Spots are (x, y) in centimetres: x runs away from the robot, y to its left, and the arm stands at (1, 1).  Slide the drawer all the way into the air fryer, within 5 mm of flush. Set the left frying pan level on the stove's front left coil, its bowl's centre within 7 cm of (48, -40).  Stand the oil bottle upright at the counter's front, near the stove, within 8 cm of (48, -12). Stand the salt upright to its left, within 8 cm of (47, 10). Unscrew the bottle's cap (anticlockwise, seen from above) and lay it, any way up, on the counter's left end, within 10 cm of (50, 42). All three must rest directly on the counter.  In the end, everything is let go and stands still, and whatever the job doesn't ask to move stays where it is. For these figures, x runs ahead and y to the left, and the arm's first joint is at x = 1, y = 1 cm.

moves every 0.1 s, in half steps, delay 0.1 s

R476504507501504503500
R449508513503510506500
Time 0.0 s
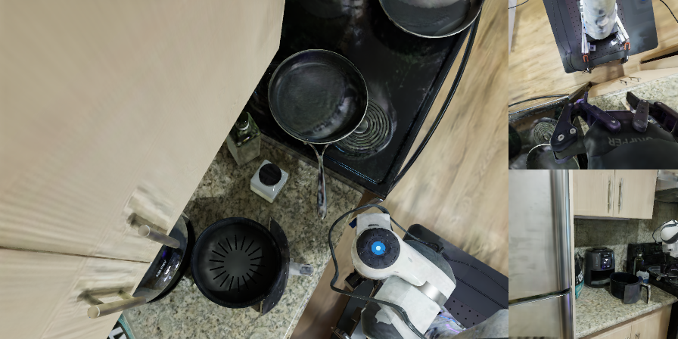C577 R578773254523597491426511433088e650674185

R422512521504516509500
R403516522506520510500
R393518523506520510500
R391520524506522510490
R390520526505522512490
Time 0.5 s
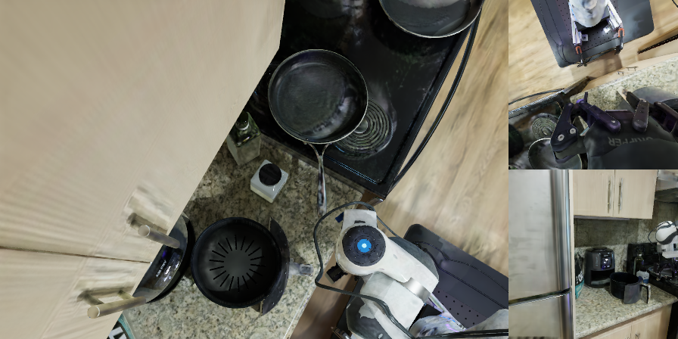C577 R566776257517598494420510440087e645672189

R390518526503522511493
R390520526503522511495
R390520526505524512495
R391522524505524512500
R396522522505522512500
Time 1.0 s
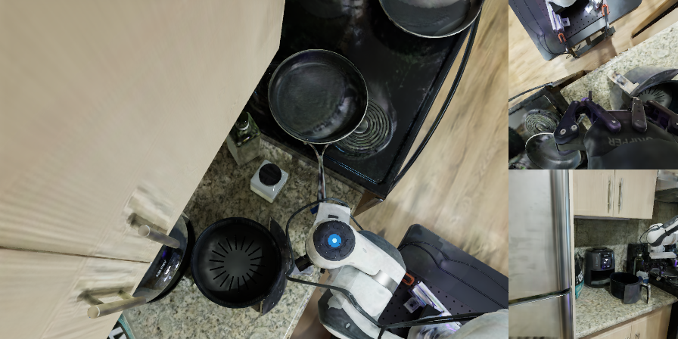C577 R548779262509600497413506451072e633670198

R407522519503518511500
R421520515501516510500
R433516513500514509500
R444512510501512507500
R452508508501510507500
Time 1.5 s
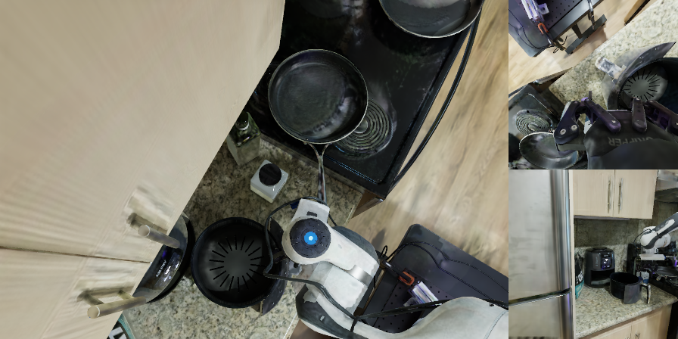C577 R535783266504600499409503459072e624670204

R464504503500508504500
R469504503500508504500
R471504502500508504500
R469504503502506505500
R469506503502506505500
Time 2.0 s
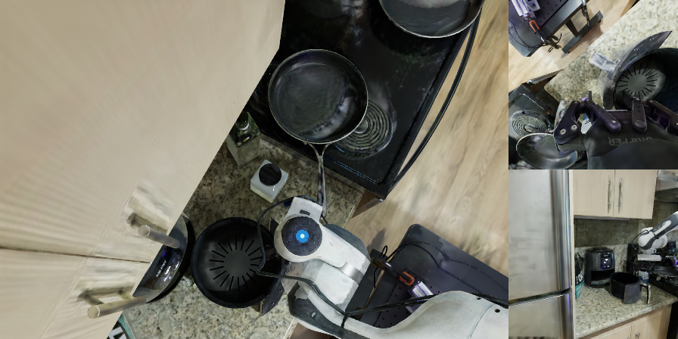C577 R530785267502600499407502462072e621670207

R470506501500506504500
R474504502501506503500
R481502501
R484500500
R488498500
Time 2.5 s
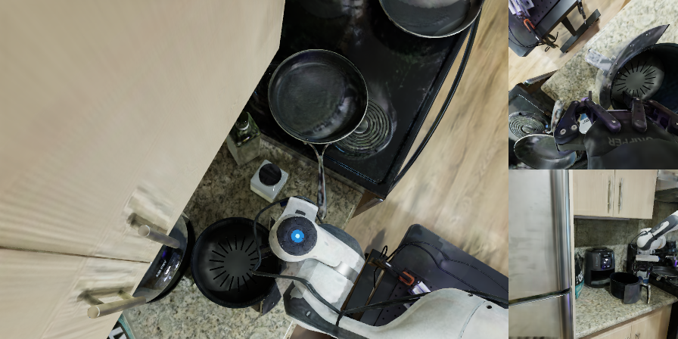C577 R527786267501600500407501464072e619670208

R488498500
R488498500
R491498500
R493500501
hold
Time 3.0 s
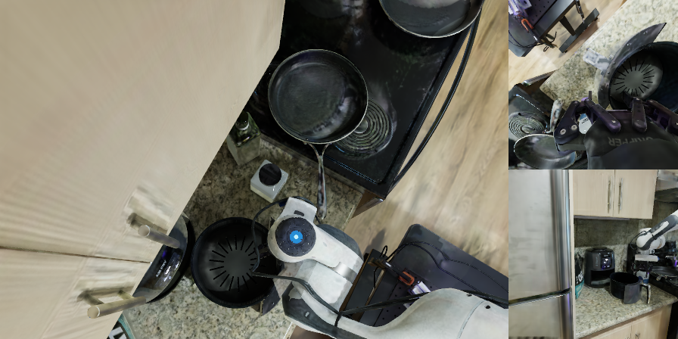C577 R526785267500600500406500465072e619670208

hold
hold
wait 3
R503522502
R503544502
R506558501
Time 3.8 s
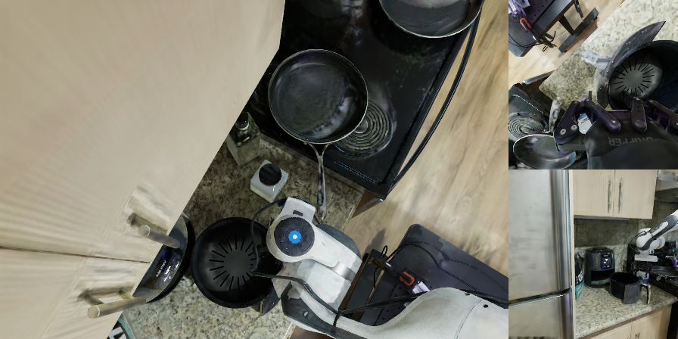C577 R525786268500600500406500465072e618671209

R509564500
R510554499
R512542500
R511526501
R511514501
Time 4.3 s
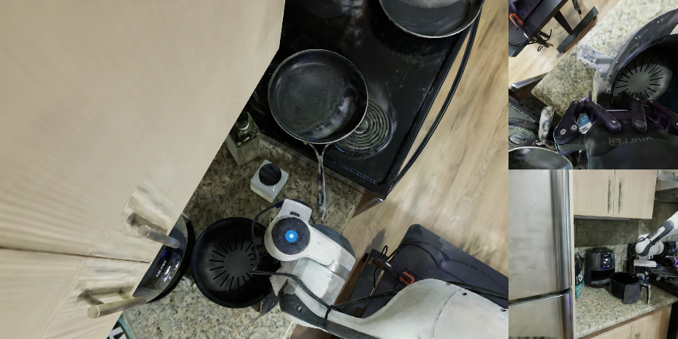C577 R525796268500600499406499466072e614672212

R513506501502498501460
R513504501503498499460
R513502501503498499460
R513502501503498499460
R510500499502498501460
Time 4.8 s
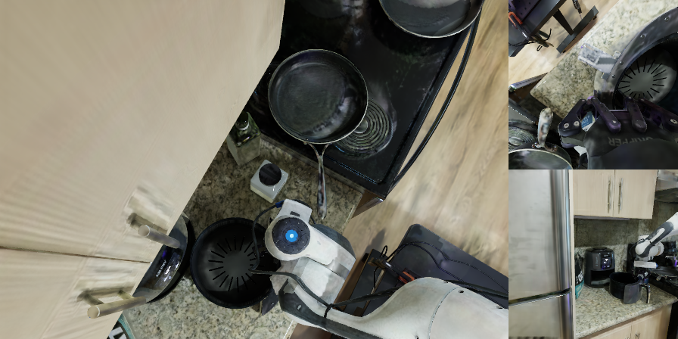C577 R525797268500600499406500466046e613672213

R505498496502498501460
R505498496500498500460
R504498497500498500460
R505480496
R506462494
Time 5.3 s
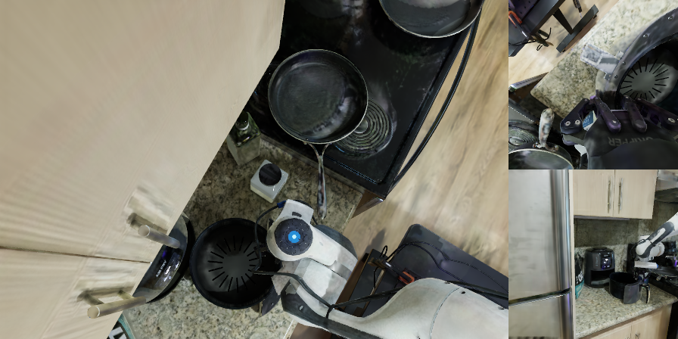C577 R526797268499600500406499466041e614672212

R510448490500500500490
R512434486500502500490
R508436490
R501442494
R494450499
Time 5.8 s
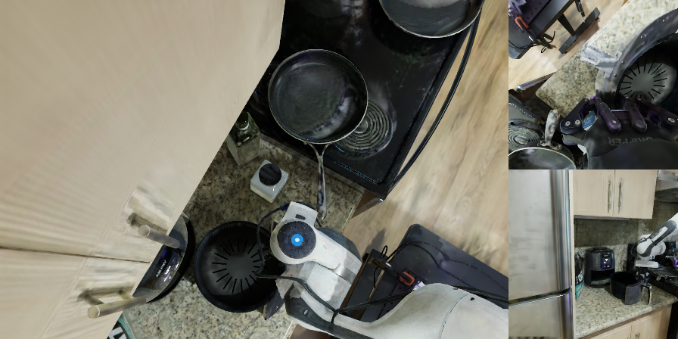C577 R529794266501600500406501465042e617671210

R491458500
R490460501
R490462501
R487464502
R487470502
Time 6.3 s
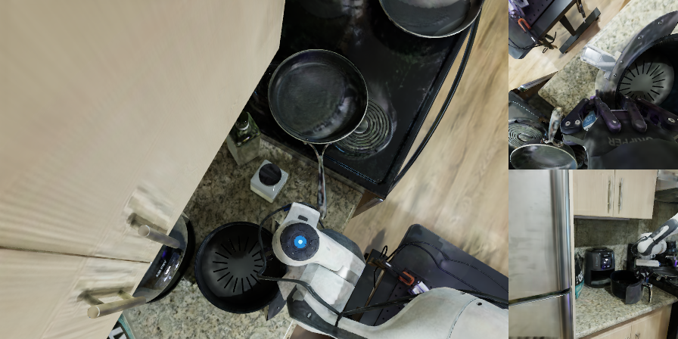C577 R529792266501600500406501465042e618671209

R487480502
R491494500
R494502499
R496508500
R497508501
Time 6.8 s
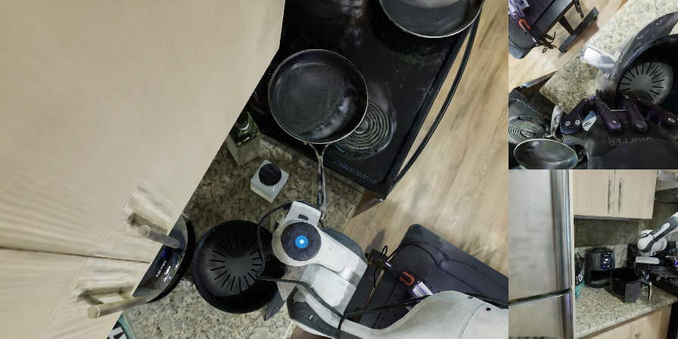C577 R528788266499600500406500466042e620670207

R496508503
R496506503
R496506503
R496504503
R496500503
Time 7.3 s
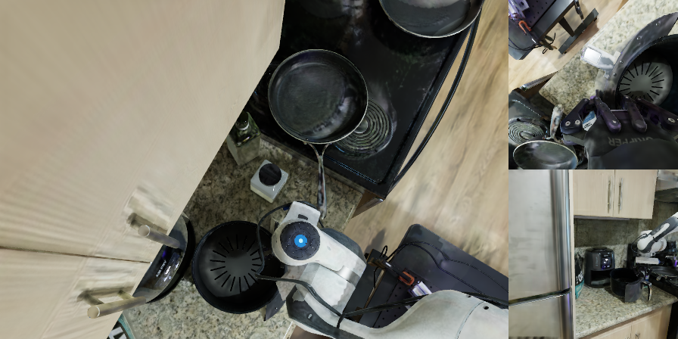C577 R528789266500600500406500466042e619670208

R496500503
hold
hold
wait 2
R513494480498506499490
R526486457497512501490
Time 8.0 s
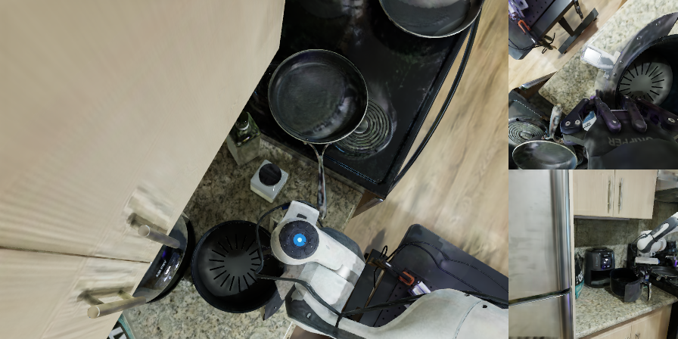C577 R527789266500600500406500467042e619670208

R538482432494518499490
R552476410494522499490
R561474399494526499490
R550480393494530499490
R540488392494532499490
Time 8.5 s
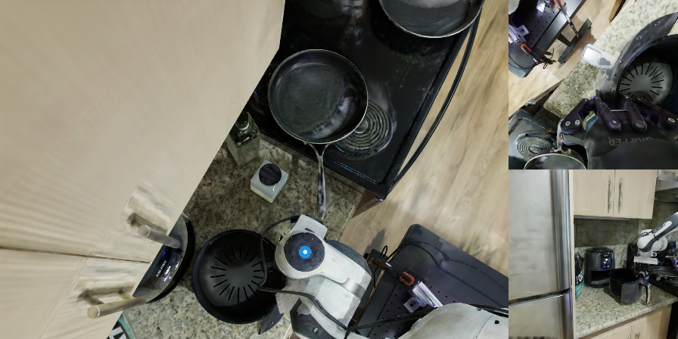C577 R530787255499600494402498479042e624670204

R529496395494532499490
R507506405494530499490
R489514416494528499490
R473516437496524500490
R461518455497520501490
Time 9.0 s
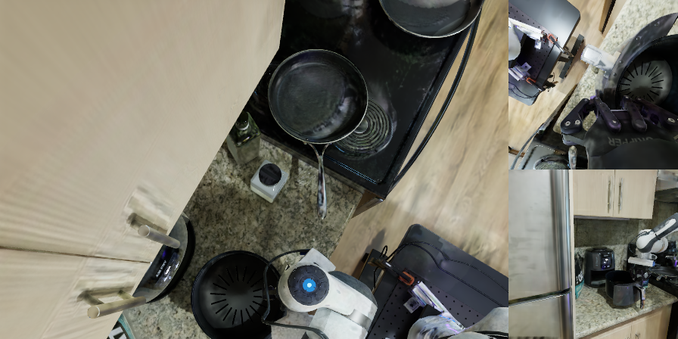C577 R529788235498599488400498500042e628669198

R453516481499516502490
R445512499499512502490
R443508516500508500490
R440504526
R441502531
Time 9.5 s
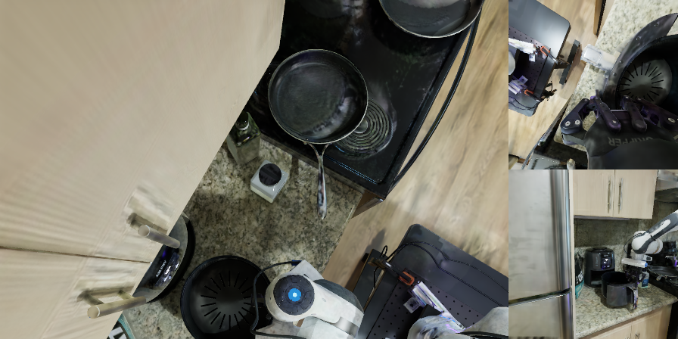C577 R523789232498599487400499507042e623670201

R445500538
R443500544
R443500549
R437502552
R430504555
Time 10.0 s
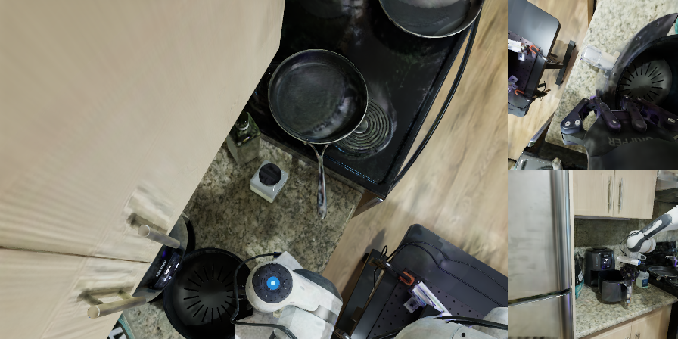C577 R512789236496599486400497508042e615671207

R425506557504498497490
R421508559
R420512561505498498490
R420514561506498501490
R430516555508498502490
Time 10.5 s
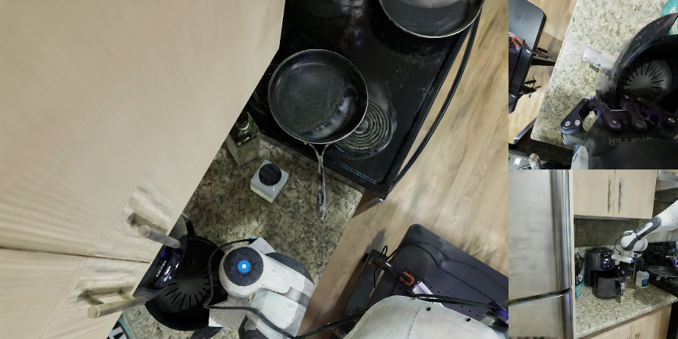C577 R498790245494599487400495508042e604675214

R438516550507498504490
R447514542507498504490
R455512537509498505490
R468510528508498502490
R481508522508498502490
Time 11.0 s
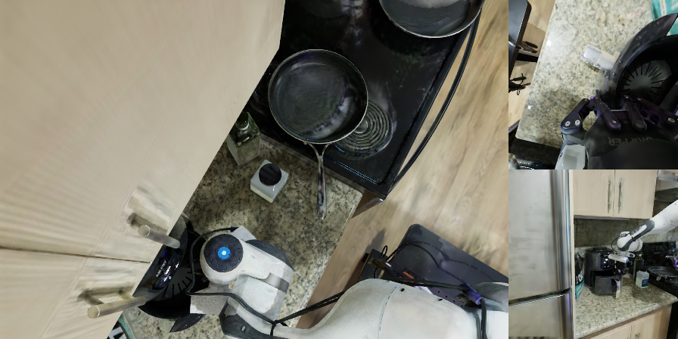C577 R487792251491599488401492508042e597679220

R491508516507498499520
R498506512507498499520
R499506511507498499520
R504510509505498498514
R513494505505500496505
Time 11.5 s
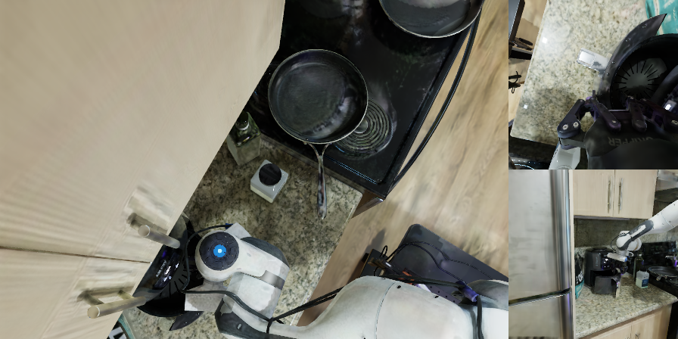C577 R484790253490599490401490508059e596680220

R520476502
R521460500
R525450500
R526462498498498495500
R524482497497498494500
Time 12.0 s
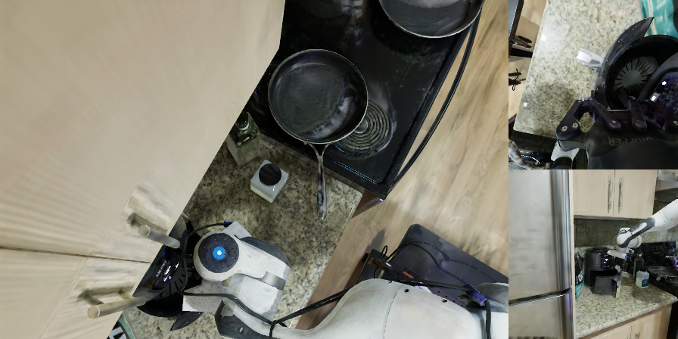C577 R484783254489599493401489507062e597679219

R524500497497500494500
R524512497495500493500
R523514497495500493500
R523514497495500493500
R518512496496498495500
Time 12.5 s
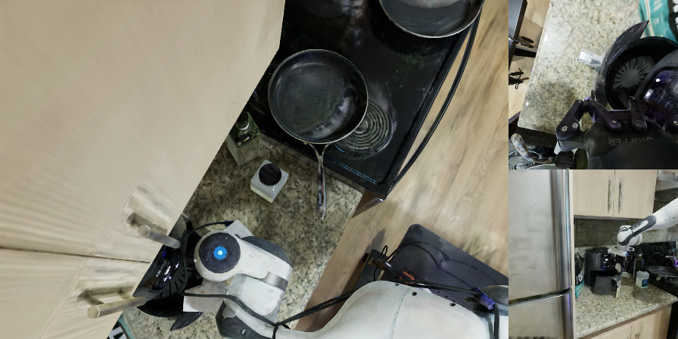C577 R485781255490599493401491508062e599678219

R512510495
R506508494
R504506493
R501504494
R498502495
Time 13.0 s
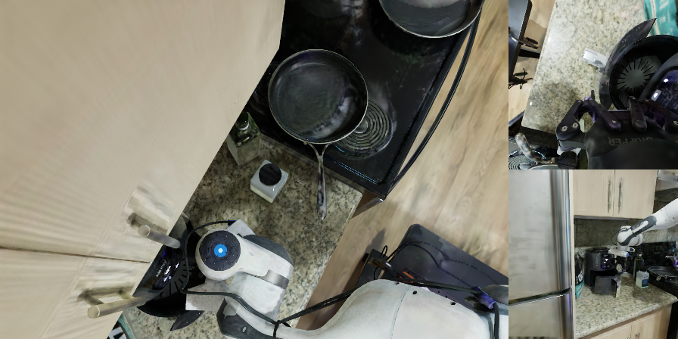C577 R487782255492599492401492508062e599678219

hold
hold
hold
hold
hold
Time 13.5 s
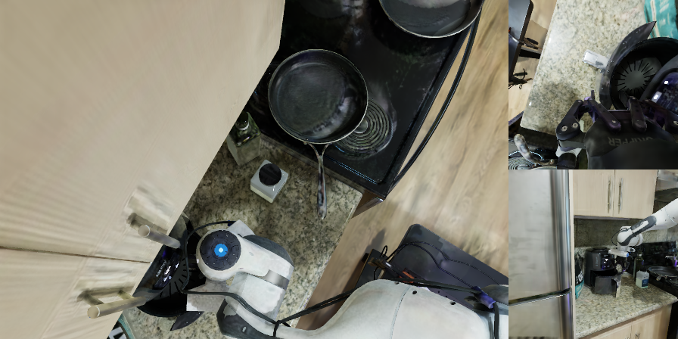C577 R487782254492599491401492507062e599678219

R502494488508486502500
R508490473513472505500
R514486462519460506500
R521484459526454507500
R525484463529452509500
R527486464531450510500
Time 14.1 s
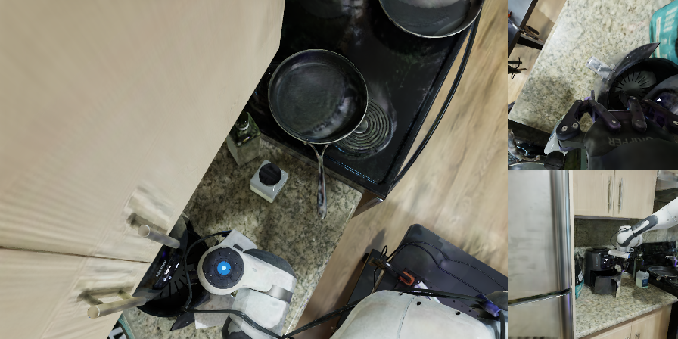C577 R487781248490599494401489487062e602676216

R528492470532448509500
R527496472532448509500
R525504471531448510500
R522508469531448510500
R521516470531448510500
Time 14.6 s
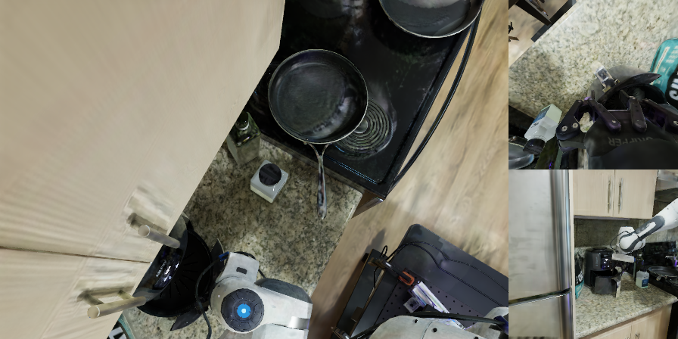C577 R490782240484599505412488454062e608673210

R520520472531448510500
R516528479531448510500
R512532482528446511500
R506542490528446511500
R501548494528446511500
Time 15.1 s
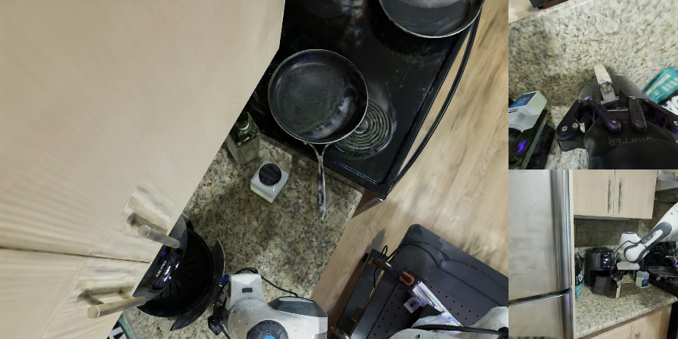C577 R492788235475596514432493427062e611672207

R481546505524460511488
R461542517518472512488
R440520526513484514481
R426502530508492514491
R415486529507498513488
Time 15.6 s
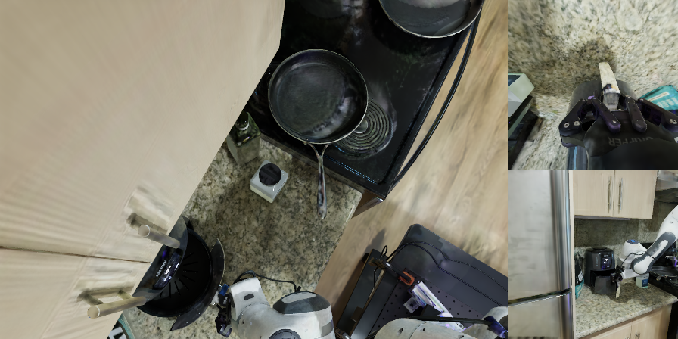C577 R490796237466592519450500414044e607673210

R409476527507500513500
R407480531507500513500
R404482541507502513500
R403486547505502512500
R402492549506502510500
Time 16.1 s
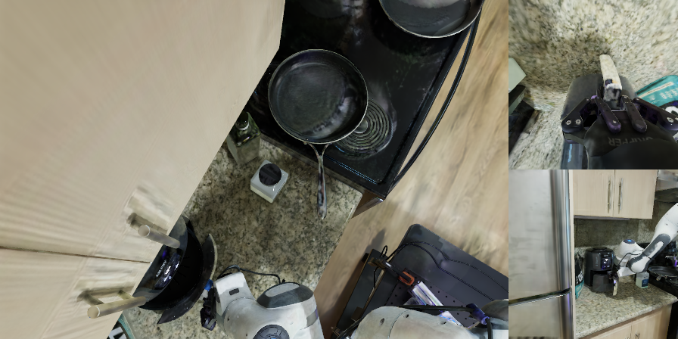C577 R480793241462590522451500413036e601676214

R410496546506500510500
R418500541504498509500
R428502535505498507506
R432500531505496507506
R440500526504496505509
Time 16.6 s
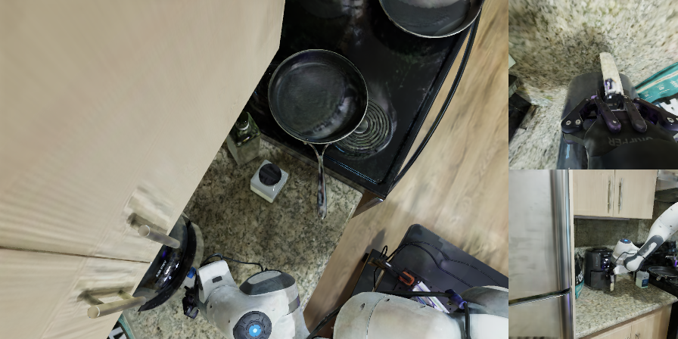C577 R469793248458588523450499413043e595680219

R446498523504496505505
R452498521505496503508
R456498521505496503505
R463498518505496503500
R469498515
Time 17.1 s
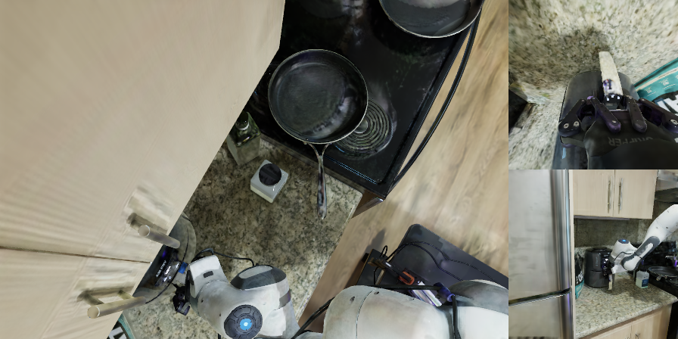C577 R464793250457587522451498413052e592682220

R474498513
R474498513
R474498513
R474498513
R491496504
R505492496
R522480485503498499508
R540468477502500497508
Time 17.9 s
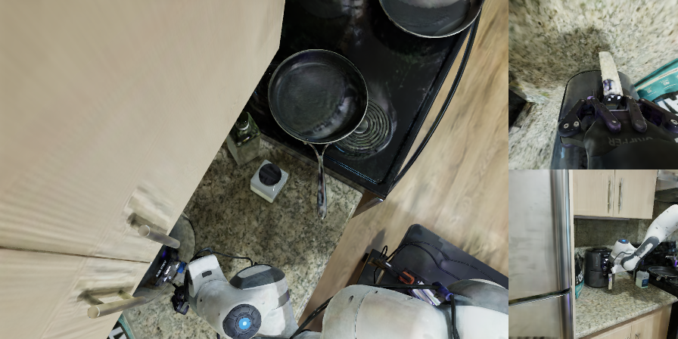C577 R464793250457587523452499413053e592682220

R563432462497500489509
R584402453492500482500
R585400458493500480500
R580414467496498482500
R568444476499498486500
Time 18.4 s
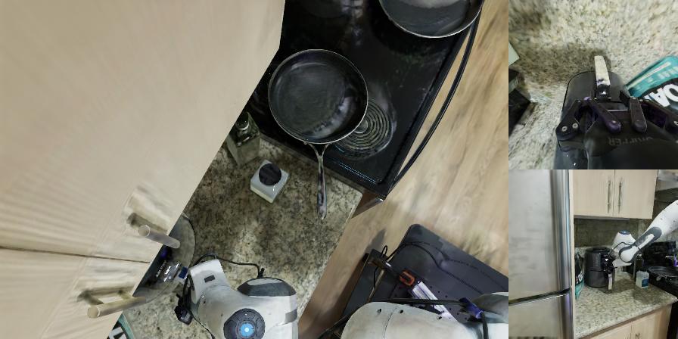C577 R470780245462591518451497413063e600677215

R555468483500500488500
R541488488500500491500
R530496491499500493500
R524500493
R522500494
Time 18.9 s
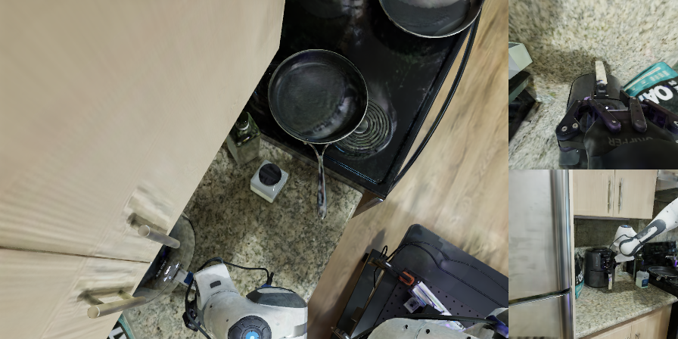C577 R475774242466592518452499412063e606674210

R521498496
R519498495
R516496495
R514496496
R508496498
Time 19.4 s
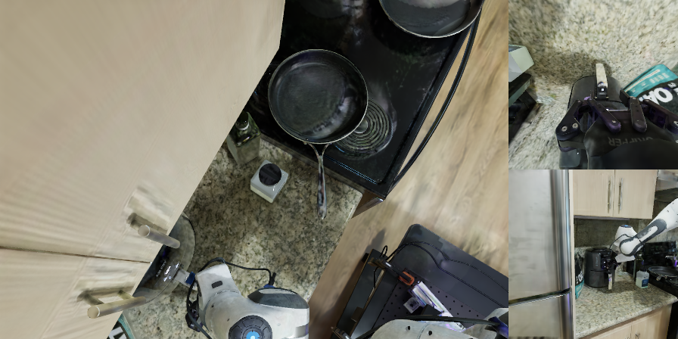C577 R477775242467593517452500412063e607673210

R504498500
hold
hold
hold
hold
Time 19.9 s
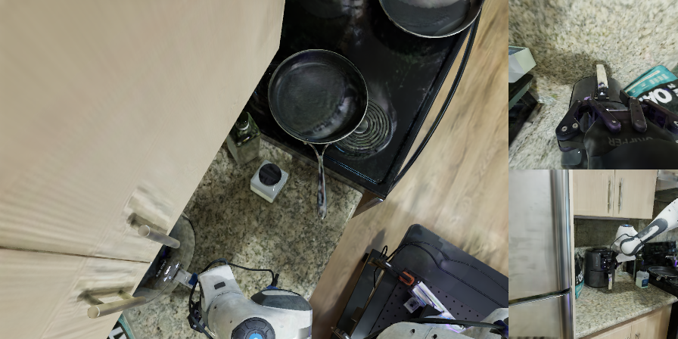C577 R478774242468593518452500412063e608673209

R497502498
R497502498
R496502500
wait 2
R511502522498502499500
R523504545496504495500
R537504569495506493500
R547504584494508490500
R553500586494508490500
R553496586492508489509
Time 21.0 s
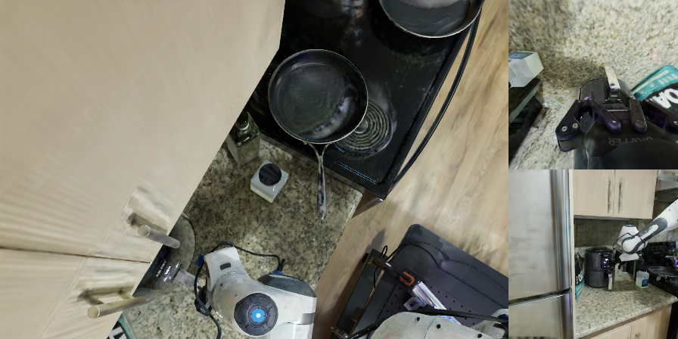C577 R483776251472595515449499414063e609673210

R552494584492508489509
R548492582492510489507
R547492584494510490505
R545494584492508489505
R545494584492508489505
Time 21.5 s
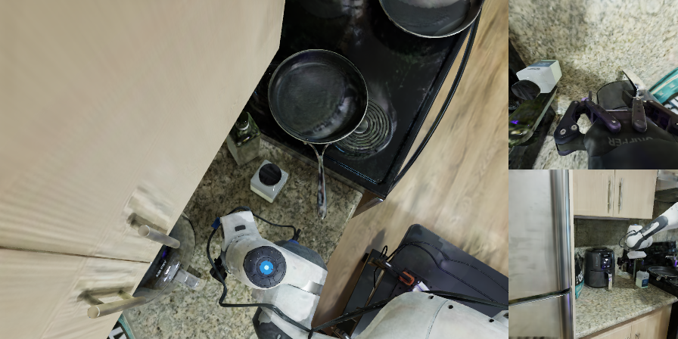C577 R495777268480597512443499418076e610673213

R544496586492508489506
R541500587492508489505
R538502588491508491500
R535506590490508490505
R535506593490508490505
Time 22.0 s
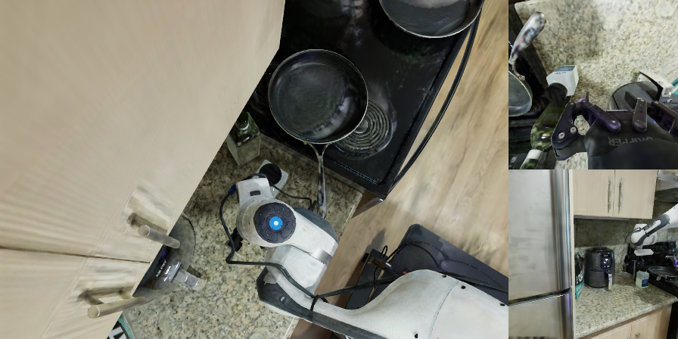C577 R506776283487599508439499421083e610673217

R535506593491510488500
R535506593491510488500
R531506588491508488500
R526506581491508491500
R520506571493506492500
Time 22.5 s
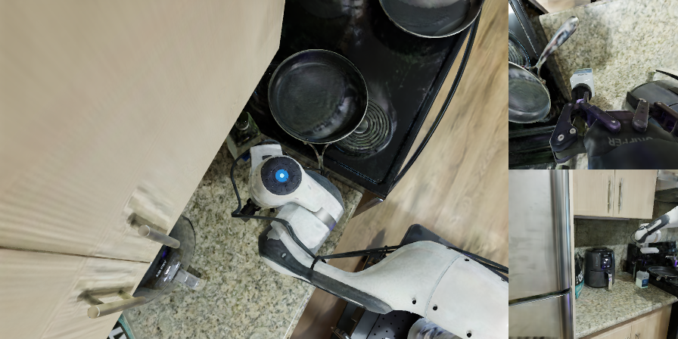C577 R514777297494600504435499424088e608675222

R509506551497504494500
R506504542497504494500
R505504537498504495500
R508502539498504495500
R508502539
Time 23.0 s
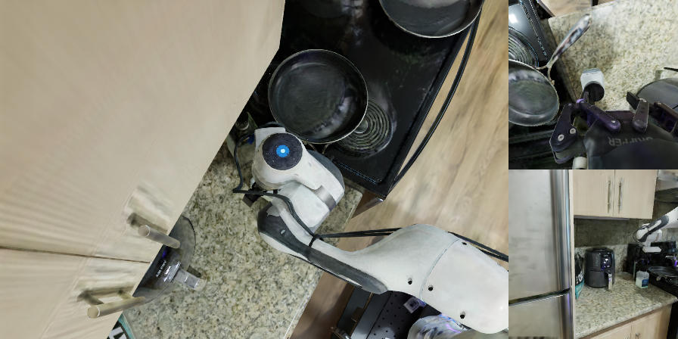C577 R517777304497600501433498426088e607677227

R507504536
R508504534
R508504532498502495500
R509504533
R506504531
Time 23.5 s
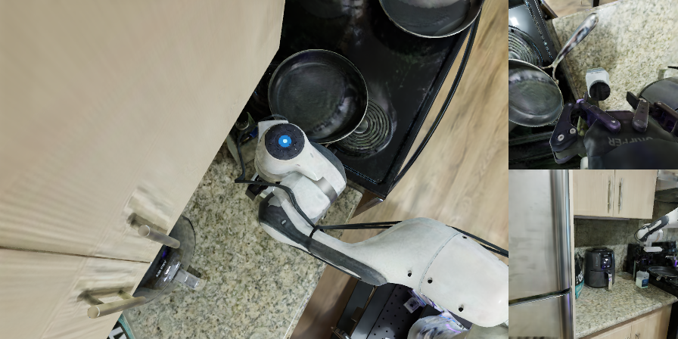C577 R519777307498600500432498427088e606678228

R503504527
R501504523
R499504518
R499502518
R500502516
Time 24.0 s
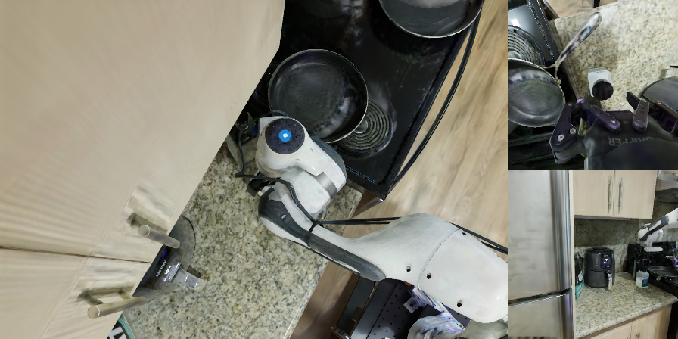C577 R520777309498600499432498427088e606678230

R500502516
R500504516
R500504512
R499502506
R499500502
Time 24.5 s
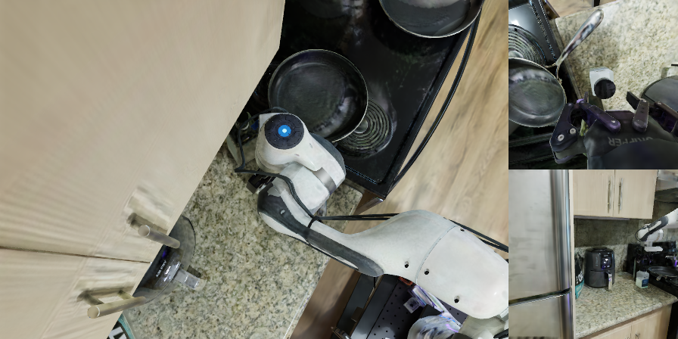C577 R520778311499600499431498427088e605679231

hold
hold
hold
R504500500
hold
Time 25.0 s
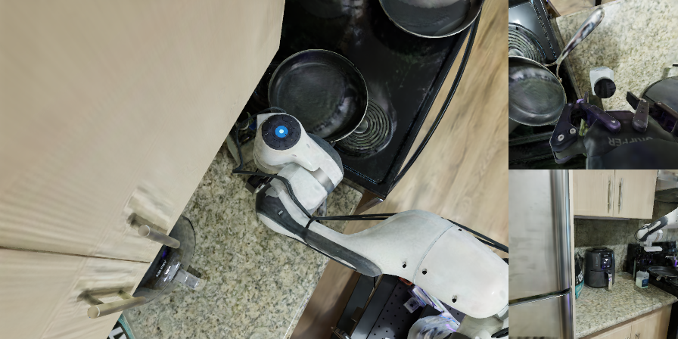C577 R519778311500600499432499427088e604679231

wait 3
R501522498
R501544498
R501552498
R497552501
R495544504
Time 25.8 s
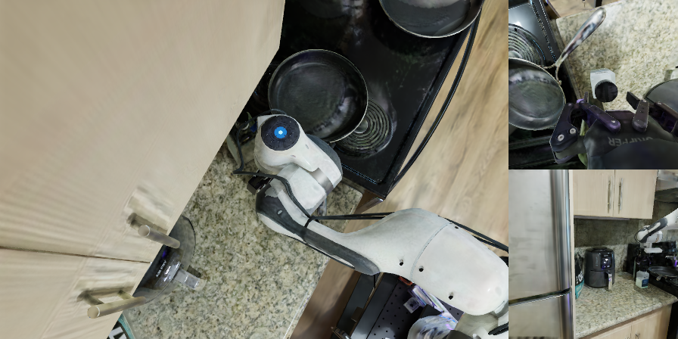C577 R520782310501600498432499427088e604680232

R495534504
R495522504
R495514504
R494510503504502505460
R494510503504502505460
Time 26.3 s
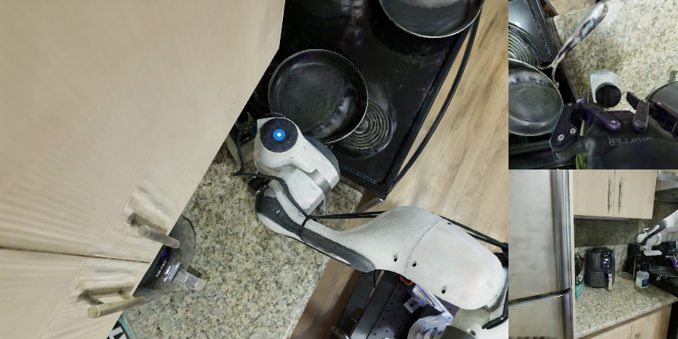C577 R520786311501600498432499427086e603681233

R497508501503502502460
R500506500502502501460
R500502500500500500460
R500500500500500500460
R500500500500500500460
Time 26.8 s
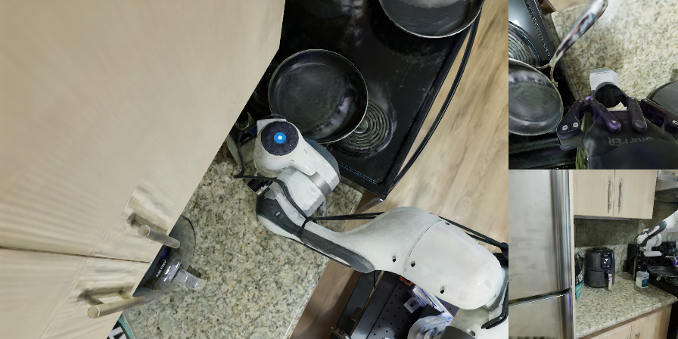C577 R520787311500600499431500427058e603681233

R500500500500500500460
R501480498
R500460496
R499442481
R497424469
R497418460500502500490
R498422453
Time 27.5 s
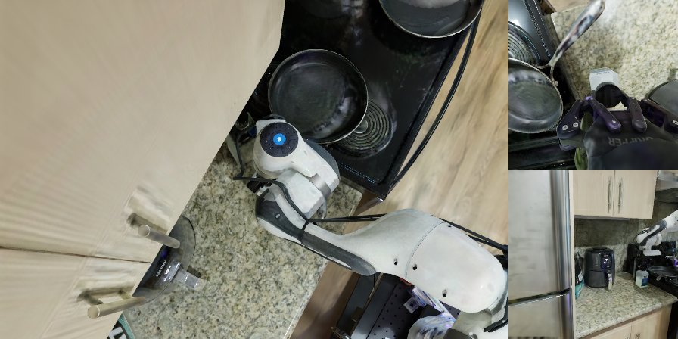C577 R519784310500600500431500427058e603680232

R503438463
R507456472
R511468481
R510472485
R507472488
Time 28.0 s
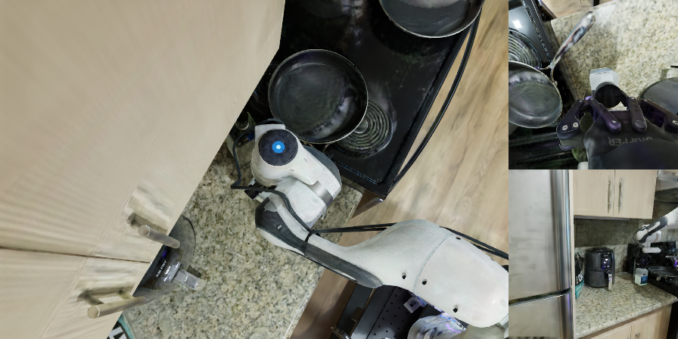C577 R518779306500600501431501428058e605678228

R506470490
R505470491
R502476492
R498486495
R495496497
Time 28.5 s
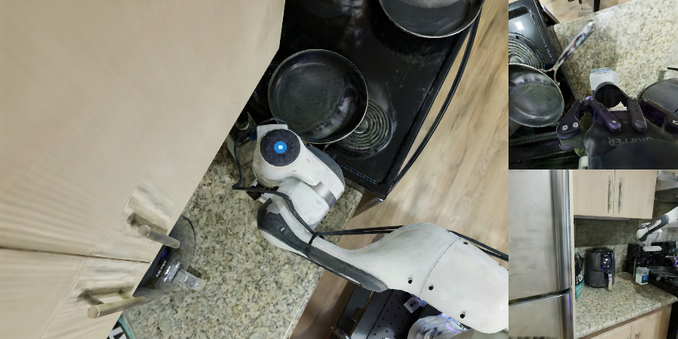C577 R520775305501600501431501428058e606677227

R494504499
R495506502
R496506503
R496506503
R496506503
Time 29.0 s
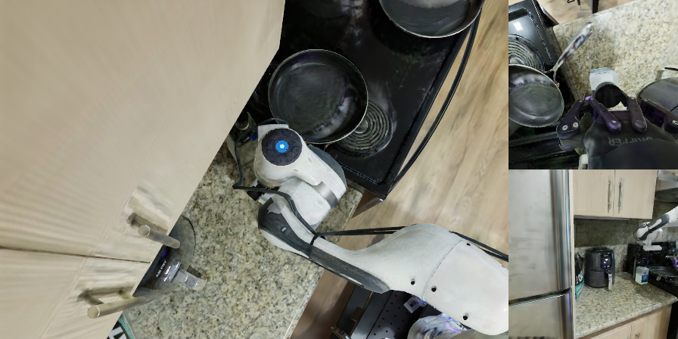C577 R519775304500600500430500428058e607677226

R496506503
R495504504
R495502504
R495498504
R495496504
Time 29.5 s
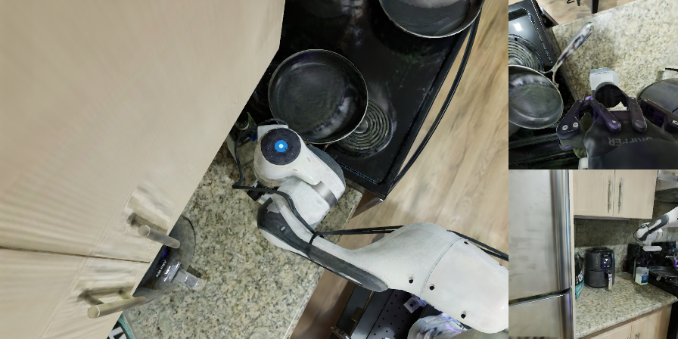C577 R519776304500600499430500428058e607677227

R495496504
R496498503
hold
hold
hold
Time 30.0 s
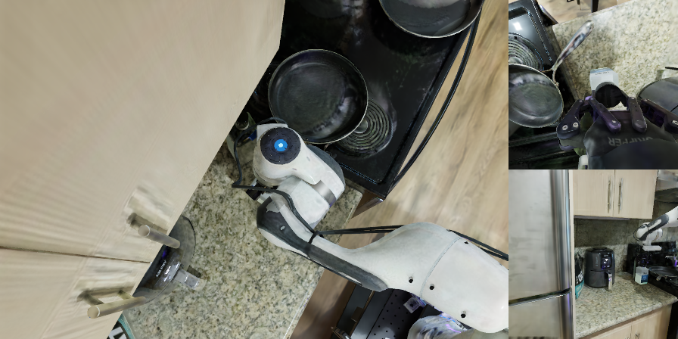C577 R519775304500600500431500428058e607677226

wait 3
R500494475
R503488449500502500490
R504484422500504500490
R512478399500508500490
R522476386503510499490
R527478382503510499490
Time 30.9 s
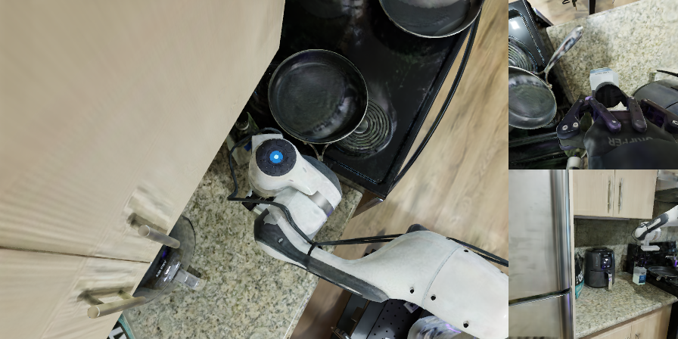C577 R516774294499600498431498427058e608675223

R531480382503512499490
R534484386503512499490
R533490388504512500490
R533496390504512500490
R531500391504514500490
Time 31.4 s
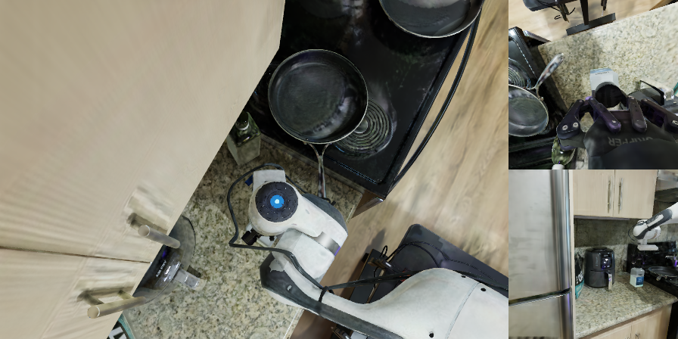C577 R517771274500600498429499429058e614672212

R529508395503514502490
R527516398505512503490
R526520400505512503490
R525532406505512503490
R524542411505510503490
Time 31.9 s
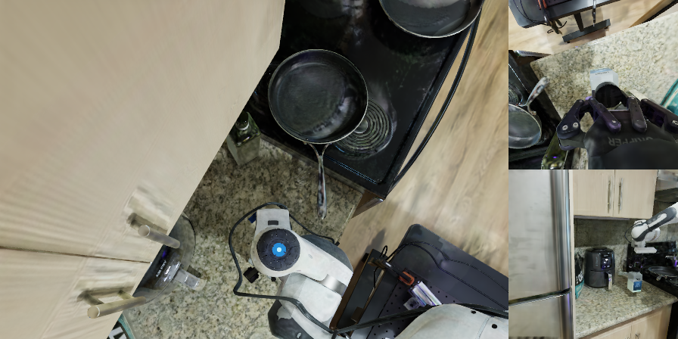C577 R518774255501600498427499432058e619670205

R523548417507510504490
R523552442505510503490
R522552464505508503490
R519540486505508503490
R515532497504508505490
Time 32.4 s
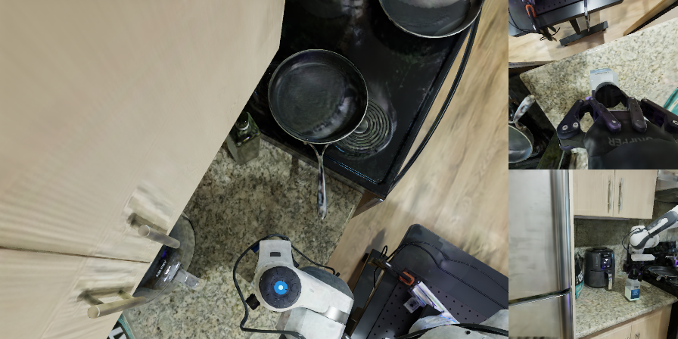C577 R520783245501600499426500433058e621670201

R512522500504508505490
R509520500503506502490
R507514499503506502490
R507510499503506502490
R505506498503506502519
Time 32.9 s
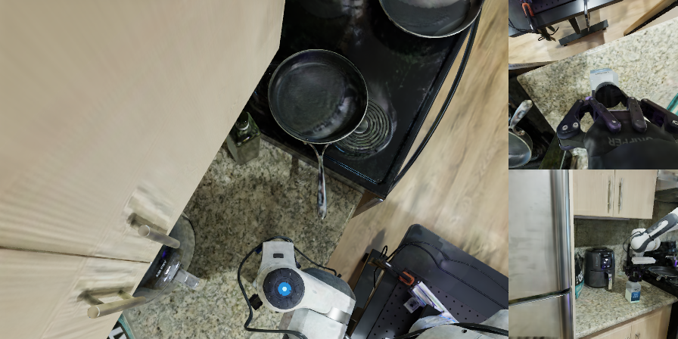C577 R520786244500600499425499433058e621670202

R507504499503506502519
R507504499503506502519
R508504498503506502513
R511482497502504501508
R514458496
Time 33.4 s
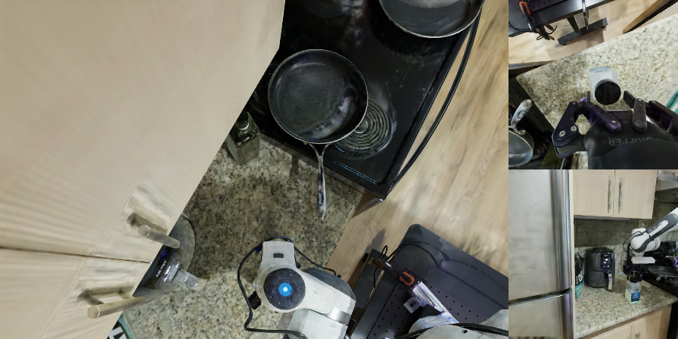C577 R519785245499600499424499435078e621670201

R514438496501502498505
R515428494
R513444493
R513468493
R510488494
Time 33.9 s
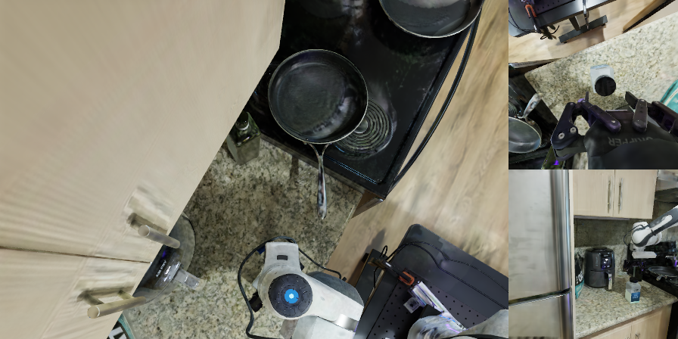C577 R520775245497600503424499435084e626670197

R510500494496500495500
R510504494496500495500
R508504493496500495500
R507502495495500497500
R504502497
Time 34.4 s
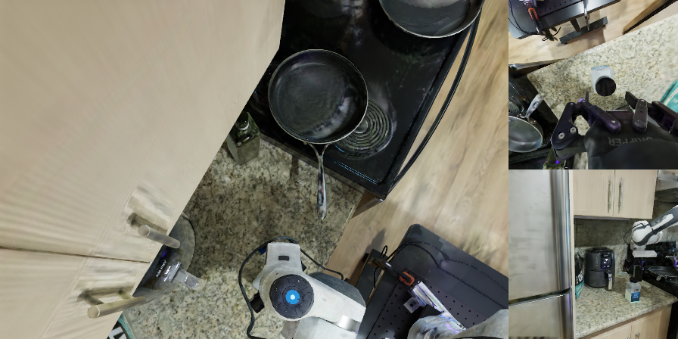C577 R521775245498600502424500435084e626670197

hold
hold
hold
hold
hold
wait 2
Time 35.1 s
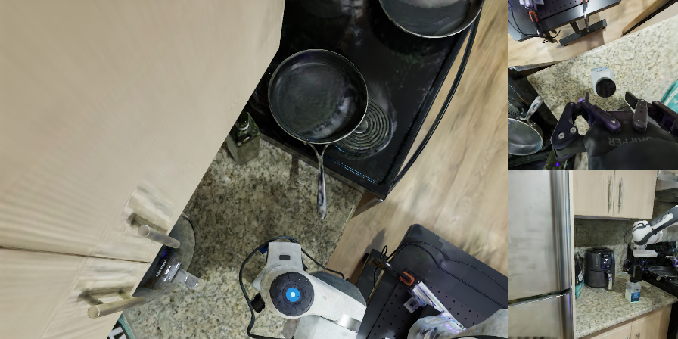C577 R521775244499600500424499436084e627670197

hold
hold
hold
hold
hold
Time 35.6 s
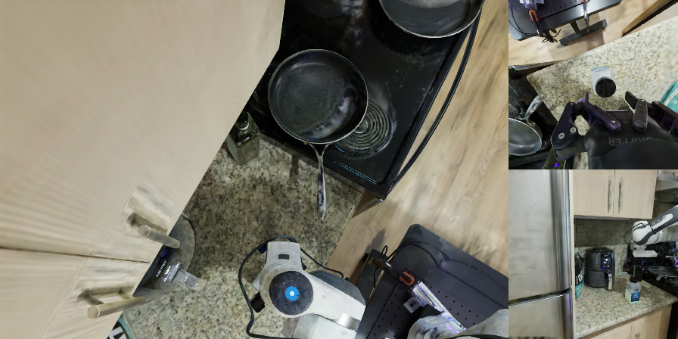C577 R521775244499600500424499435084e626670197

hold
R513502521501510503500
R529506543501518507500
R544508565503528511500
R555512578503534515500
R561514580506538517500
R564514579507540520500
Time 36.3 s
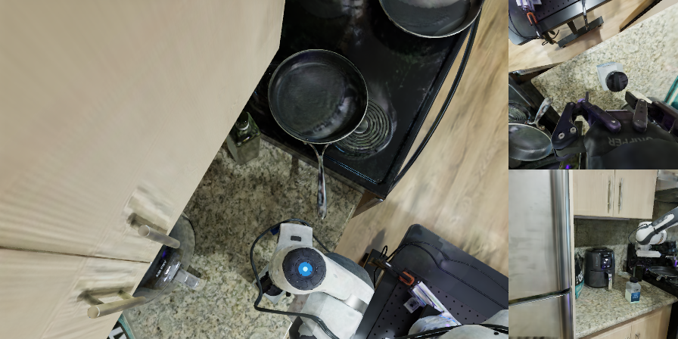C577 R526776254495600498417495444084e627670198

R564512574509540521495
R564512574509542521495
R565512573508542518491
R564512574508542518495
R562512573508542518489
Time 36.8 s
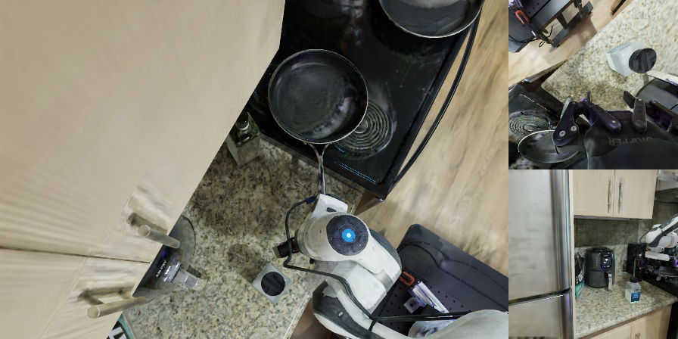C577 R537779271485599502407486467073e631669197

R561512575508542518492
R559512574508540518494
R559512574508540518492
R559512574506540517492
R557514575506540517494
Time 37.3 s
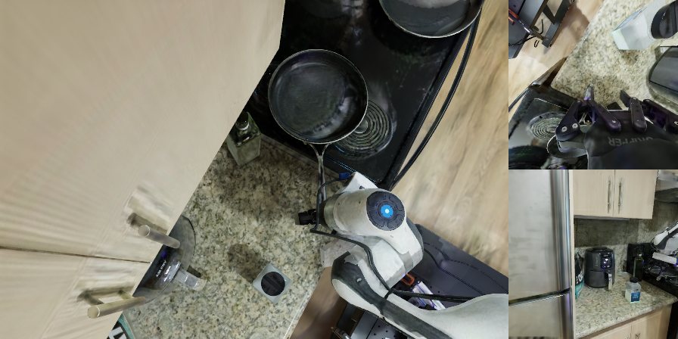C577 R546780285476597508404478486061e632669198

R556514577506540517492
R552518579505540516492
R552520579506540515494
R551522581506538515495
R550522583506538515495
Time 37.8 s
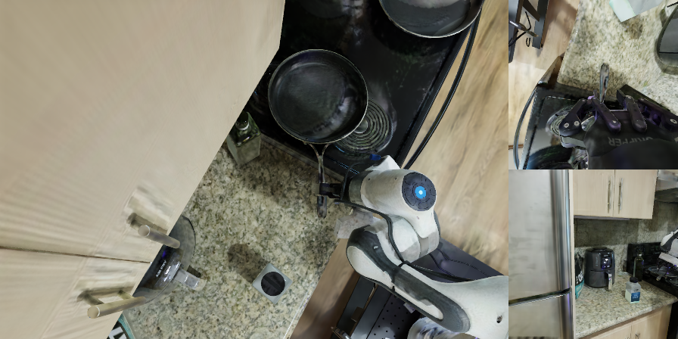C577 R556782301469594515406468508049e632669201

R550522583506540515490
R551522585506538515495
R549520589506538515494
R549518593506538515500
R548516595506538515500
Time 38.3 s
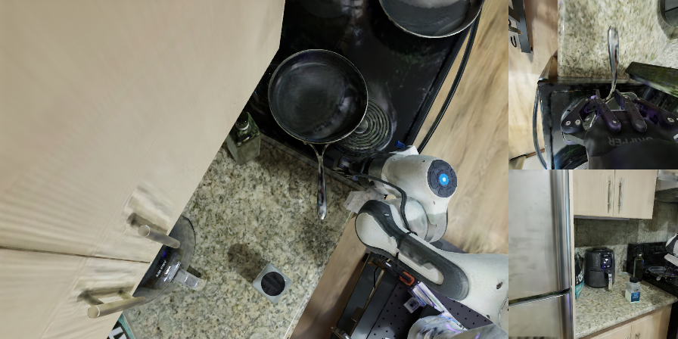C577 R566785315464590524415458531038e630670208

R545516596506538515500
R541516591507536513500
R537516582506532510500
R530514569505528507500
R525512557506522506500
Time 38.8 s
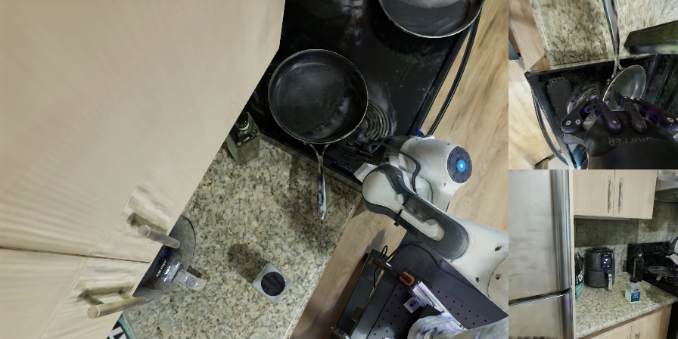C577 R574788331461586533429450549038e625671216

R521510548505520503500
R518508542505516503500
R517506535504514500500
R516506529504510500500
R516504525504510500500
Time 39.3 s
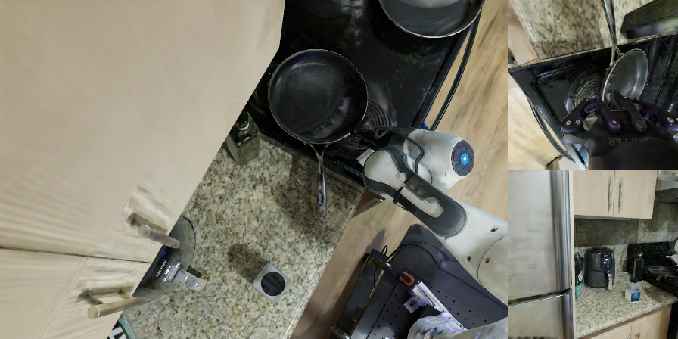C577 R577789338461584537437447556038e622672222

R516504525504510500500
R517504523505510498500
R517506523505510498500
R515504518504508497500
R514504512504506497500
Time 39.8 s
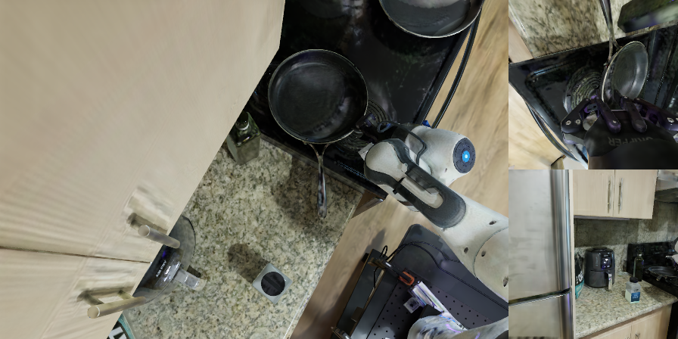C577 R579790341461584539440445558038e621673224

R511502509505504496500
R510502506504504497500
R510502506505504496500
R510502506505502496500
R507502504
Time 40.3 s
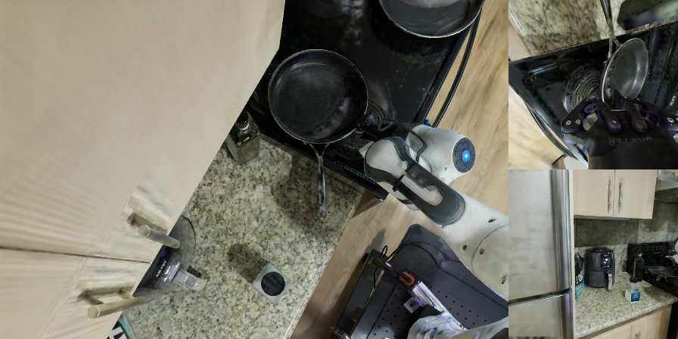C577 R580790342462583540441445559038e621673224

hold
hold
hold
R497500496
R497500496
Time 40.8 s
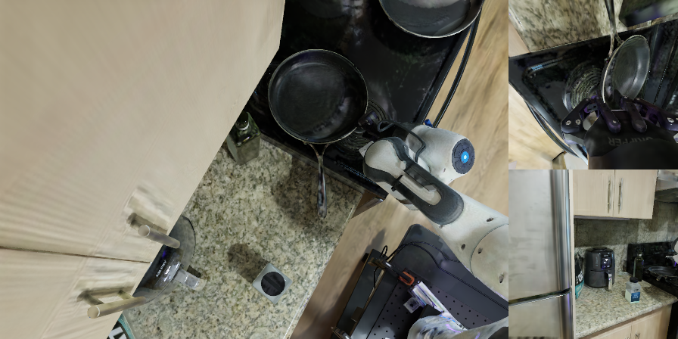C577 R580790343463583541440445558038e620673225

hold
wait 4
R495520504499502502500
R486540513
R480554523
R473562536
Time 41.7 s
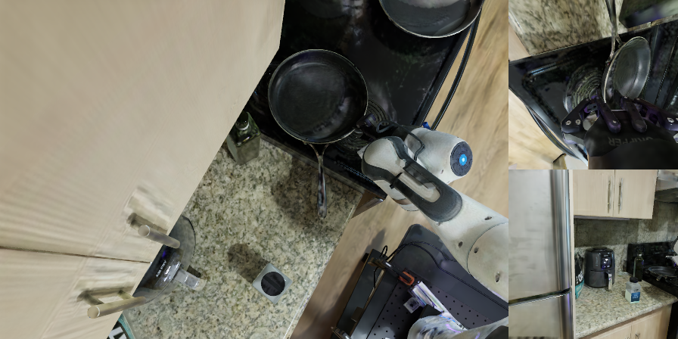C577 R579793342462583541441444559038e619674226

R474554543
R477546545
R486528538
R491512532
R494500524501500503462
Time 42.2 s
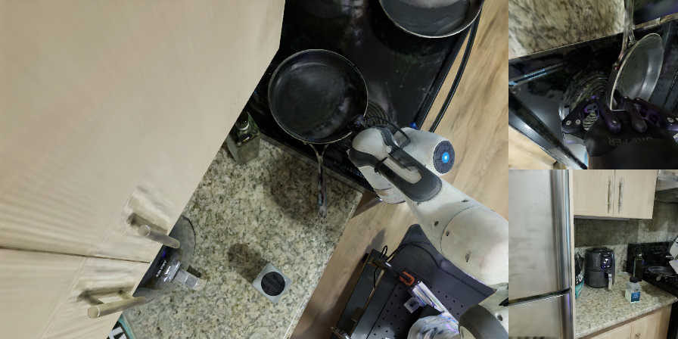C577 R576802345463584540441445559038e613678233

R496494520501500503462
R496494516501500503465
R495494513501500503475
R494498510501500503484
R497502505499500502494
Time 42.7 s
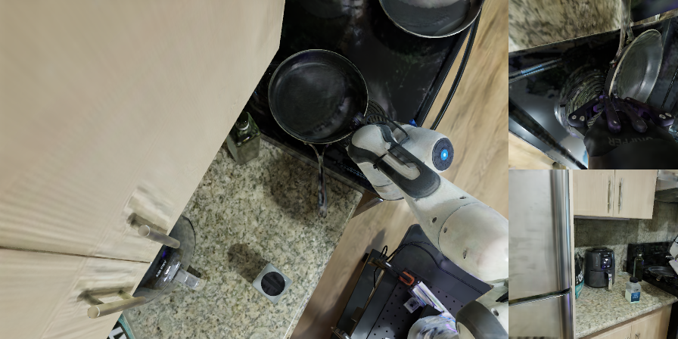C577 R575802347463583541441445559006e612678235

R497502505499500502494
R497502505499498502494
R499482502
R503462499
R513446493
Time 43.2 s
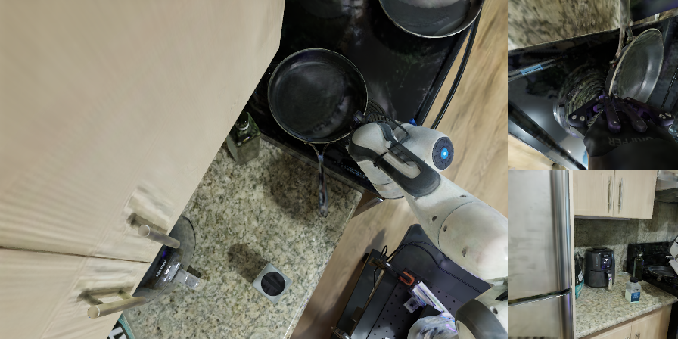C577 R575802348463583541441445559006e612678235

R525430489501496503494
R532426483
R531422476501498507494
R519426474500498509494
R506432476501500510494
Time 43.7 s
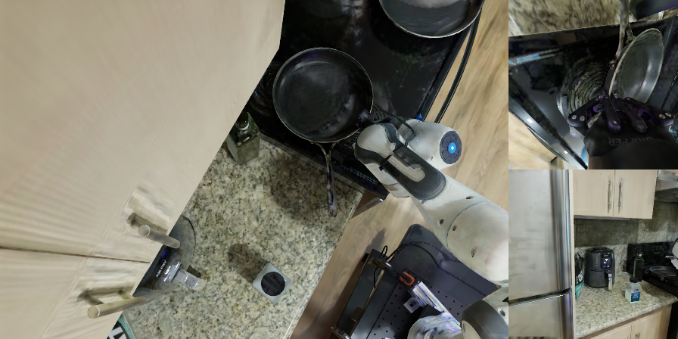C577 R580800348464585539438447558006e614678234

R497438477502500508494
R495444481502500508494
R494446483502500508494
R493446484502500508494
R493446487502502508494
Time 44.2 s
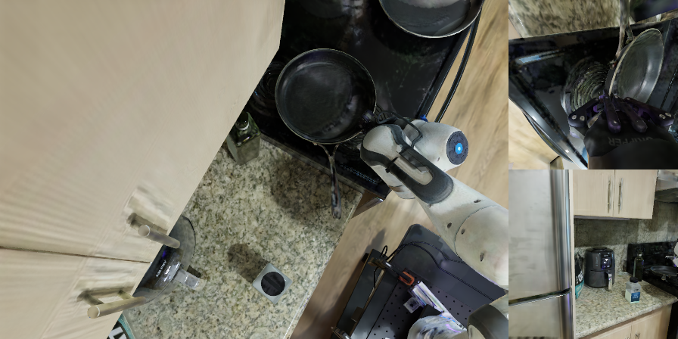C577 R581798347463585539438447558006e616676232

R493450492503502506494
R494458499504500505494
R495472502
R496486503
R500500504
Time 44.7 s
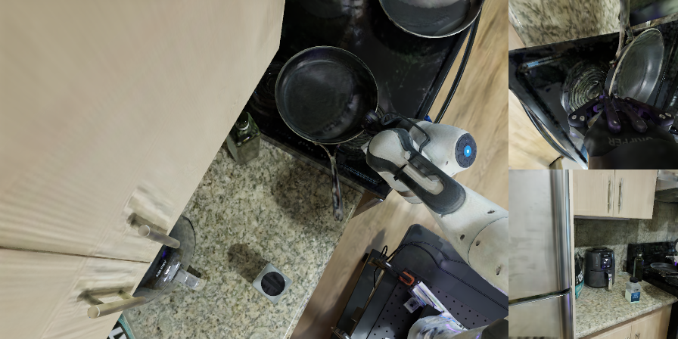C577 R580791345460583540440444557006e619674227

R500508504
R499508506
R501508507
R500506509
R500506509
R500504509
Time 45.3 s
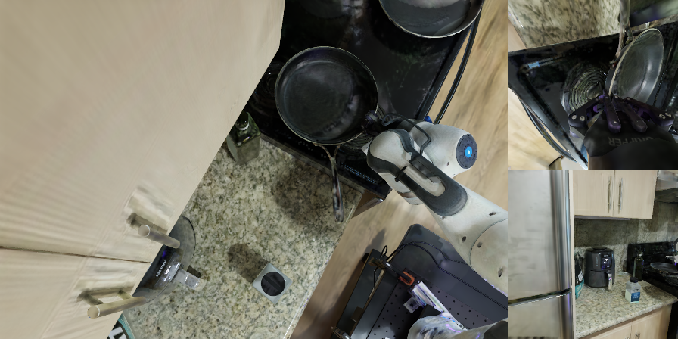C577 R580791344460583540440444557006e620674226

R500502509
R499500511
R499498511
R500498509
R500498504
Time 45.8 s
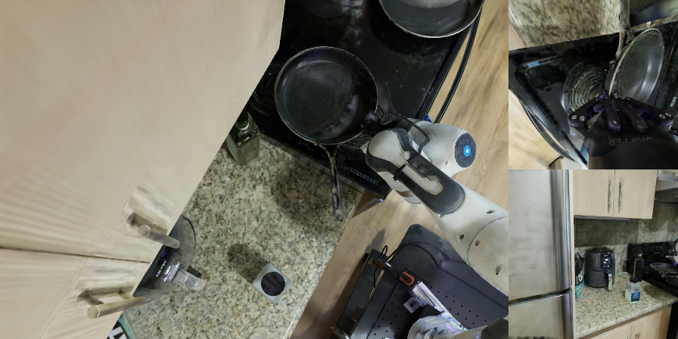C577 R580792345461583539439444557006e619674227

hold
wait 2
R525502489500498500494
R549502477500494500494
R574506466500490500494
R589506451501484503494
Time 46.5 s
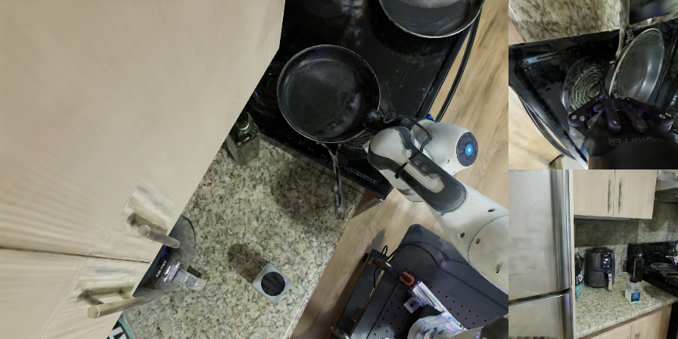C577 R583792346462583540439445557006e620674227

R591502439500480504494
R586502431501482507494
R580502430502484508494
R571506430502486508494
R547516439501488510494
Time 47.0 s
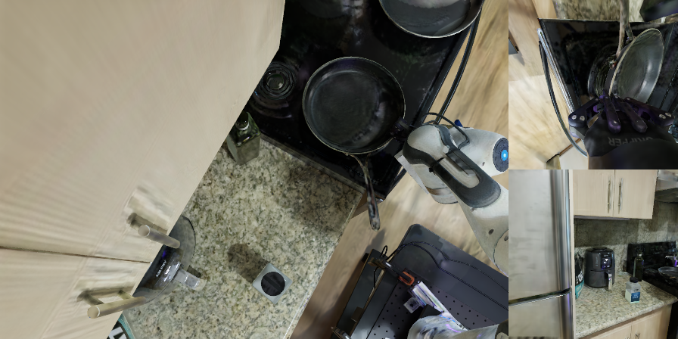C577 R602796340461585537434447553006e625673225

R525524450501490510494
R503522463501492510494
R491520475502492508494
R487516482502494508494
R488514484502494505494
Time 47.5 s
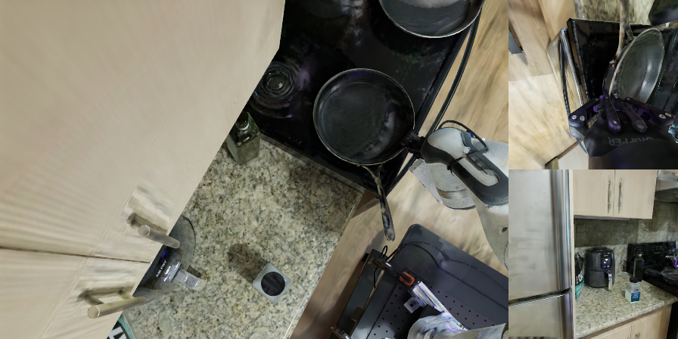C577 R609801335459584536433446551006e627672224

R487510486502496505494
R488506489502494505494
R489506487502494505526
R489506487502494505526
R489506487500494504525
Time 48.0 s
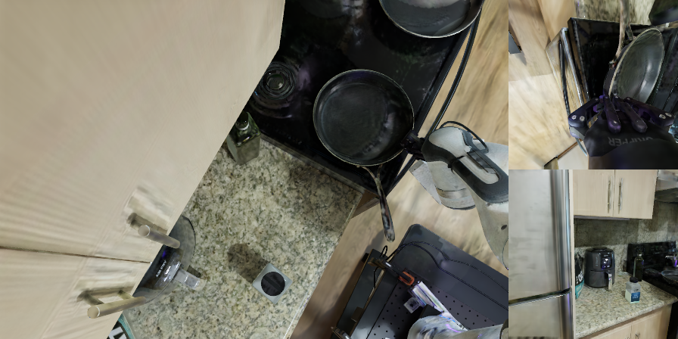C577 R608801336458583537434444551015e627673225

R493514480498494503516
R509496468497496501509
R524476461
R534456455
R539440451
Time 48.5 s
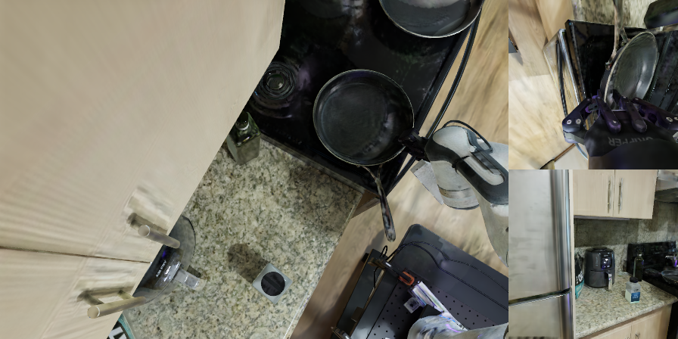C577 R609798335457582537433443548034e629672221

R534444450
R527454451
R516476459
R510494466493500501500
R506508473494500499500
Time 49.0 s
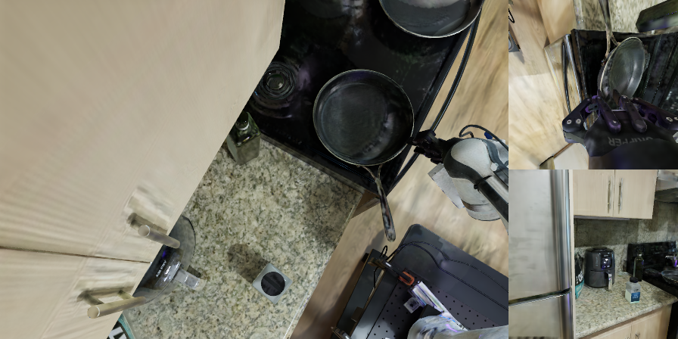C577 R613788331455581538434442547034e635670211

R507514479492500498500
R508516482493502496500
R508514482493502496500
R506512485
R505506491
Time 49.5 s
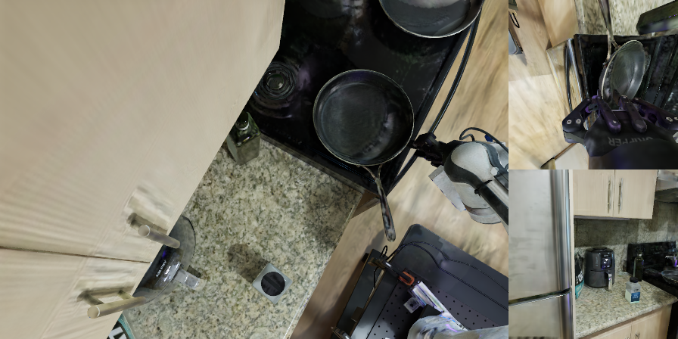C577 R613789328456582535434443549034e635670210

R505500496
hold
hold
hold
hold
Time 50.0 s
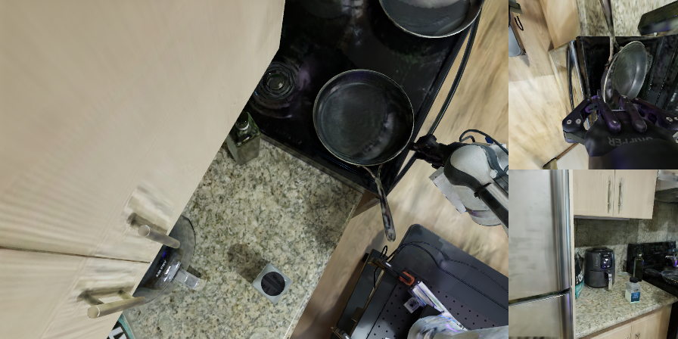C577 R614789328456583535434444550034e636670209

hold
hold
R477492503505492496500
R452482503507486492500
R425470507510478490500
R408462509514474487500
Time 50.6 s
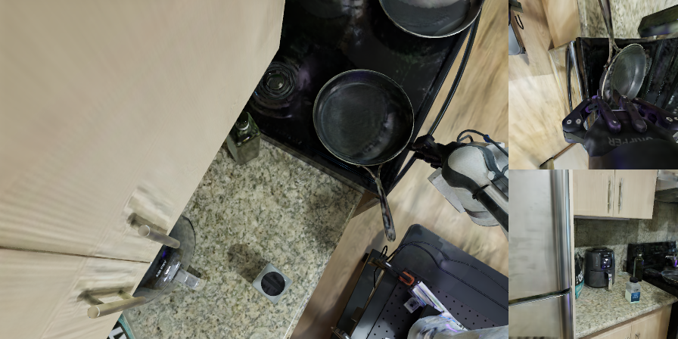C577 R611788327456583534431444546034e636670209

R403460510514474487500
R402458512515474485507
R404458513515472485507
R404460516515472485505
R404460516515472485505
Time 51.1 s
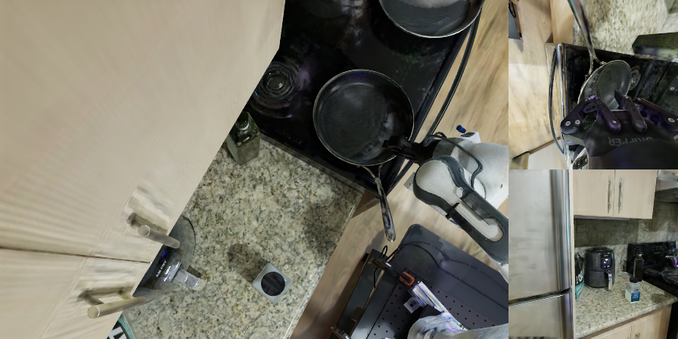C577 R594781328457584534419448528041e635669206

R404462516515472485505
R402462516514472487505
R402462516514470487500
R402462516514470487500
R401466518514472487500
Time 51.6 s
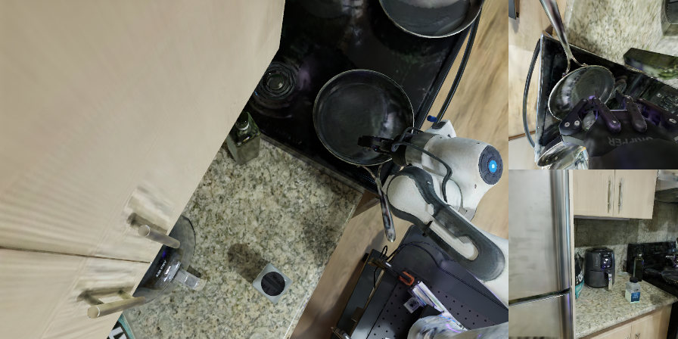C577 R578773328459585534411454507046e633669205

R398468519512472486509
R397472521512472486509
R397474521512472486507
R394476521510472485500
R394476521510470485500
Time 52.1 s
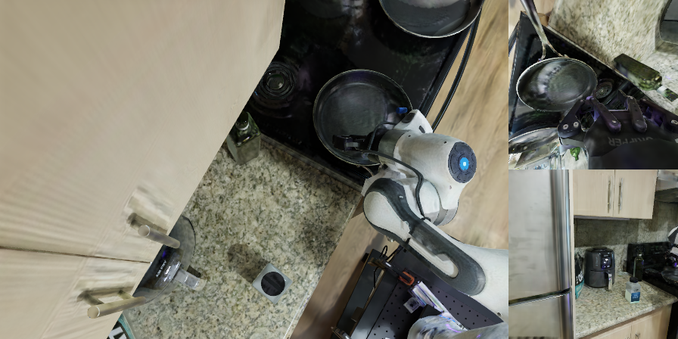C577 R561764329460585535408462486055e630669206

R393478520509470484500
R391478519509470484508
R392478518508470486508
R390478517506470485507
R390480517507470483500
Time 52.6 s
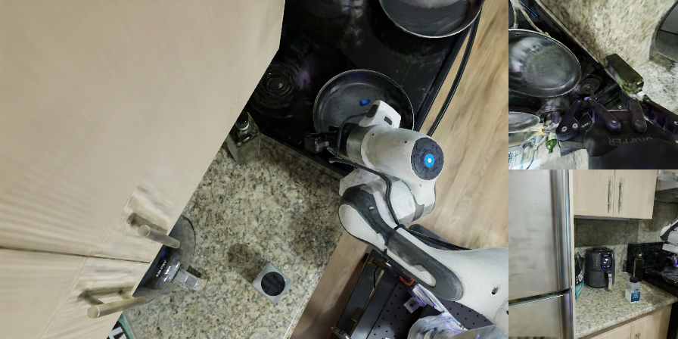C577 R545757330461585537410474466063e626670209

R390478517507468483500
R390480517507468483500
R390480517507468483500
R389480518507468483500
R393484516507470483500
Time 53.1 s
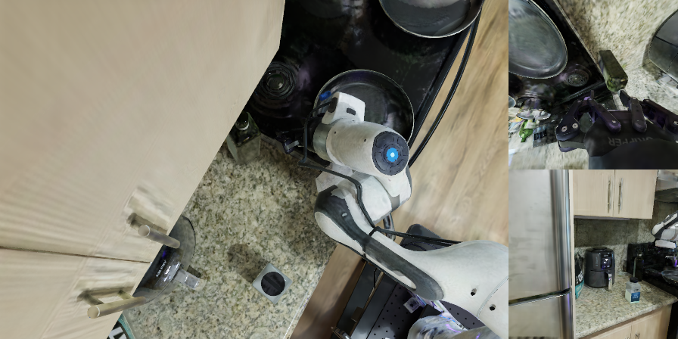C577 R526749331463585538416487447063e620671215

R413494516502476488500
R423498515501478489500
R433500513501480489500
R439500512501480489500
R442502509501482489500
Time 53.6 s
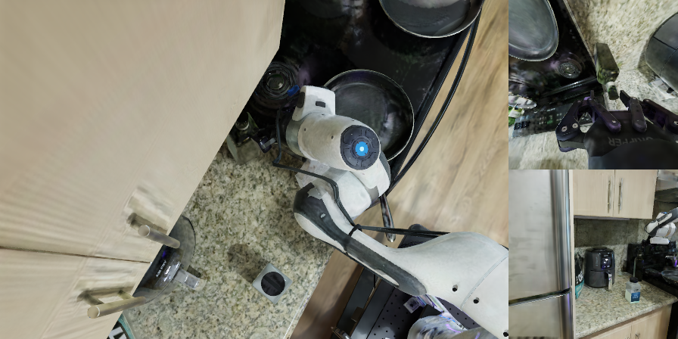C577 R516744333464585538421494438063e616672219

R450506507500484491500
R455510507499486493500
R458512506497486494500
R460512505497486494500
R459512504498488492500
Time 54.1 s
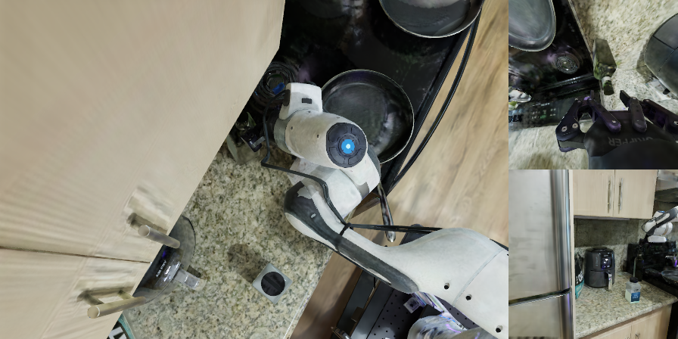C577 R511742333464585538425498434063e614673221

R460512503498488492500
R461512501497488494500
R467514502496490495500
R471518502496492495500
R477520501496492495500
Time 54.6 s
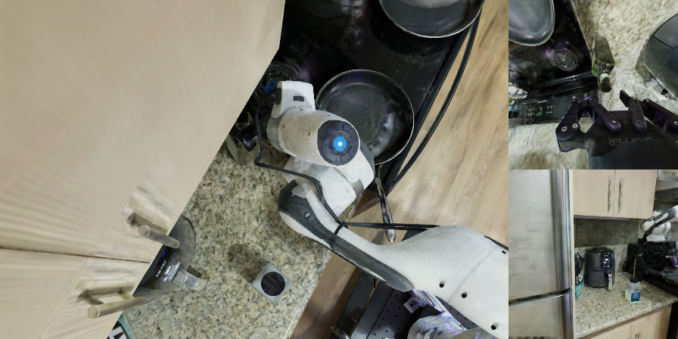C577 R508741334464585538426500432063e612674223

R478520499496492495500
R478520499496492495500
R478518499496492495500
R479516500497494498500
R485512503
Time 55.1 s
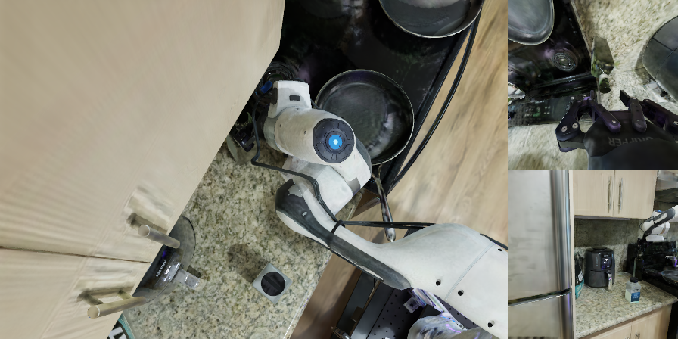C577 R507742334465586537428500431063e611675224

R492506502
hold
R499496497
R501496494
R503498495
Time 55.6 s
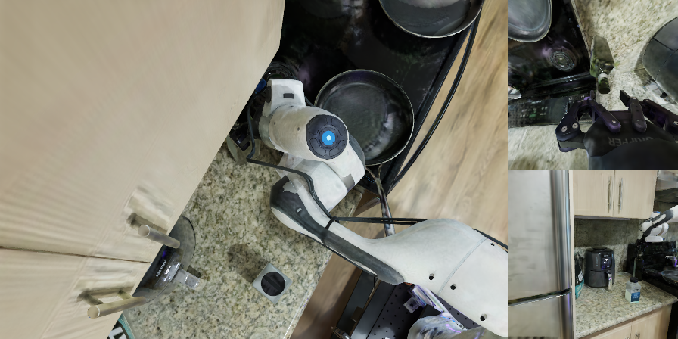C577 R505744334465587536429500430063e610676225

R503498495
R505498496
R505498496
R505498496
R505500496
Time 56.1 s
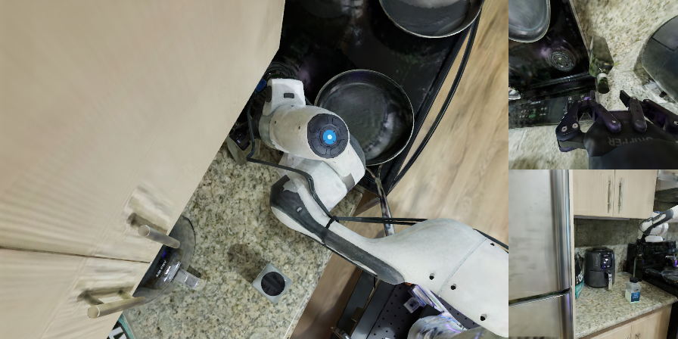C577 R505743334464586535429499430063e610676225

R505500496
R505500496
R505500496
R505502496
R504502497
R504504497
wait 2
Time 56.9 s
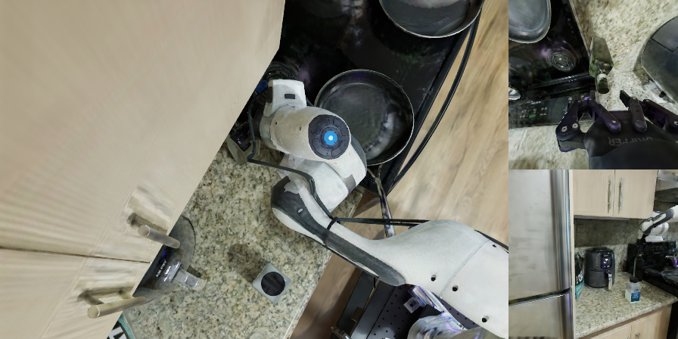C577 R505743334465587535429499430063e610675225

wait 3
R491518511
R483538518
R476554528
R466564536
R465560538
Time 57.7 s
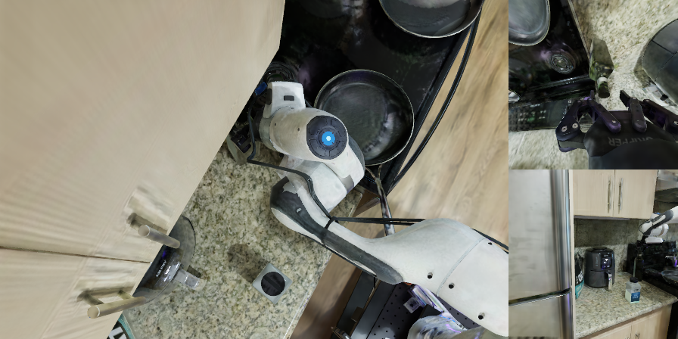C577 R505749334465587534429499430063e609676226

R466552536
R469530531
R474512527
R477500524
R479496521
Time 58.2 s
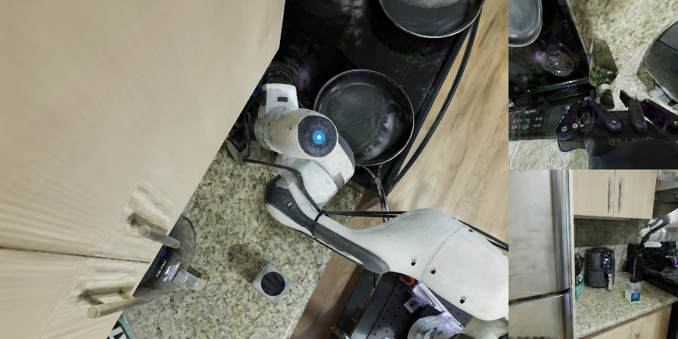C577 R503756336465587534429499430063e606678230

R479498521504500500460
R481502517504500500460
R485506515503500499460
R492506510503500499460
R499502506501500498460
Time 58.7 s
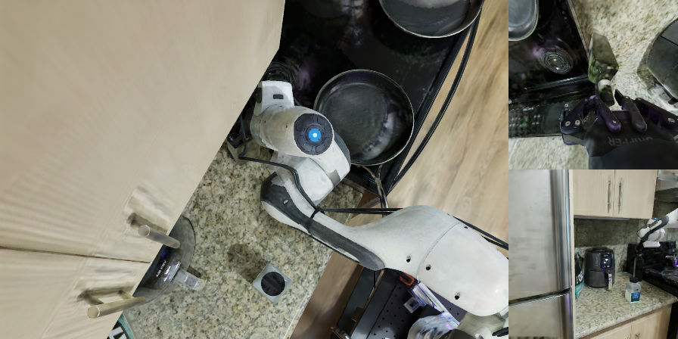C577 R500755338464587535429499429037e605679231

R502500501501502498468
R504500497498502499469
R502500497498502499469
R505482496498502499469
R506462494
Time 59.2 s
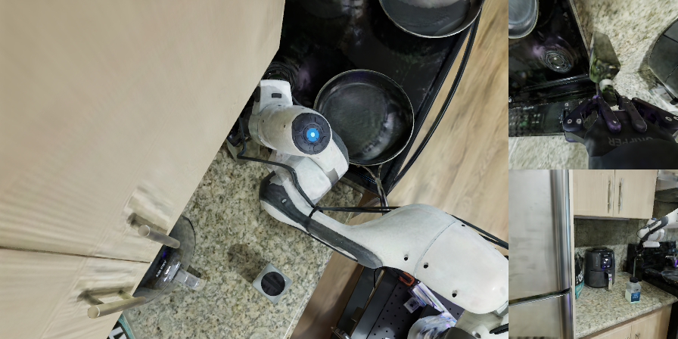C577 R500755339464586536429500429031e604680232

R511448483
R517432477
R519426474
R523420471
R521422475
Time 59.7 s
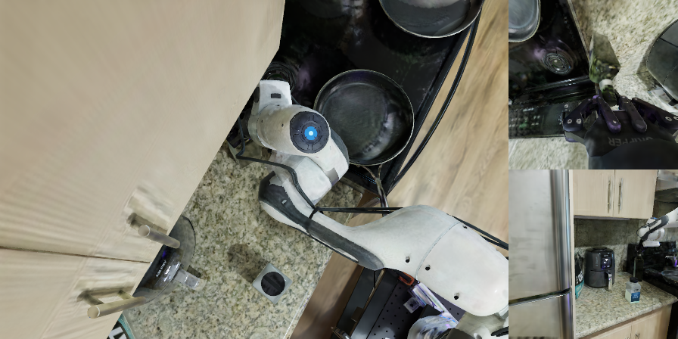C577 R501754337466588534429500430031e605679231

R518430480504500505490
R518438485504500505490
R518446485
R517448486
R517446486
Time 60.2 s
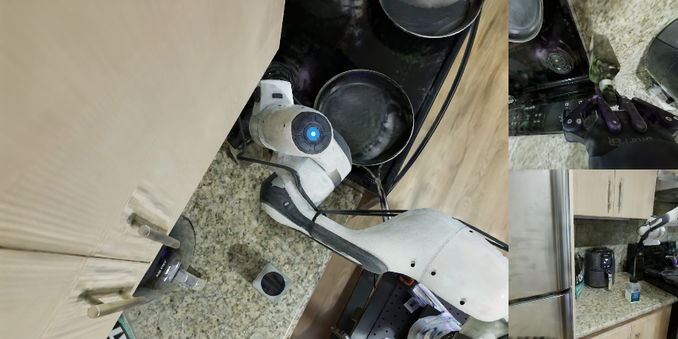C577 R501752336466588534429500430031e606678230

R515448485
R513458489
R509472491
R505490496
hold
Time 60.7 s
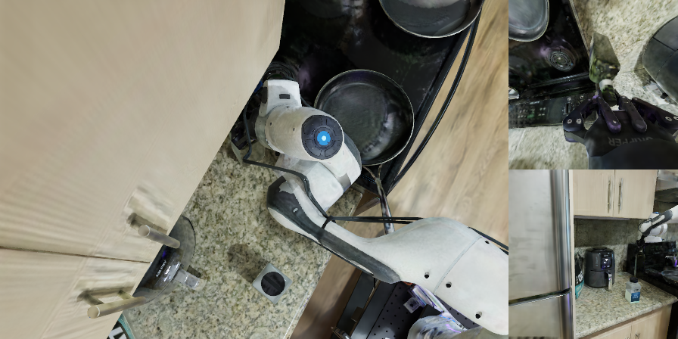C577 R504744334465587536429500430031e609676226

R494510503
R492508507
R489504508
R489500508
R489500508
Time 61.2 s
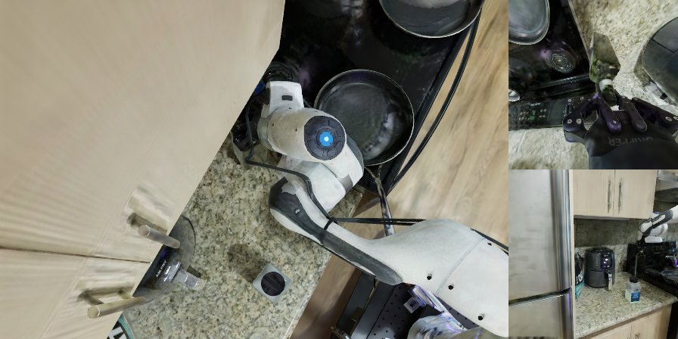C577 R504745334465587535428500430031e609676226

R489498508
R491496509
R491496509
R492496507
R493496505
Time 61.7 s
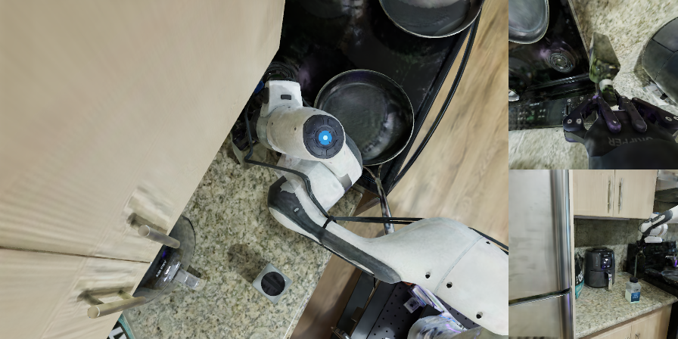C577 R504745334465587535429500430031e609676226

R496498503
hold
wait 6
R520494481
R537486463500502500490
R557480442
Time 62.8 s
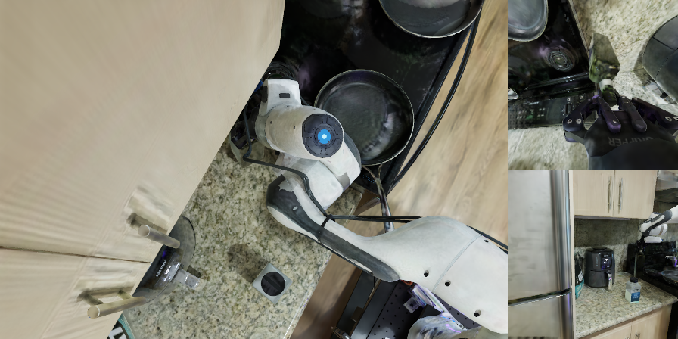C577 R503745335465587535429500430031e609676226

R575476423
R588476412500504500490
R595480404
R598484401
R599488404499504502490
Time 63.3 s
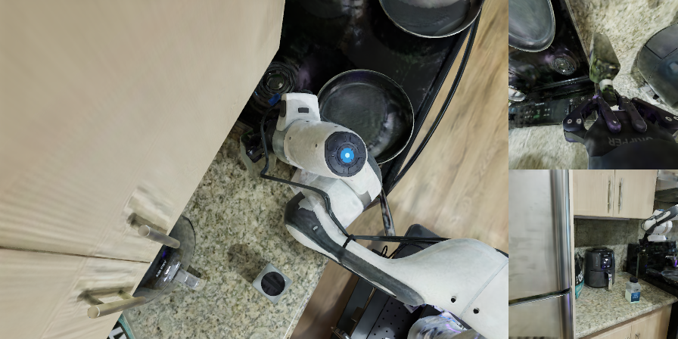C577 R512741325465587535428499430031e617672216

R598496406
R599502409499506502490
R598506410
R596512414
R593516415
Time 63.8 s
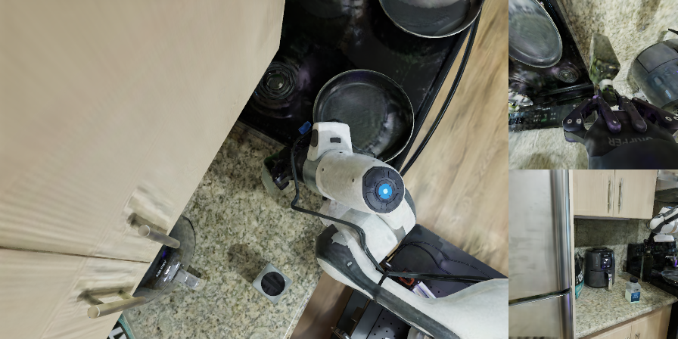C577 R525740311465587535427499431031e628670202

R586520424
R577522431
R566524443
R557526451500504504490
R544526463
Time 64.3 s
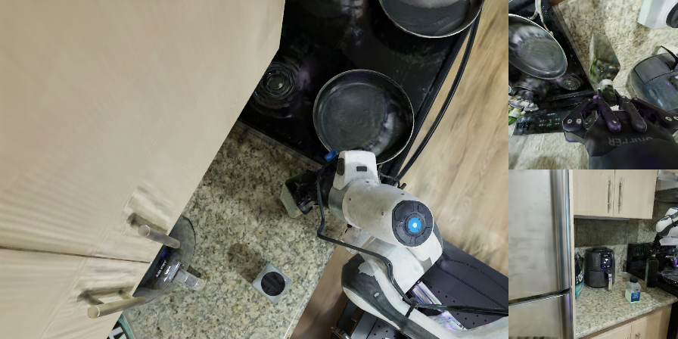C577 R538745299466587535426499432031e638671190

R535526469
R526524478
R519524483
R514526487
R511528488
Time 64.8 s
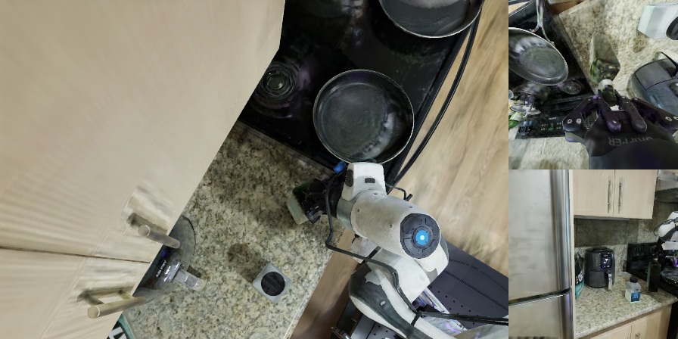C577 R541750296467587536426499433031e640671187

R509520489
R506518490
R505514491
R502512492
R501512494
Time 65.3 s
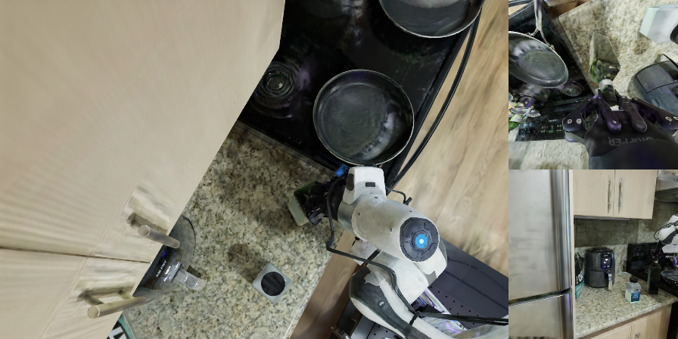C577 R542755296466587536426499433031e640671187

R501508494
R501504494
R501504494499500502540
R501504494499500502540
R501504494499500502540
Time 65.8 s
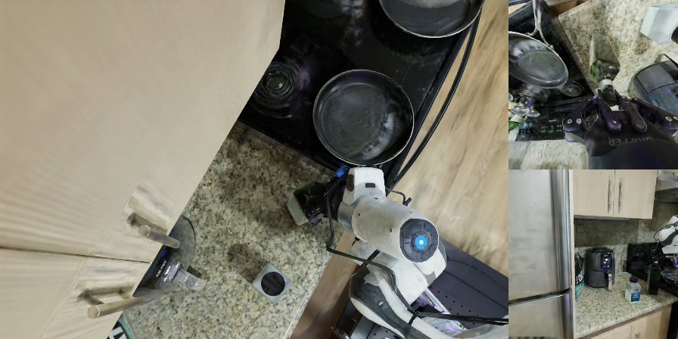C577 R541754297465586538426499433038e640671187

R507514488496500500533
R512526482482500488524
R515528481471500475515
R516520484462500465506
R508508493460500462500
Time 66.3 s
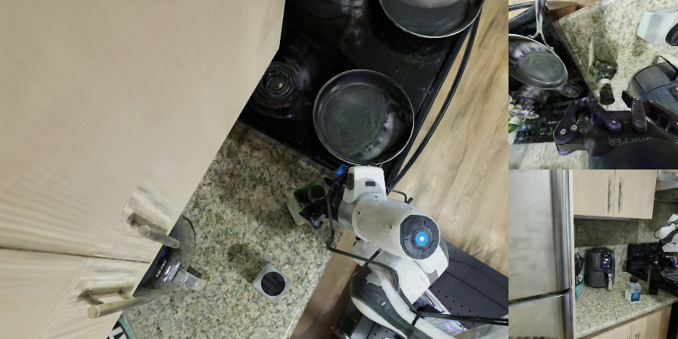C577 R543754294469590532426498433072e640671188

R505506503457500458500
R507510508456502455500
R506512515461502455500
R508514518466502458500
R507516520476504469500
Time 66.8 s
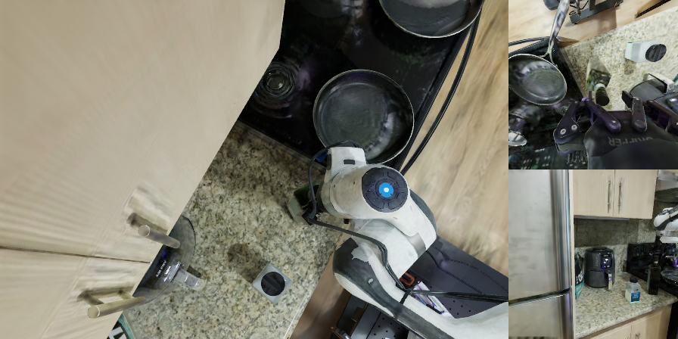C577 R543752290490599506427496432072e633670197

R509516521488504477500
R513514518494506483500
R517512511496506486500
R520510509498506487500
R520510509498506487500
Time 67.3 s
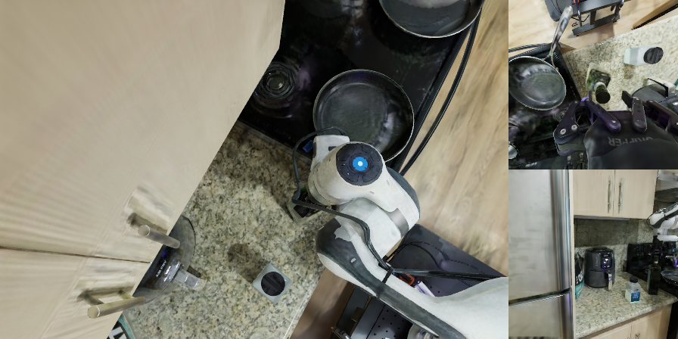C577 R542753292496600500427497432072e627669204

R516510509499506490500
R508508507498504495500
R503506504
hold
hold
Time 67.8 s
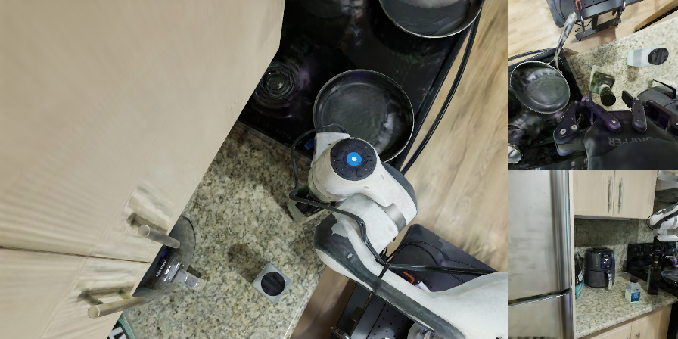C577 R544754293500600499425499433072e626670205

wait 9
R502498501
R500498504
R500498504500500500460
R498500503500500500460
R499500502500500500460
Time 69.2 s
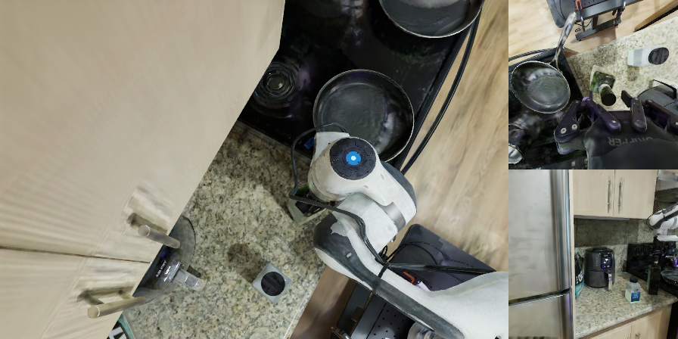C577 R544754293500600499425499434059e626670205

R499500502500498500460
R499500502500498500460
R499500502500498500460
R499500502500498500469
R499500502500498500469
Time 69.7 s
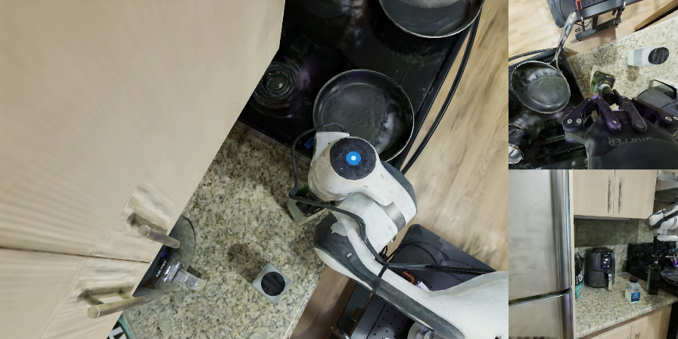C577 R544754293500600499425499434031e626670205

R499504502500498500469
R499508502
R499510502
R499512502
R499512502
R499512502
R499512502500452500490
R499512502500410500490
R499512502500416500490
R497512501500398500490
R497512501500382500490
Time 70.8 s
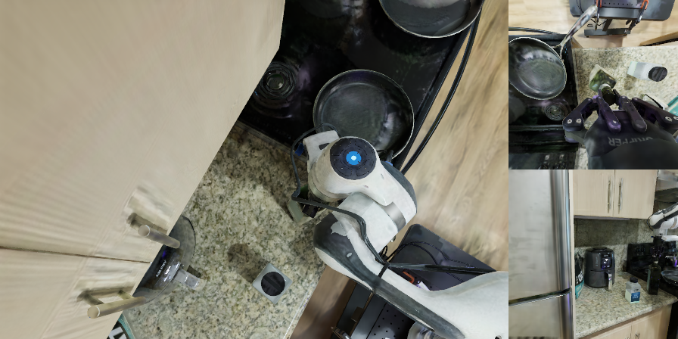C577 R544754294500600500458500409031e626670206

R497512501500404500490
R497512501498392499490
R497512501498380499490
R498512499498402499490
R498512499498392499490
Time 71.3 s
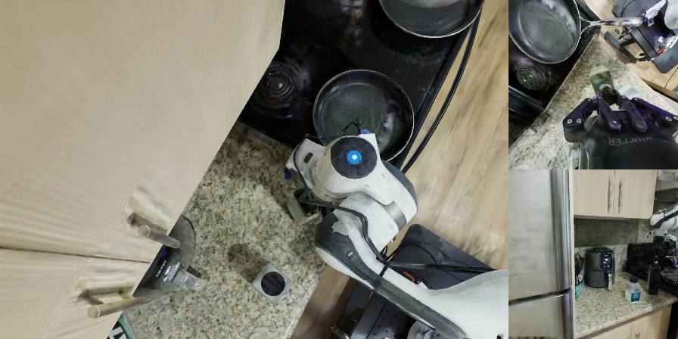C577 R545754294500600501521501402031e627670206

R498512499497380498490
R498514499497402498490
R499516497497392498490
R499518497497374498490
R499502497497396498490
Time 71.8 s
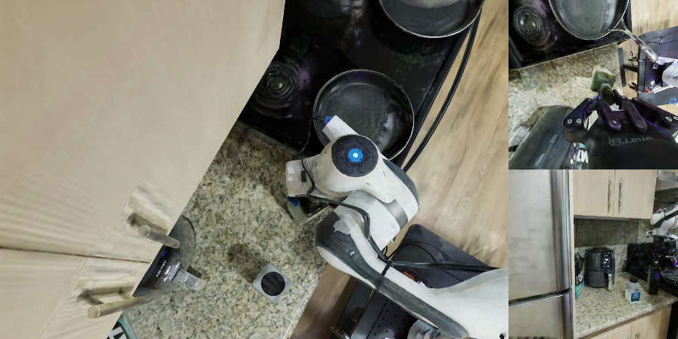C577 R544753294499600502578502437031e627670207

R499486497496426495490
R499474497496454495490
R497464501497470498490
R496464503497480501490
R496466503497484501490
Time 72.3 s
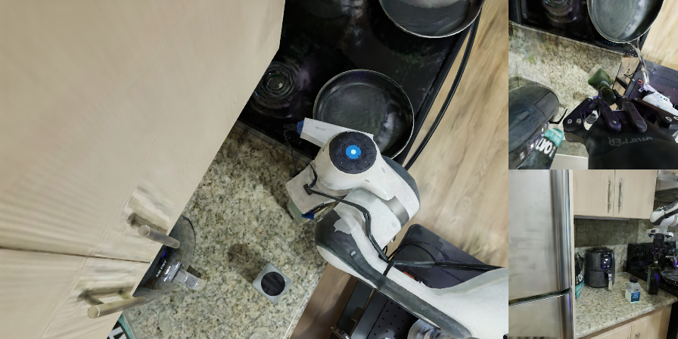C577 R545749294501600501597500474031e627670207

R496478503497488501490
R496486500497492501490
R496494500
R496498500
R495498502
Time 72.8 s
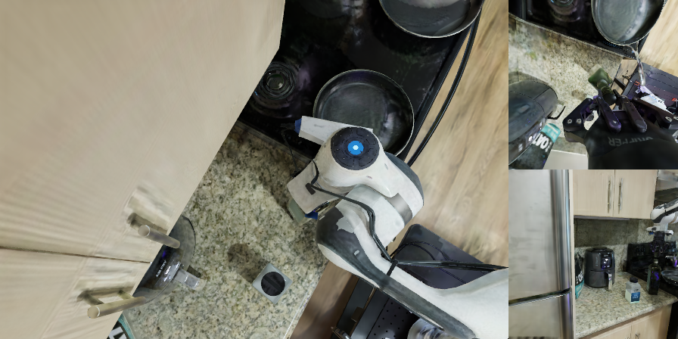C577 R545746294501600500598499478031e627670207

R496498503
R496498503
R496500503
R496500500
R496502500
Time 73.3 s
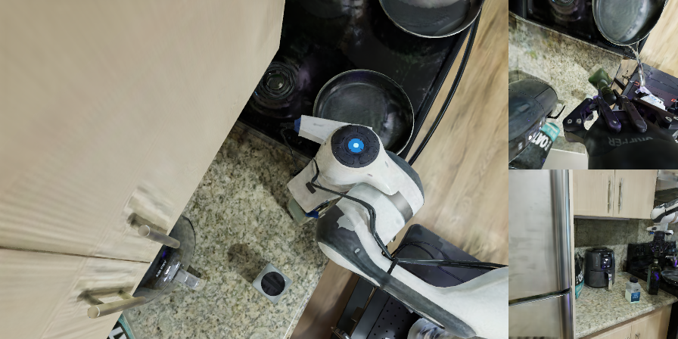C577 R545746294501600500598499479031e627670208

hold
hold
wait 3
R486496476500506500490
R473494453500510500490
R459498429500516500490
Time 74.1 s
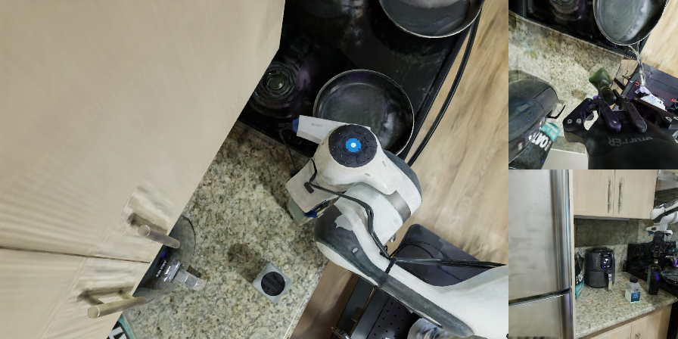C577 R543746293501600500598499479031e627670208

R452504414502520501490
R451510407501522503490
R457522405501524503490
R463532406501524503490
R463538411503524504490
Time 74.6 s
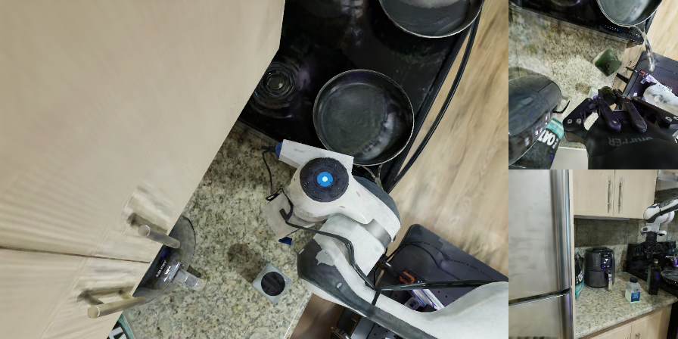C577 R533748278503600499595497469031e626670206

R461544414503526506490
R460548416503526506490
R461550419503526506490
R462552420503526506490
R461552421503526506490
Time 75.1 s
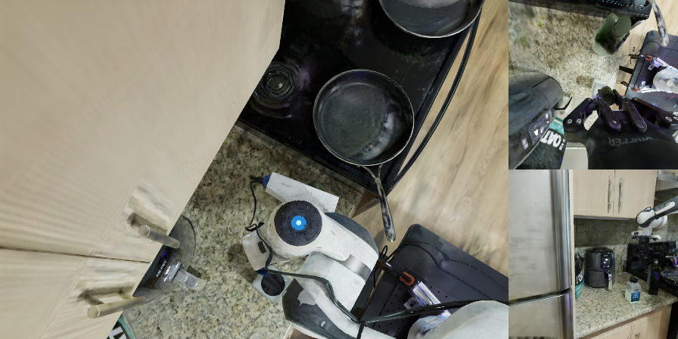C577 R525755264503600498591497459031e625670204

R460552420503526506490
R459552422504526505490
R457554421504526505490
R456556423503526506490
R453556424502526505490
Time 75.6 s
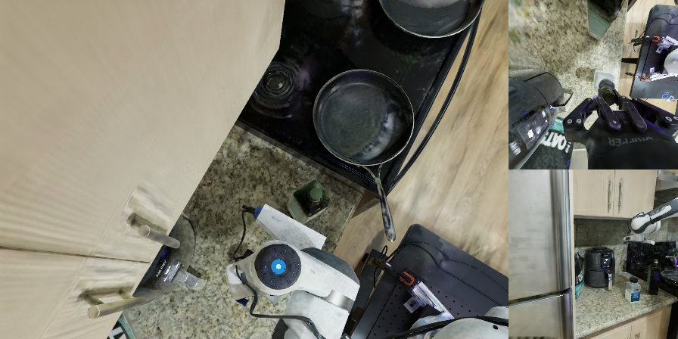C577 R517764248503600499585497447031e623670203

R455556425502526505490
R454554426502524505490
R453556424502524505490
R453556424502526505490
R453554424503526504490
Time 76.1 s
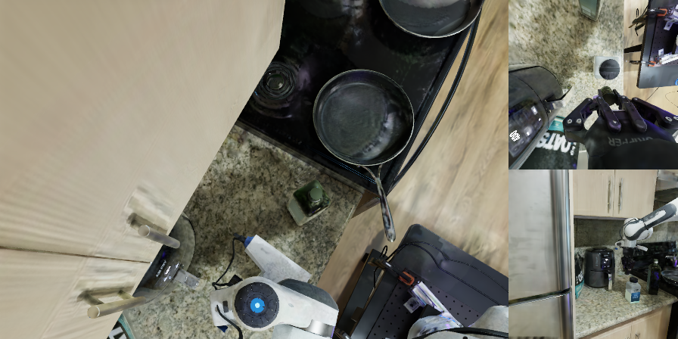C577 R508772234502600499578498437031e618670204

R453554424503526504490
R452554425503526504490
R450552429503524504490
R448552432504524505490
R447552434505524503490
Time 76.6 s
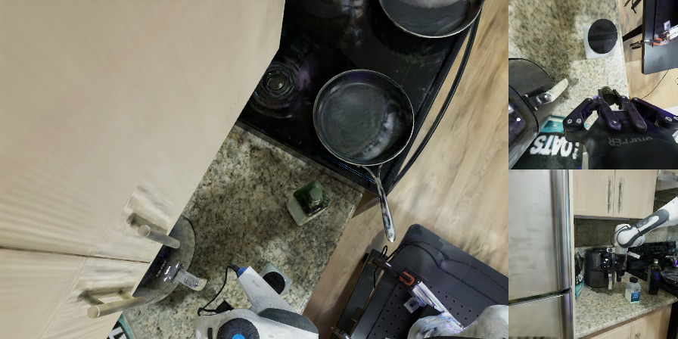C577 R501782219502600497568497427031e611672205

R445552435505524503490
R443552434505524503490
R443552434504524505490
R443552434504524505490
R444554432504524505490
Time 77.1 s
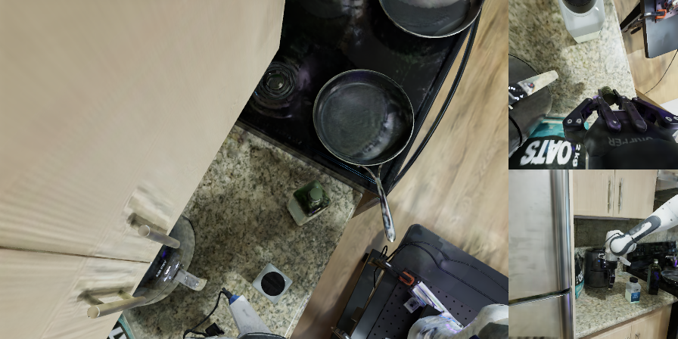C577 R493791206502600498558497419031e601675206

R442554431504524505490
R442556431504524505490
R442558431504524505490
R442558431504524505490
R442560431504522505490
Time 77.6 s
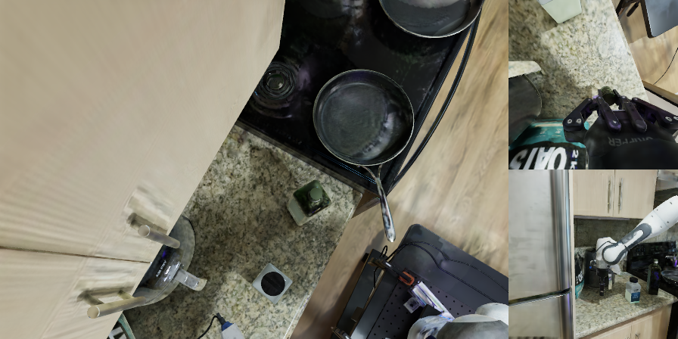C577 R486800194502600499548498412031e591680207

R443564434503522504490
R445568438502522505490
R445570442502522505490
R456570460503516506490
R464566471503512506490
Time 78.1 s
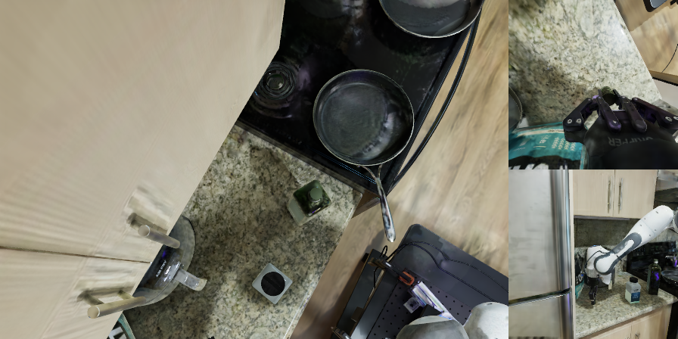C577 R478813181503600498536498407031e579688206

R474552485503508506490
R481540494503506506490
R485526498503504506490
R488516500503504506490
R489508499503504506490
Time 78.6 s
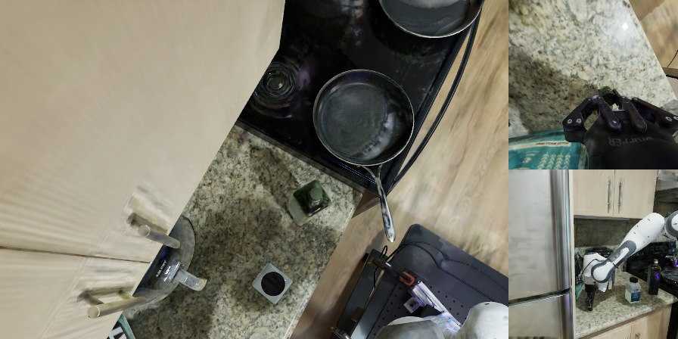C577 R476821179503600499534498406031e574693205

R489506499503504506490
R489506499503504506521
R489504499503502506521
R489504499503502506521
R489504499503502506515
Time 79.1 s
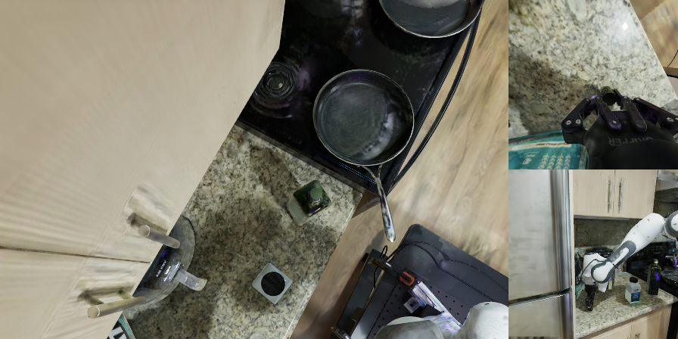C577 R476821179503600499534498406041e574693205

R495476497502502505509
R499448497
R501404498502502501508
R507366499500502500506
R517366498499500497507
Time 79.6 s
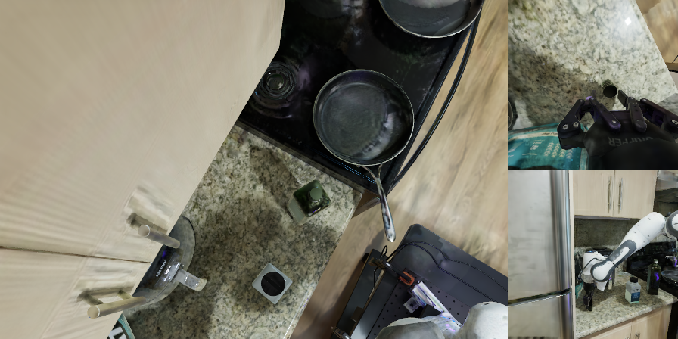C577 R472816179499600500533501406058e575692205

R524380497
R529412498497500494500
R530438499495498493500
R529464498495498493500
R527478497495498493500
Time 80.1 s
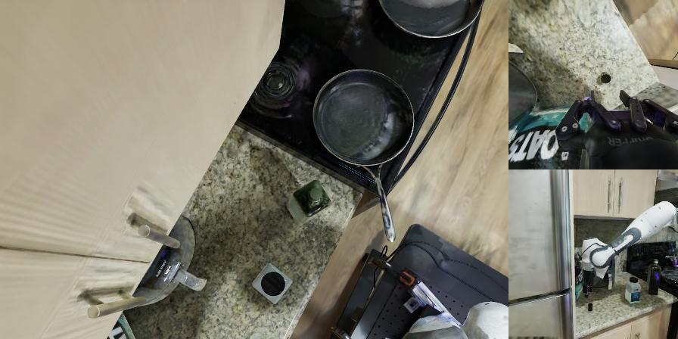C577 R471798179497600502532503405063e582686204

R525486496495496493500
R525486496495496493500
R524486495495496493500
R524486495495496493500
R521486496496498495500
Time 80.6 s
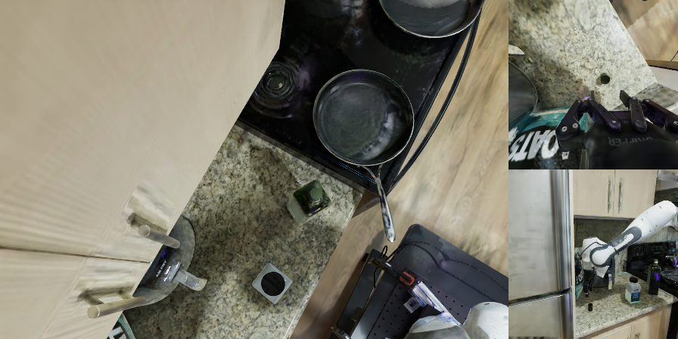C577 R473798179499600502532502405063e582686204

R514488499
R510494499
R507500499
R506504501
R506506501
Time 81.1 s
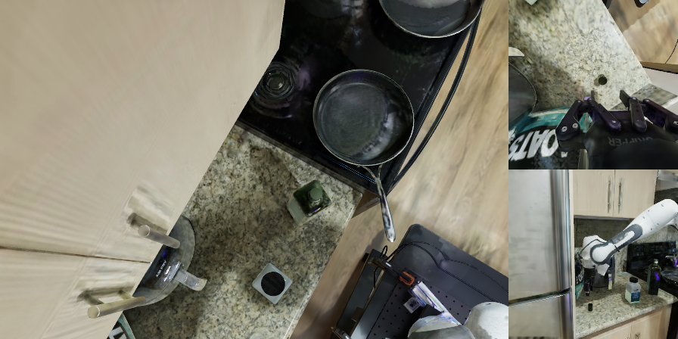C577 R474796179500600500533500405063e584685204

R503504502
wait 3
R496500500
R496500500
R496500500
R496500500
hold
hold
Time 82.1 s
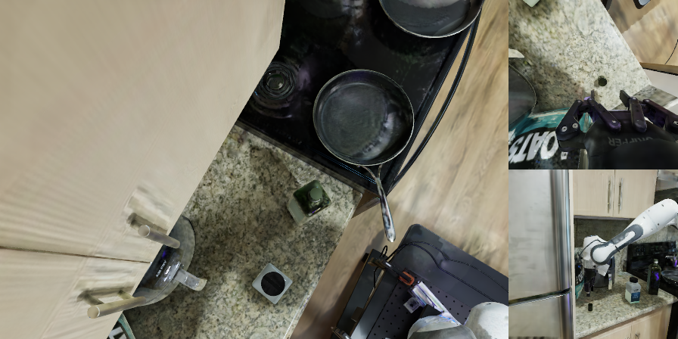C577 R475796179501600500533500405063e584684204

hold
hold
hold
hold
hold
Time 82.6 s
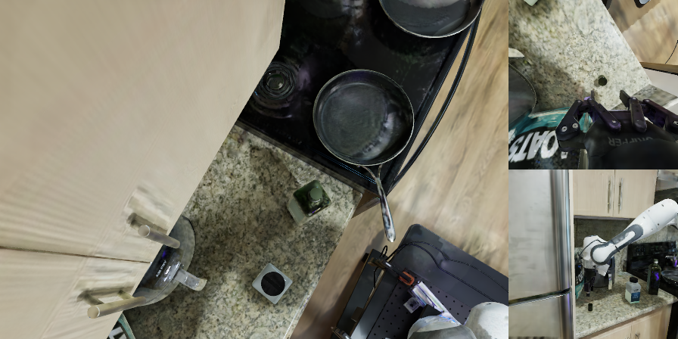C577 R475796179500600500533500405063e584684204

hold
hold
hold
hold
hold
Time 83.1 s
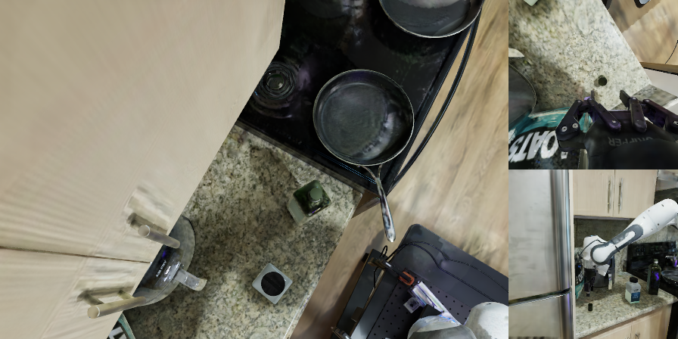C577 R475796179500600500533500405063e584684204

hold
hold
hold
hold
hold
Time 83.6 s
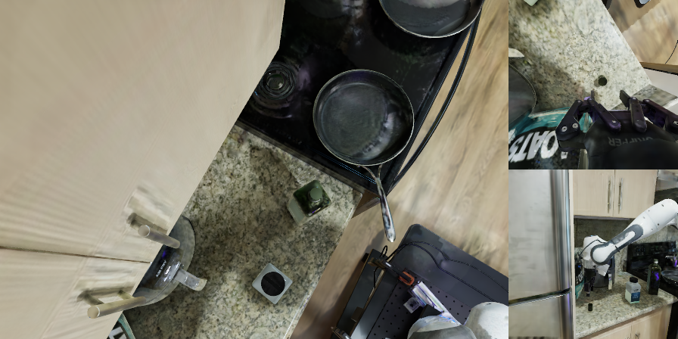C577 R475796179500600500533500405063e584684204

done
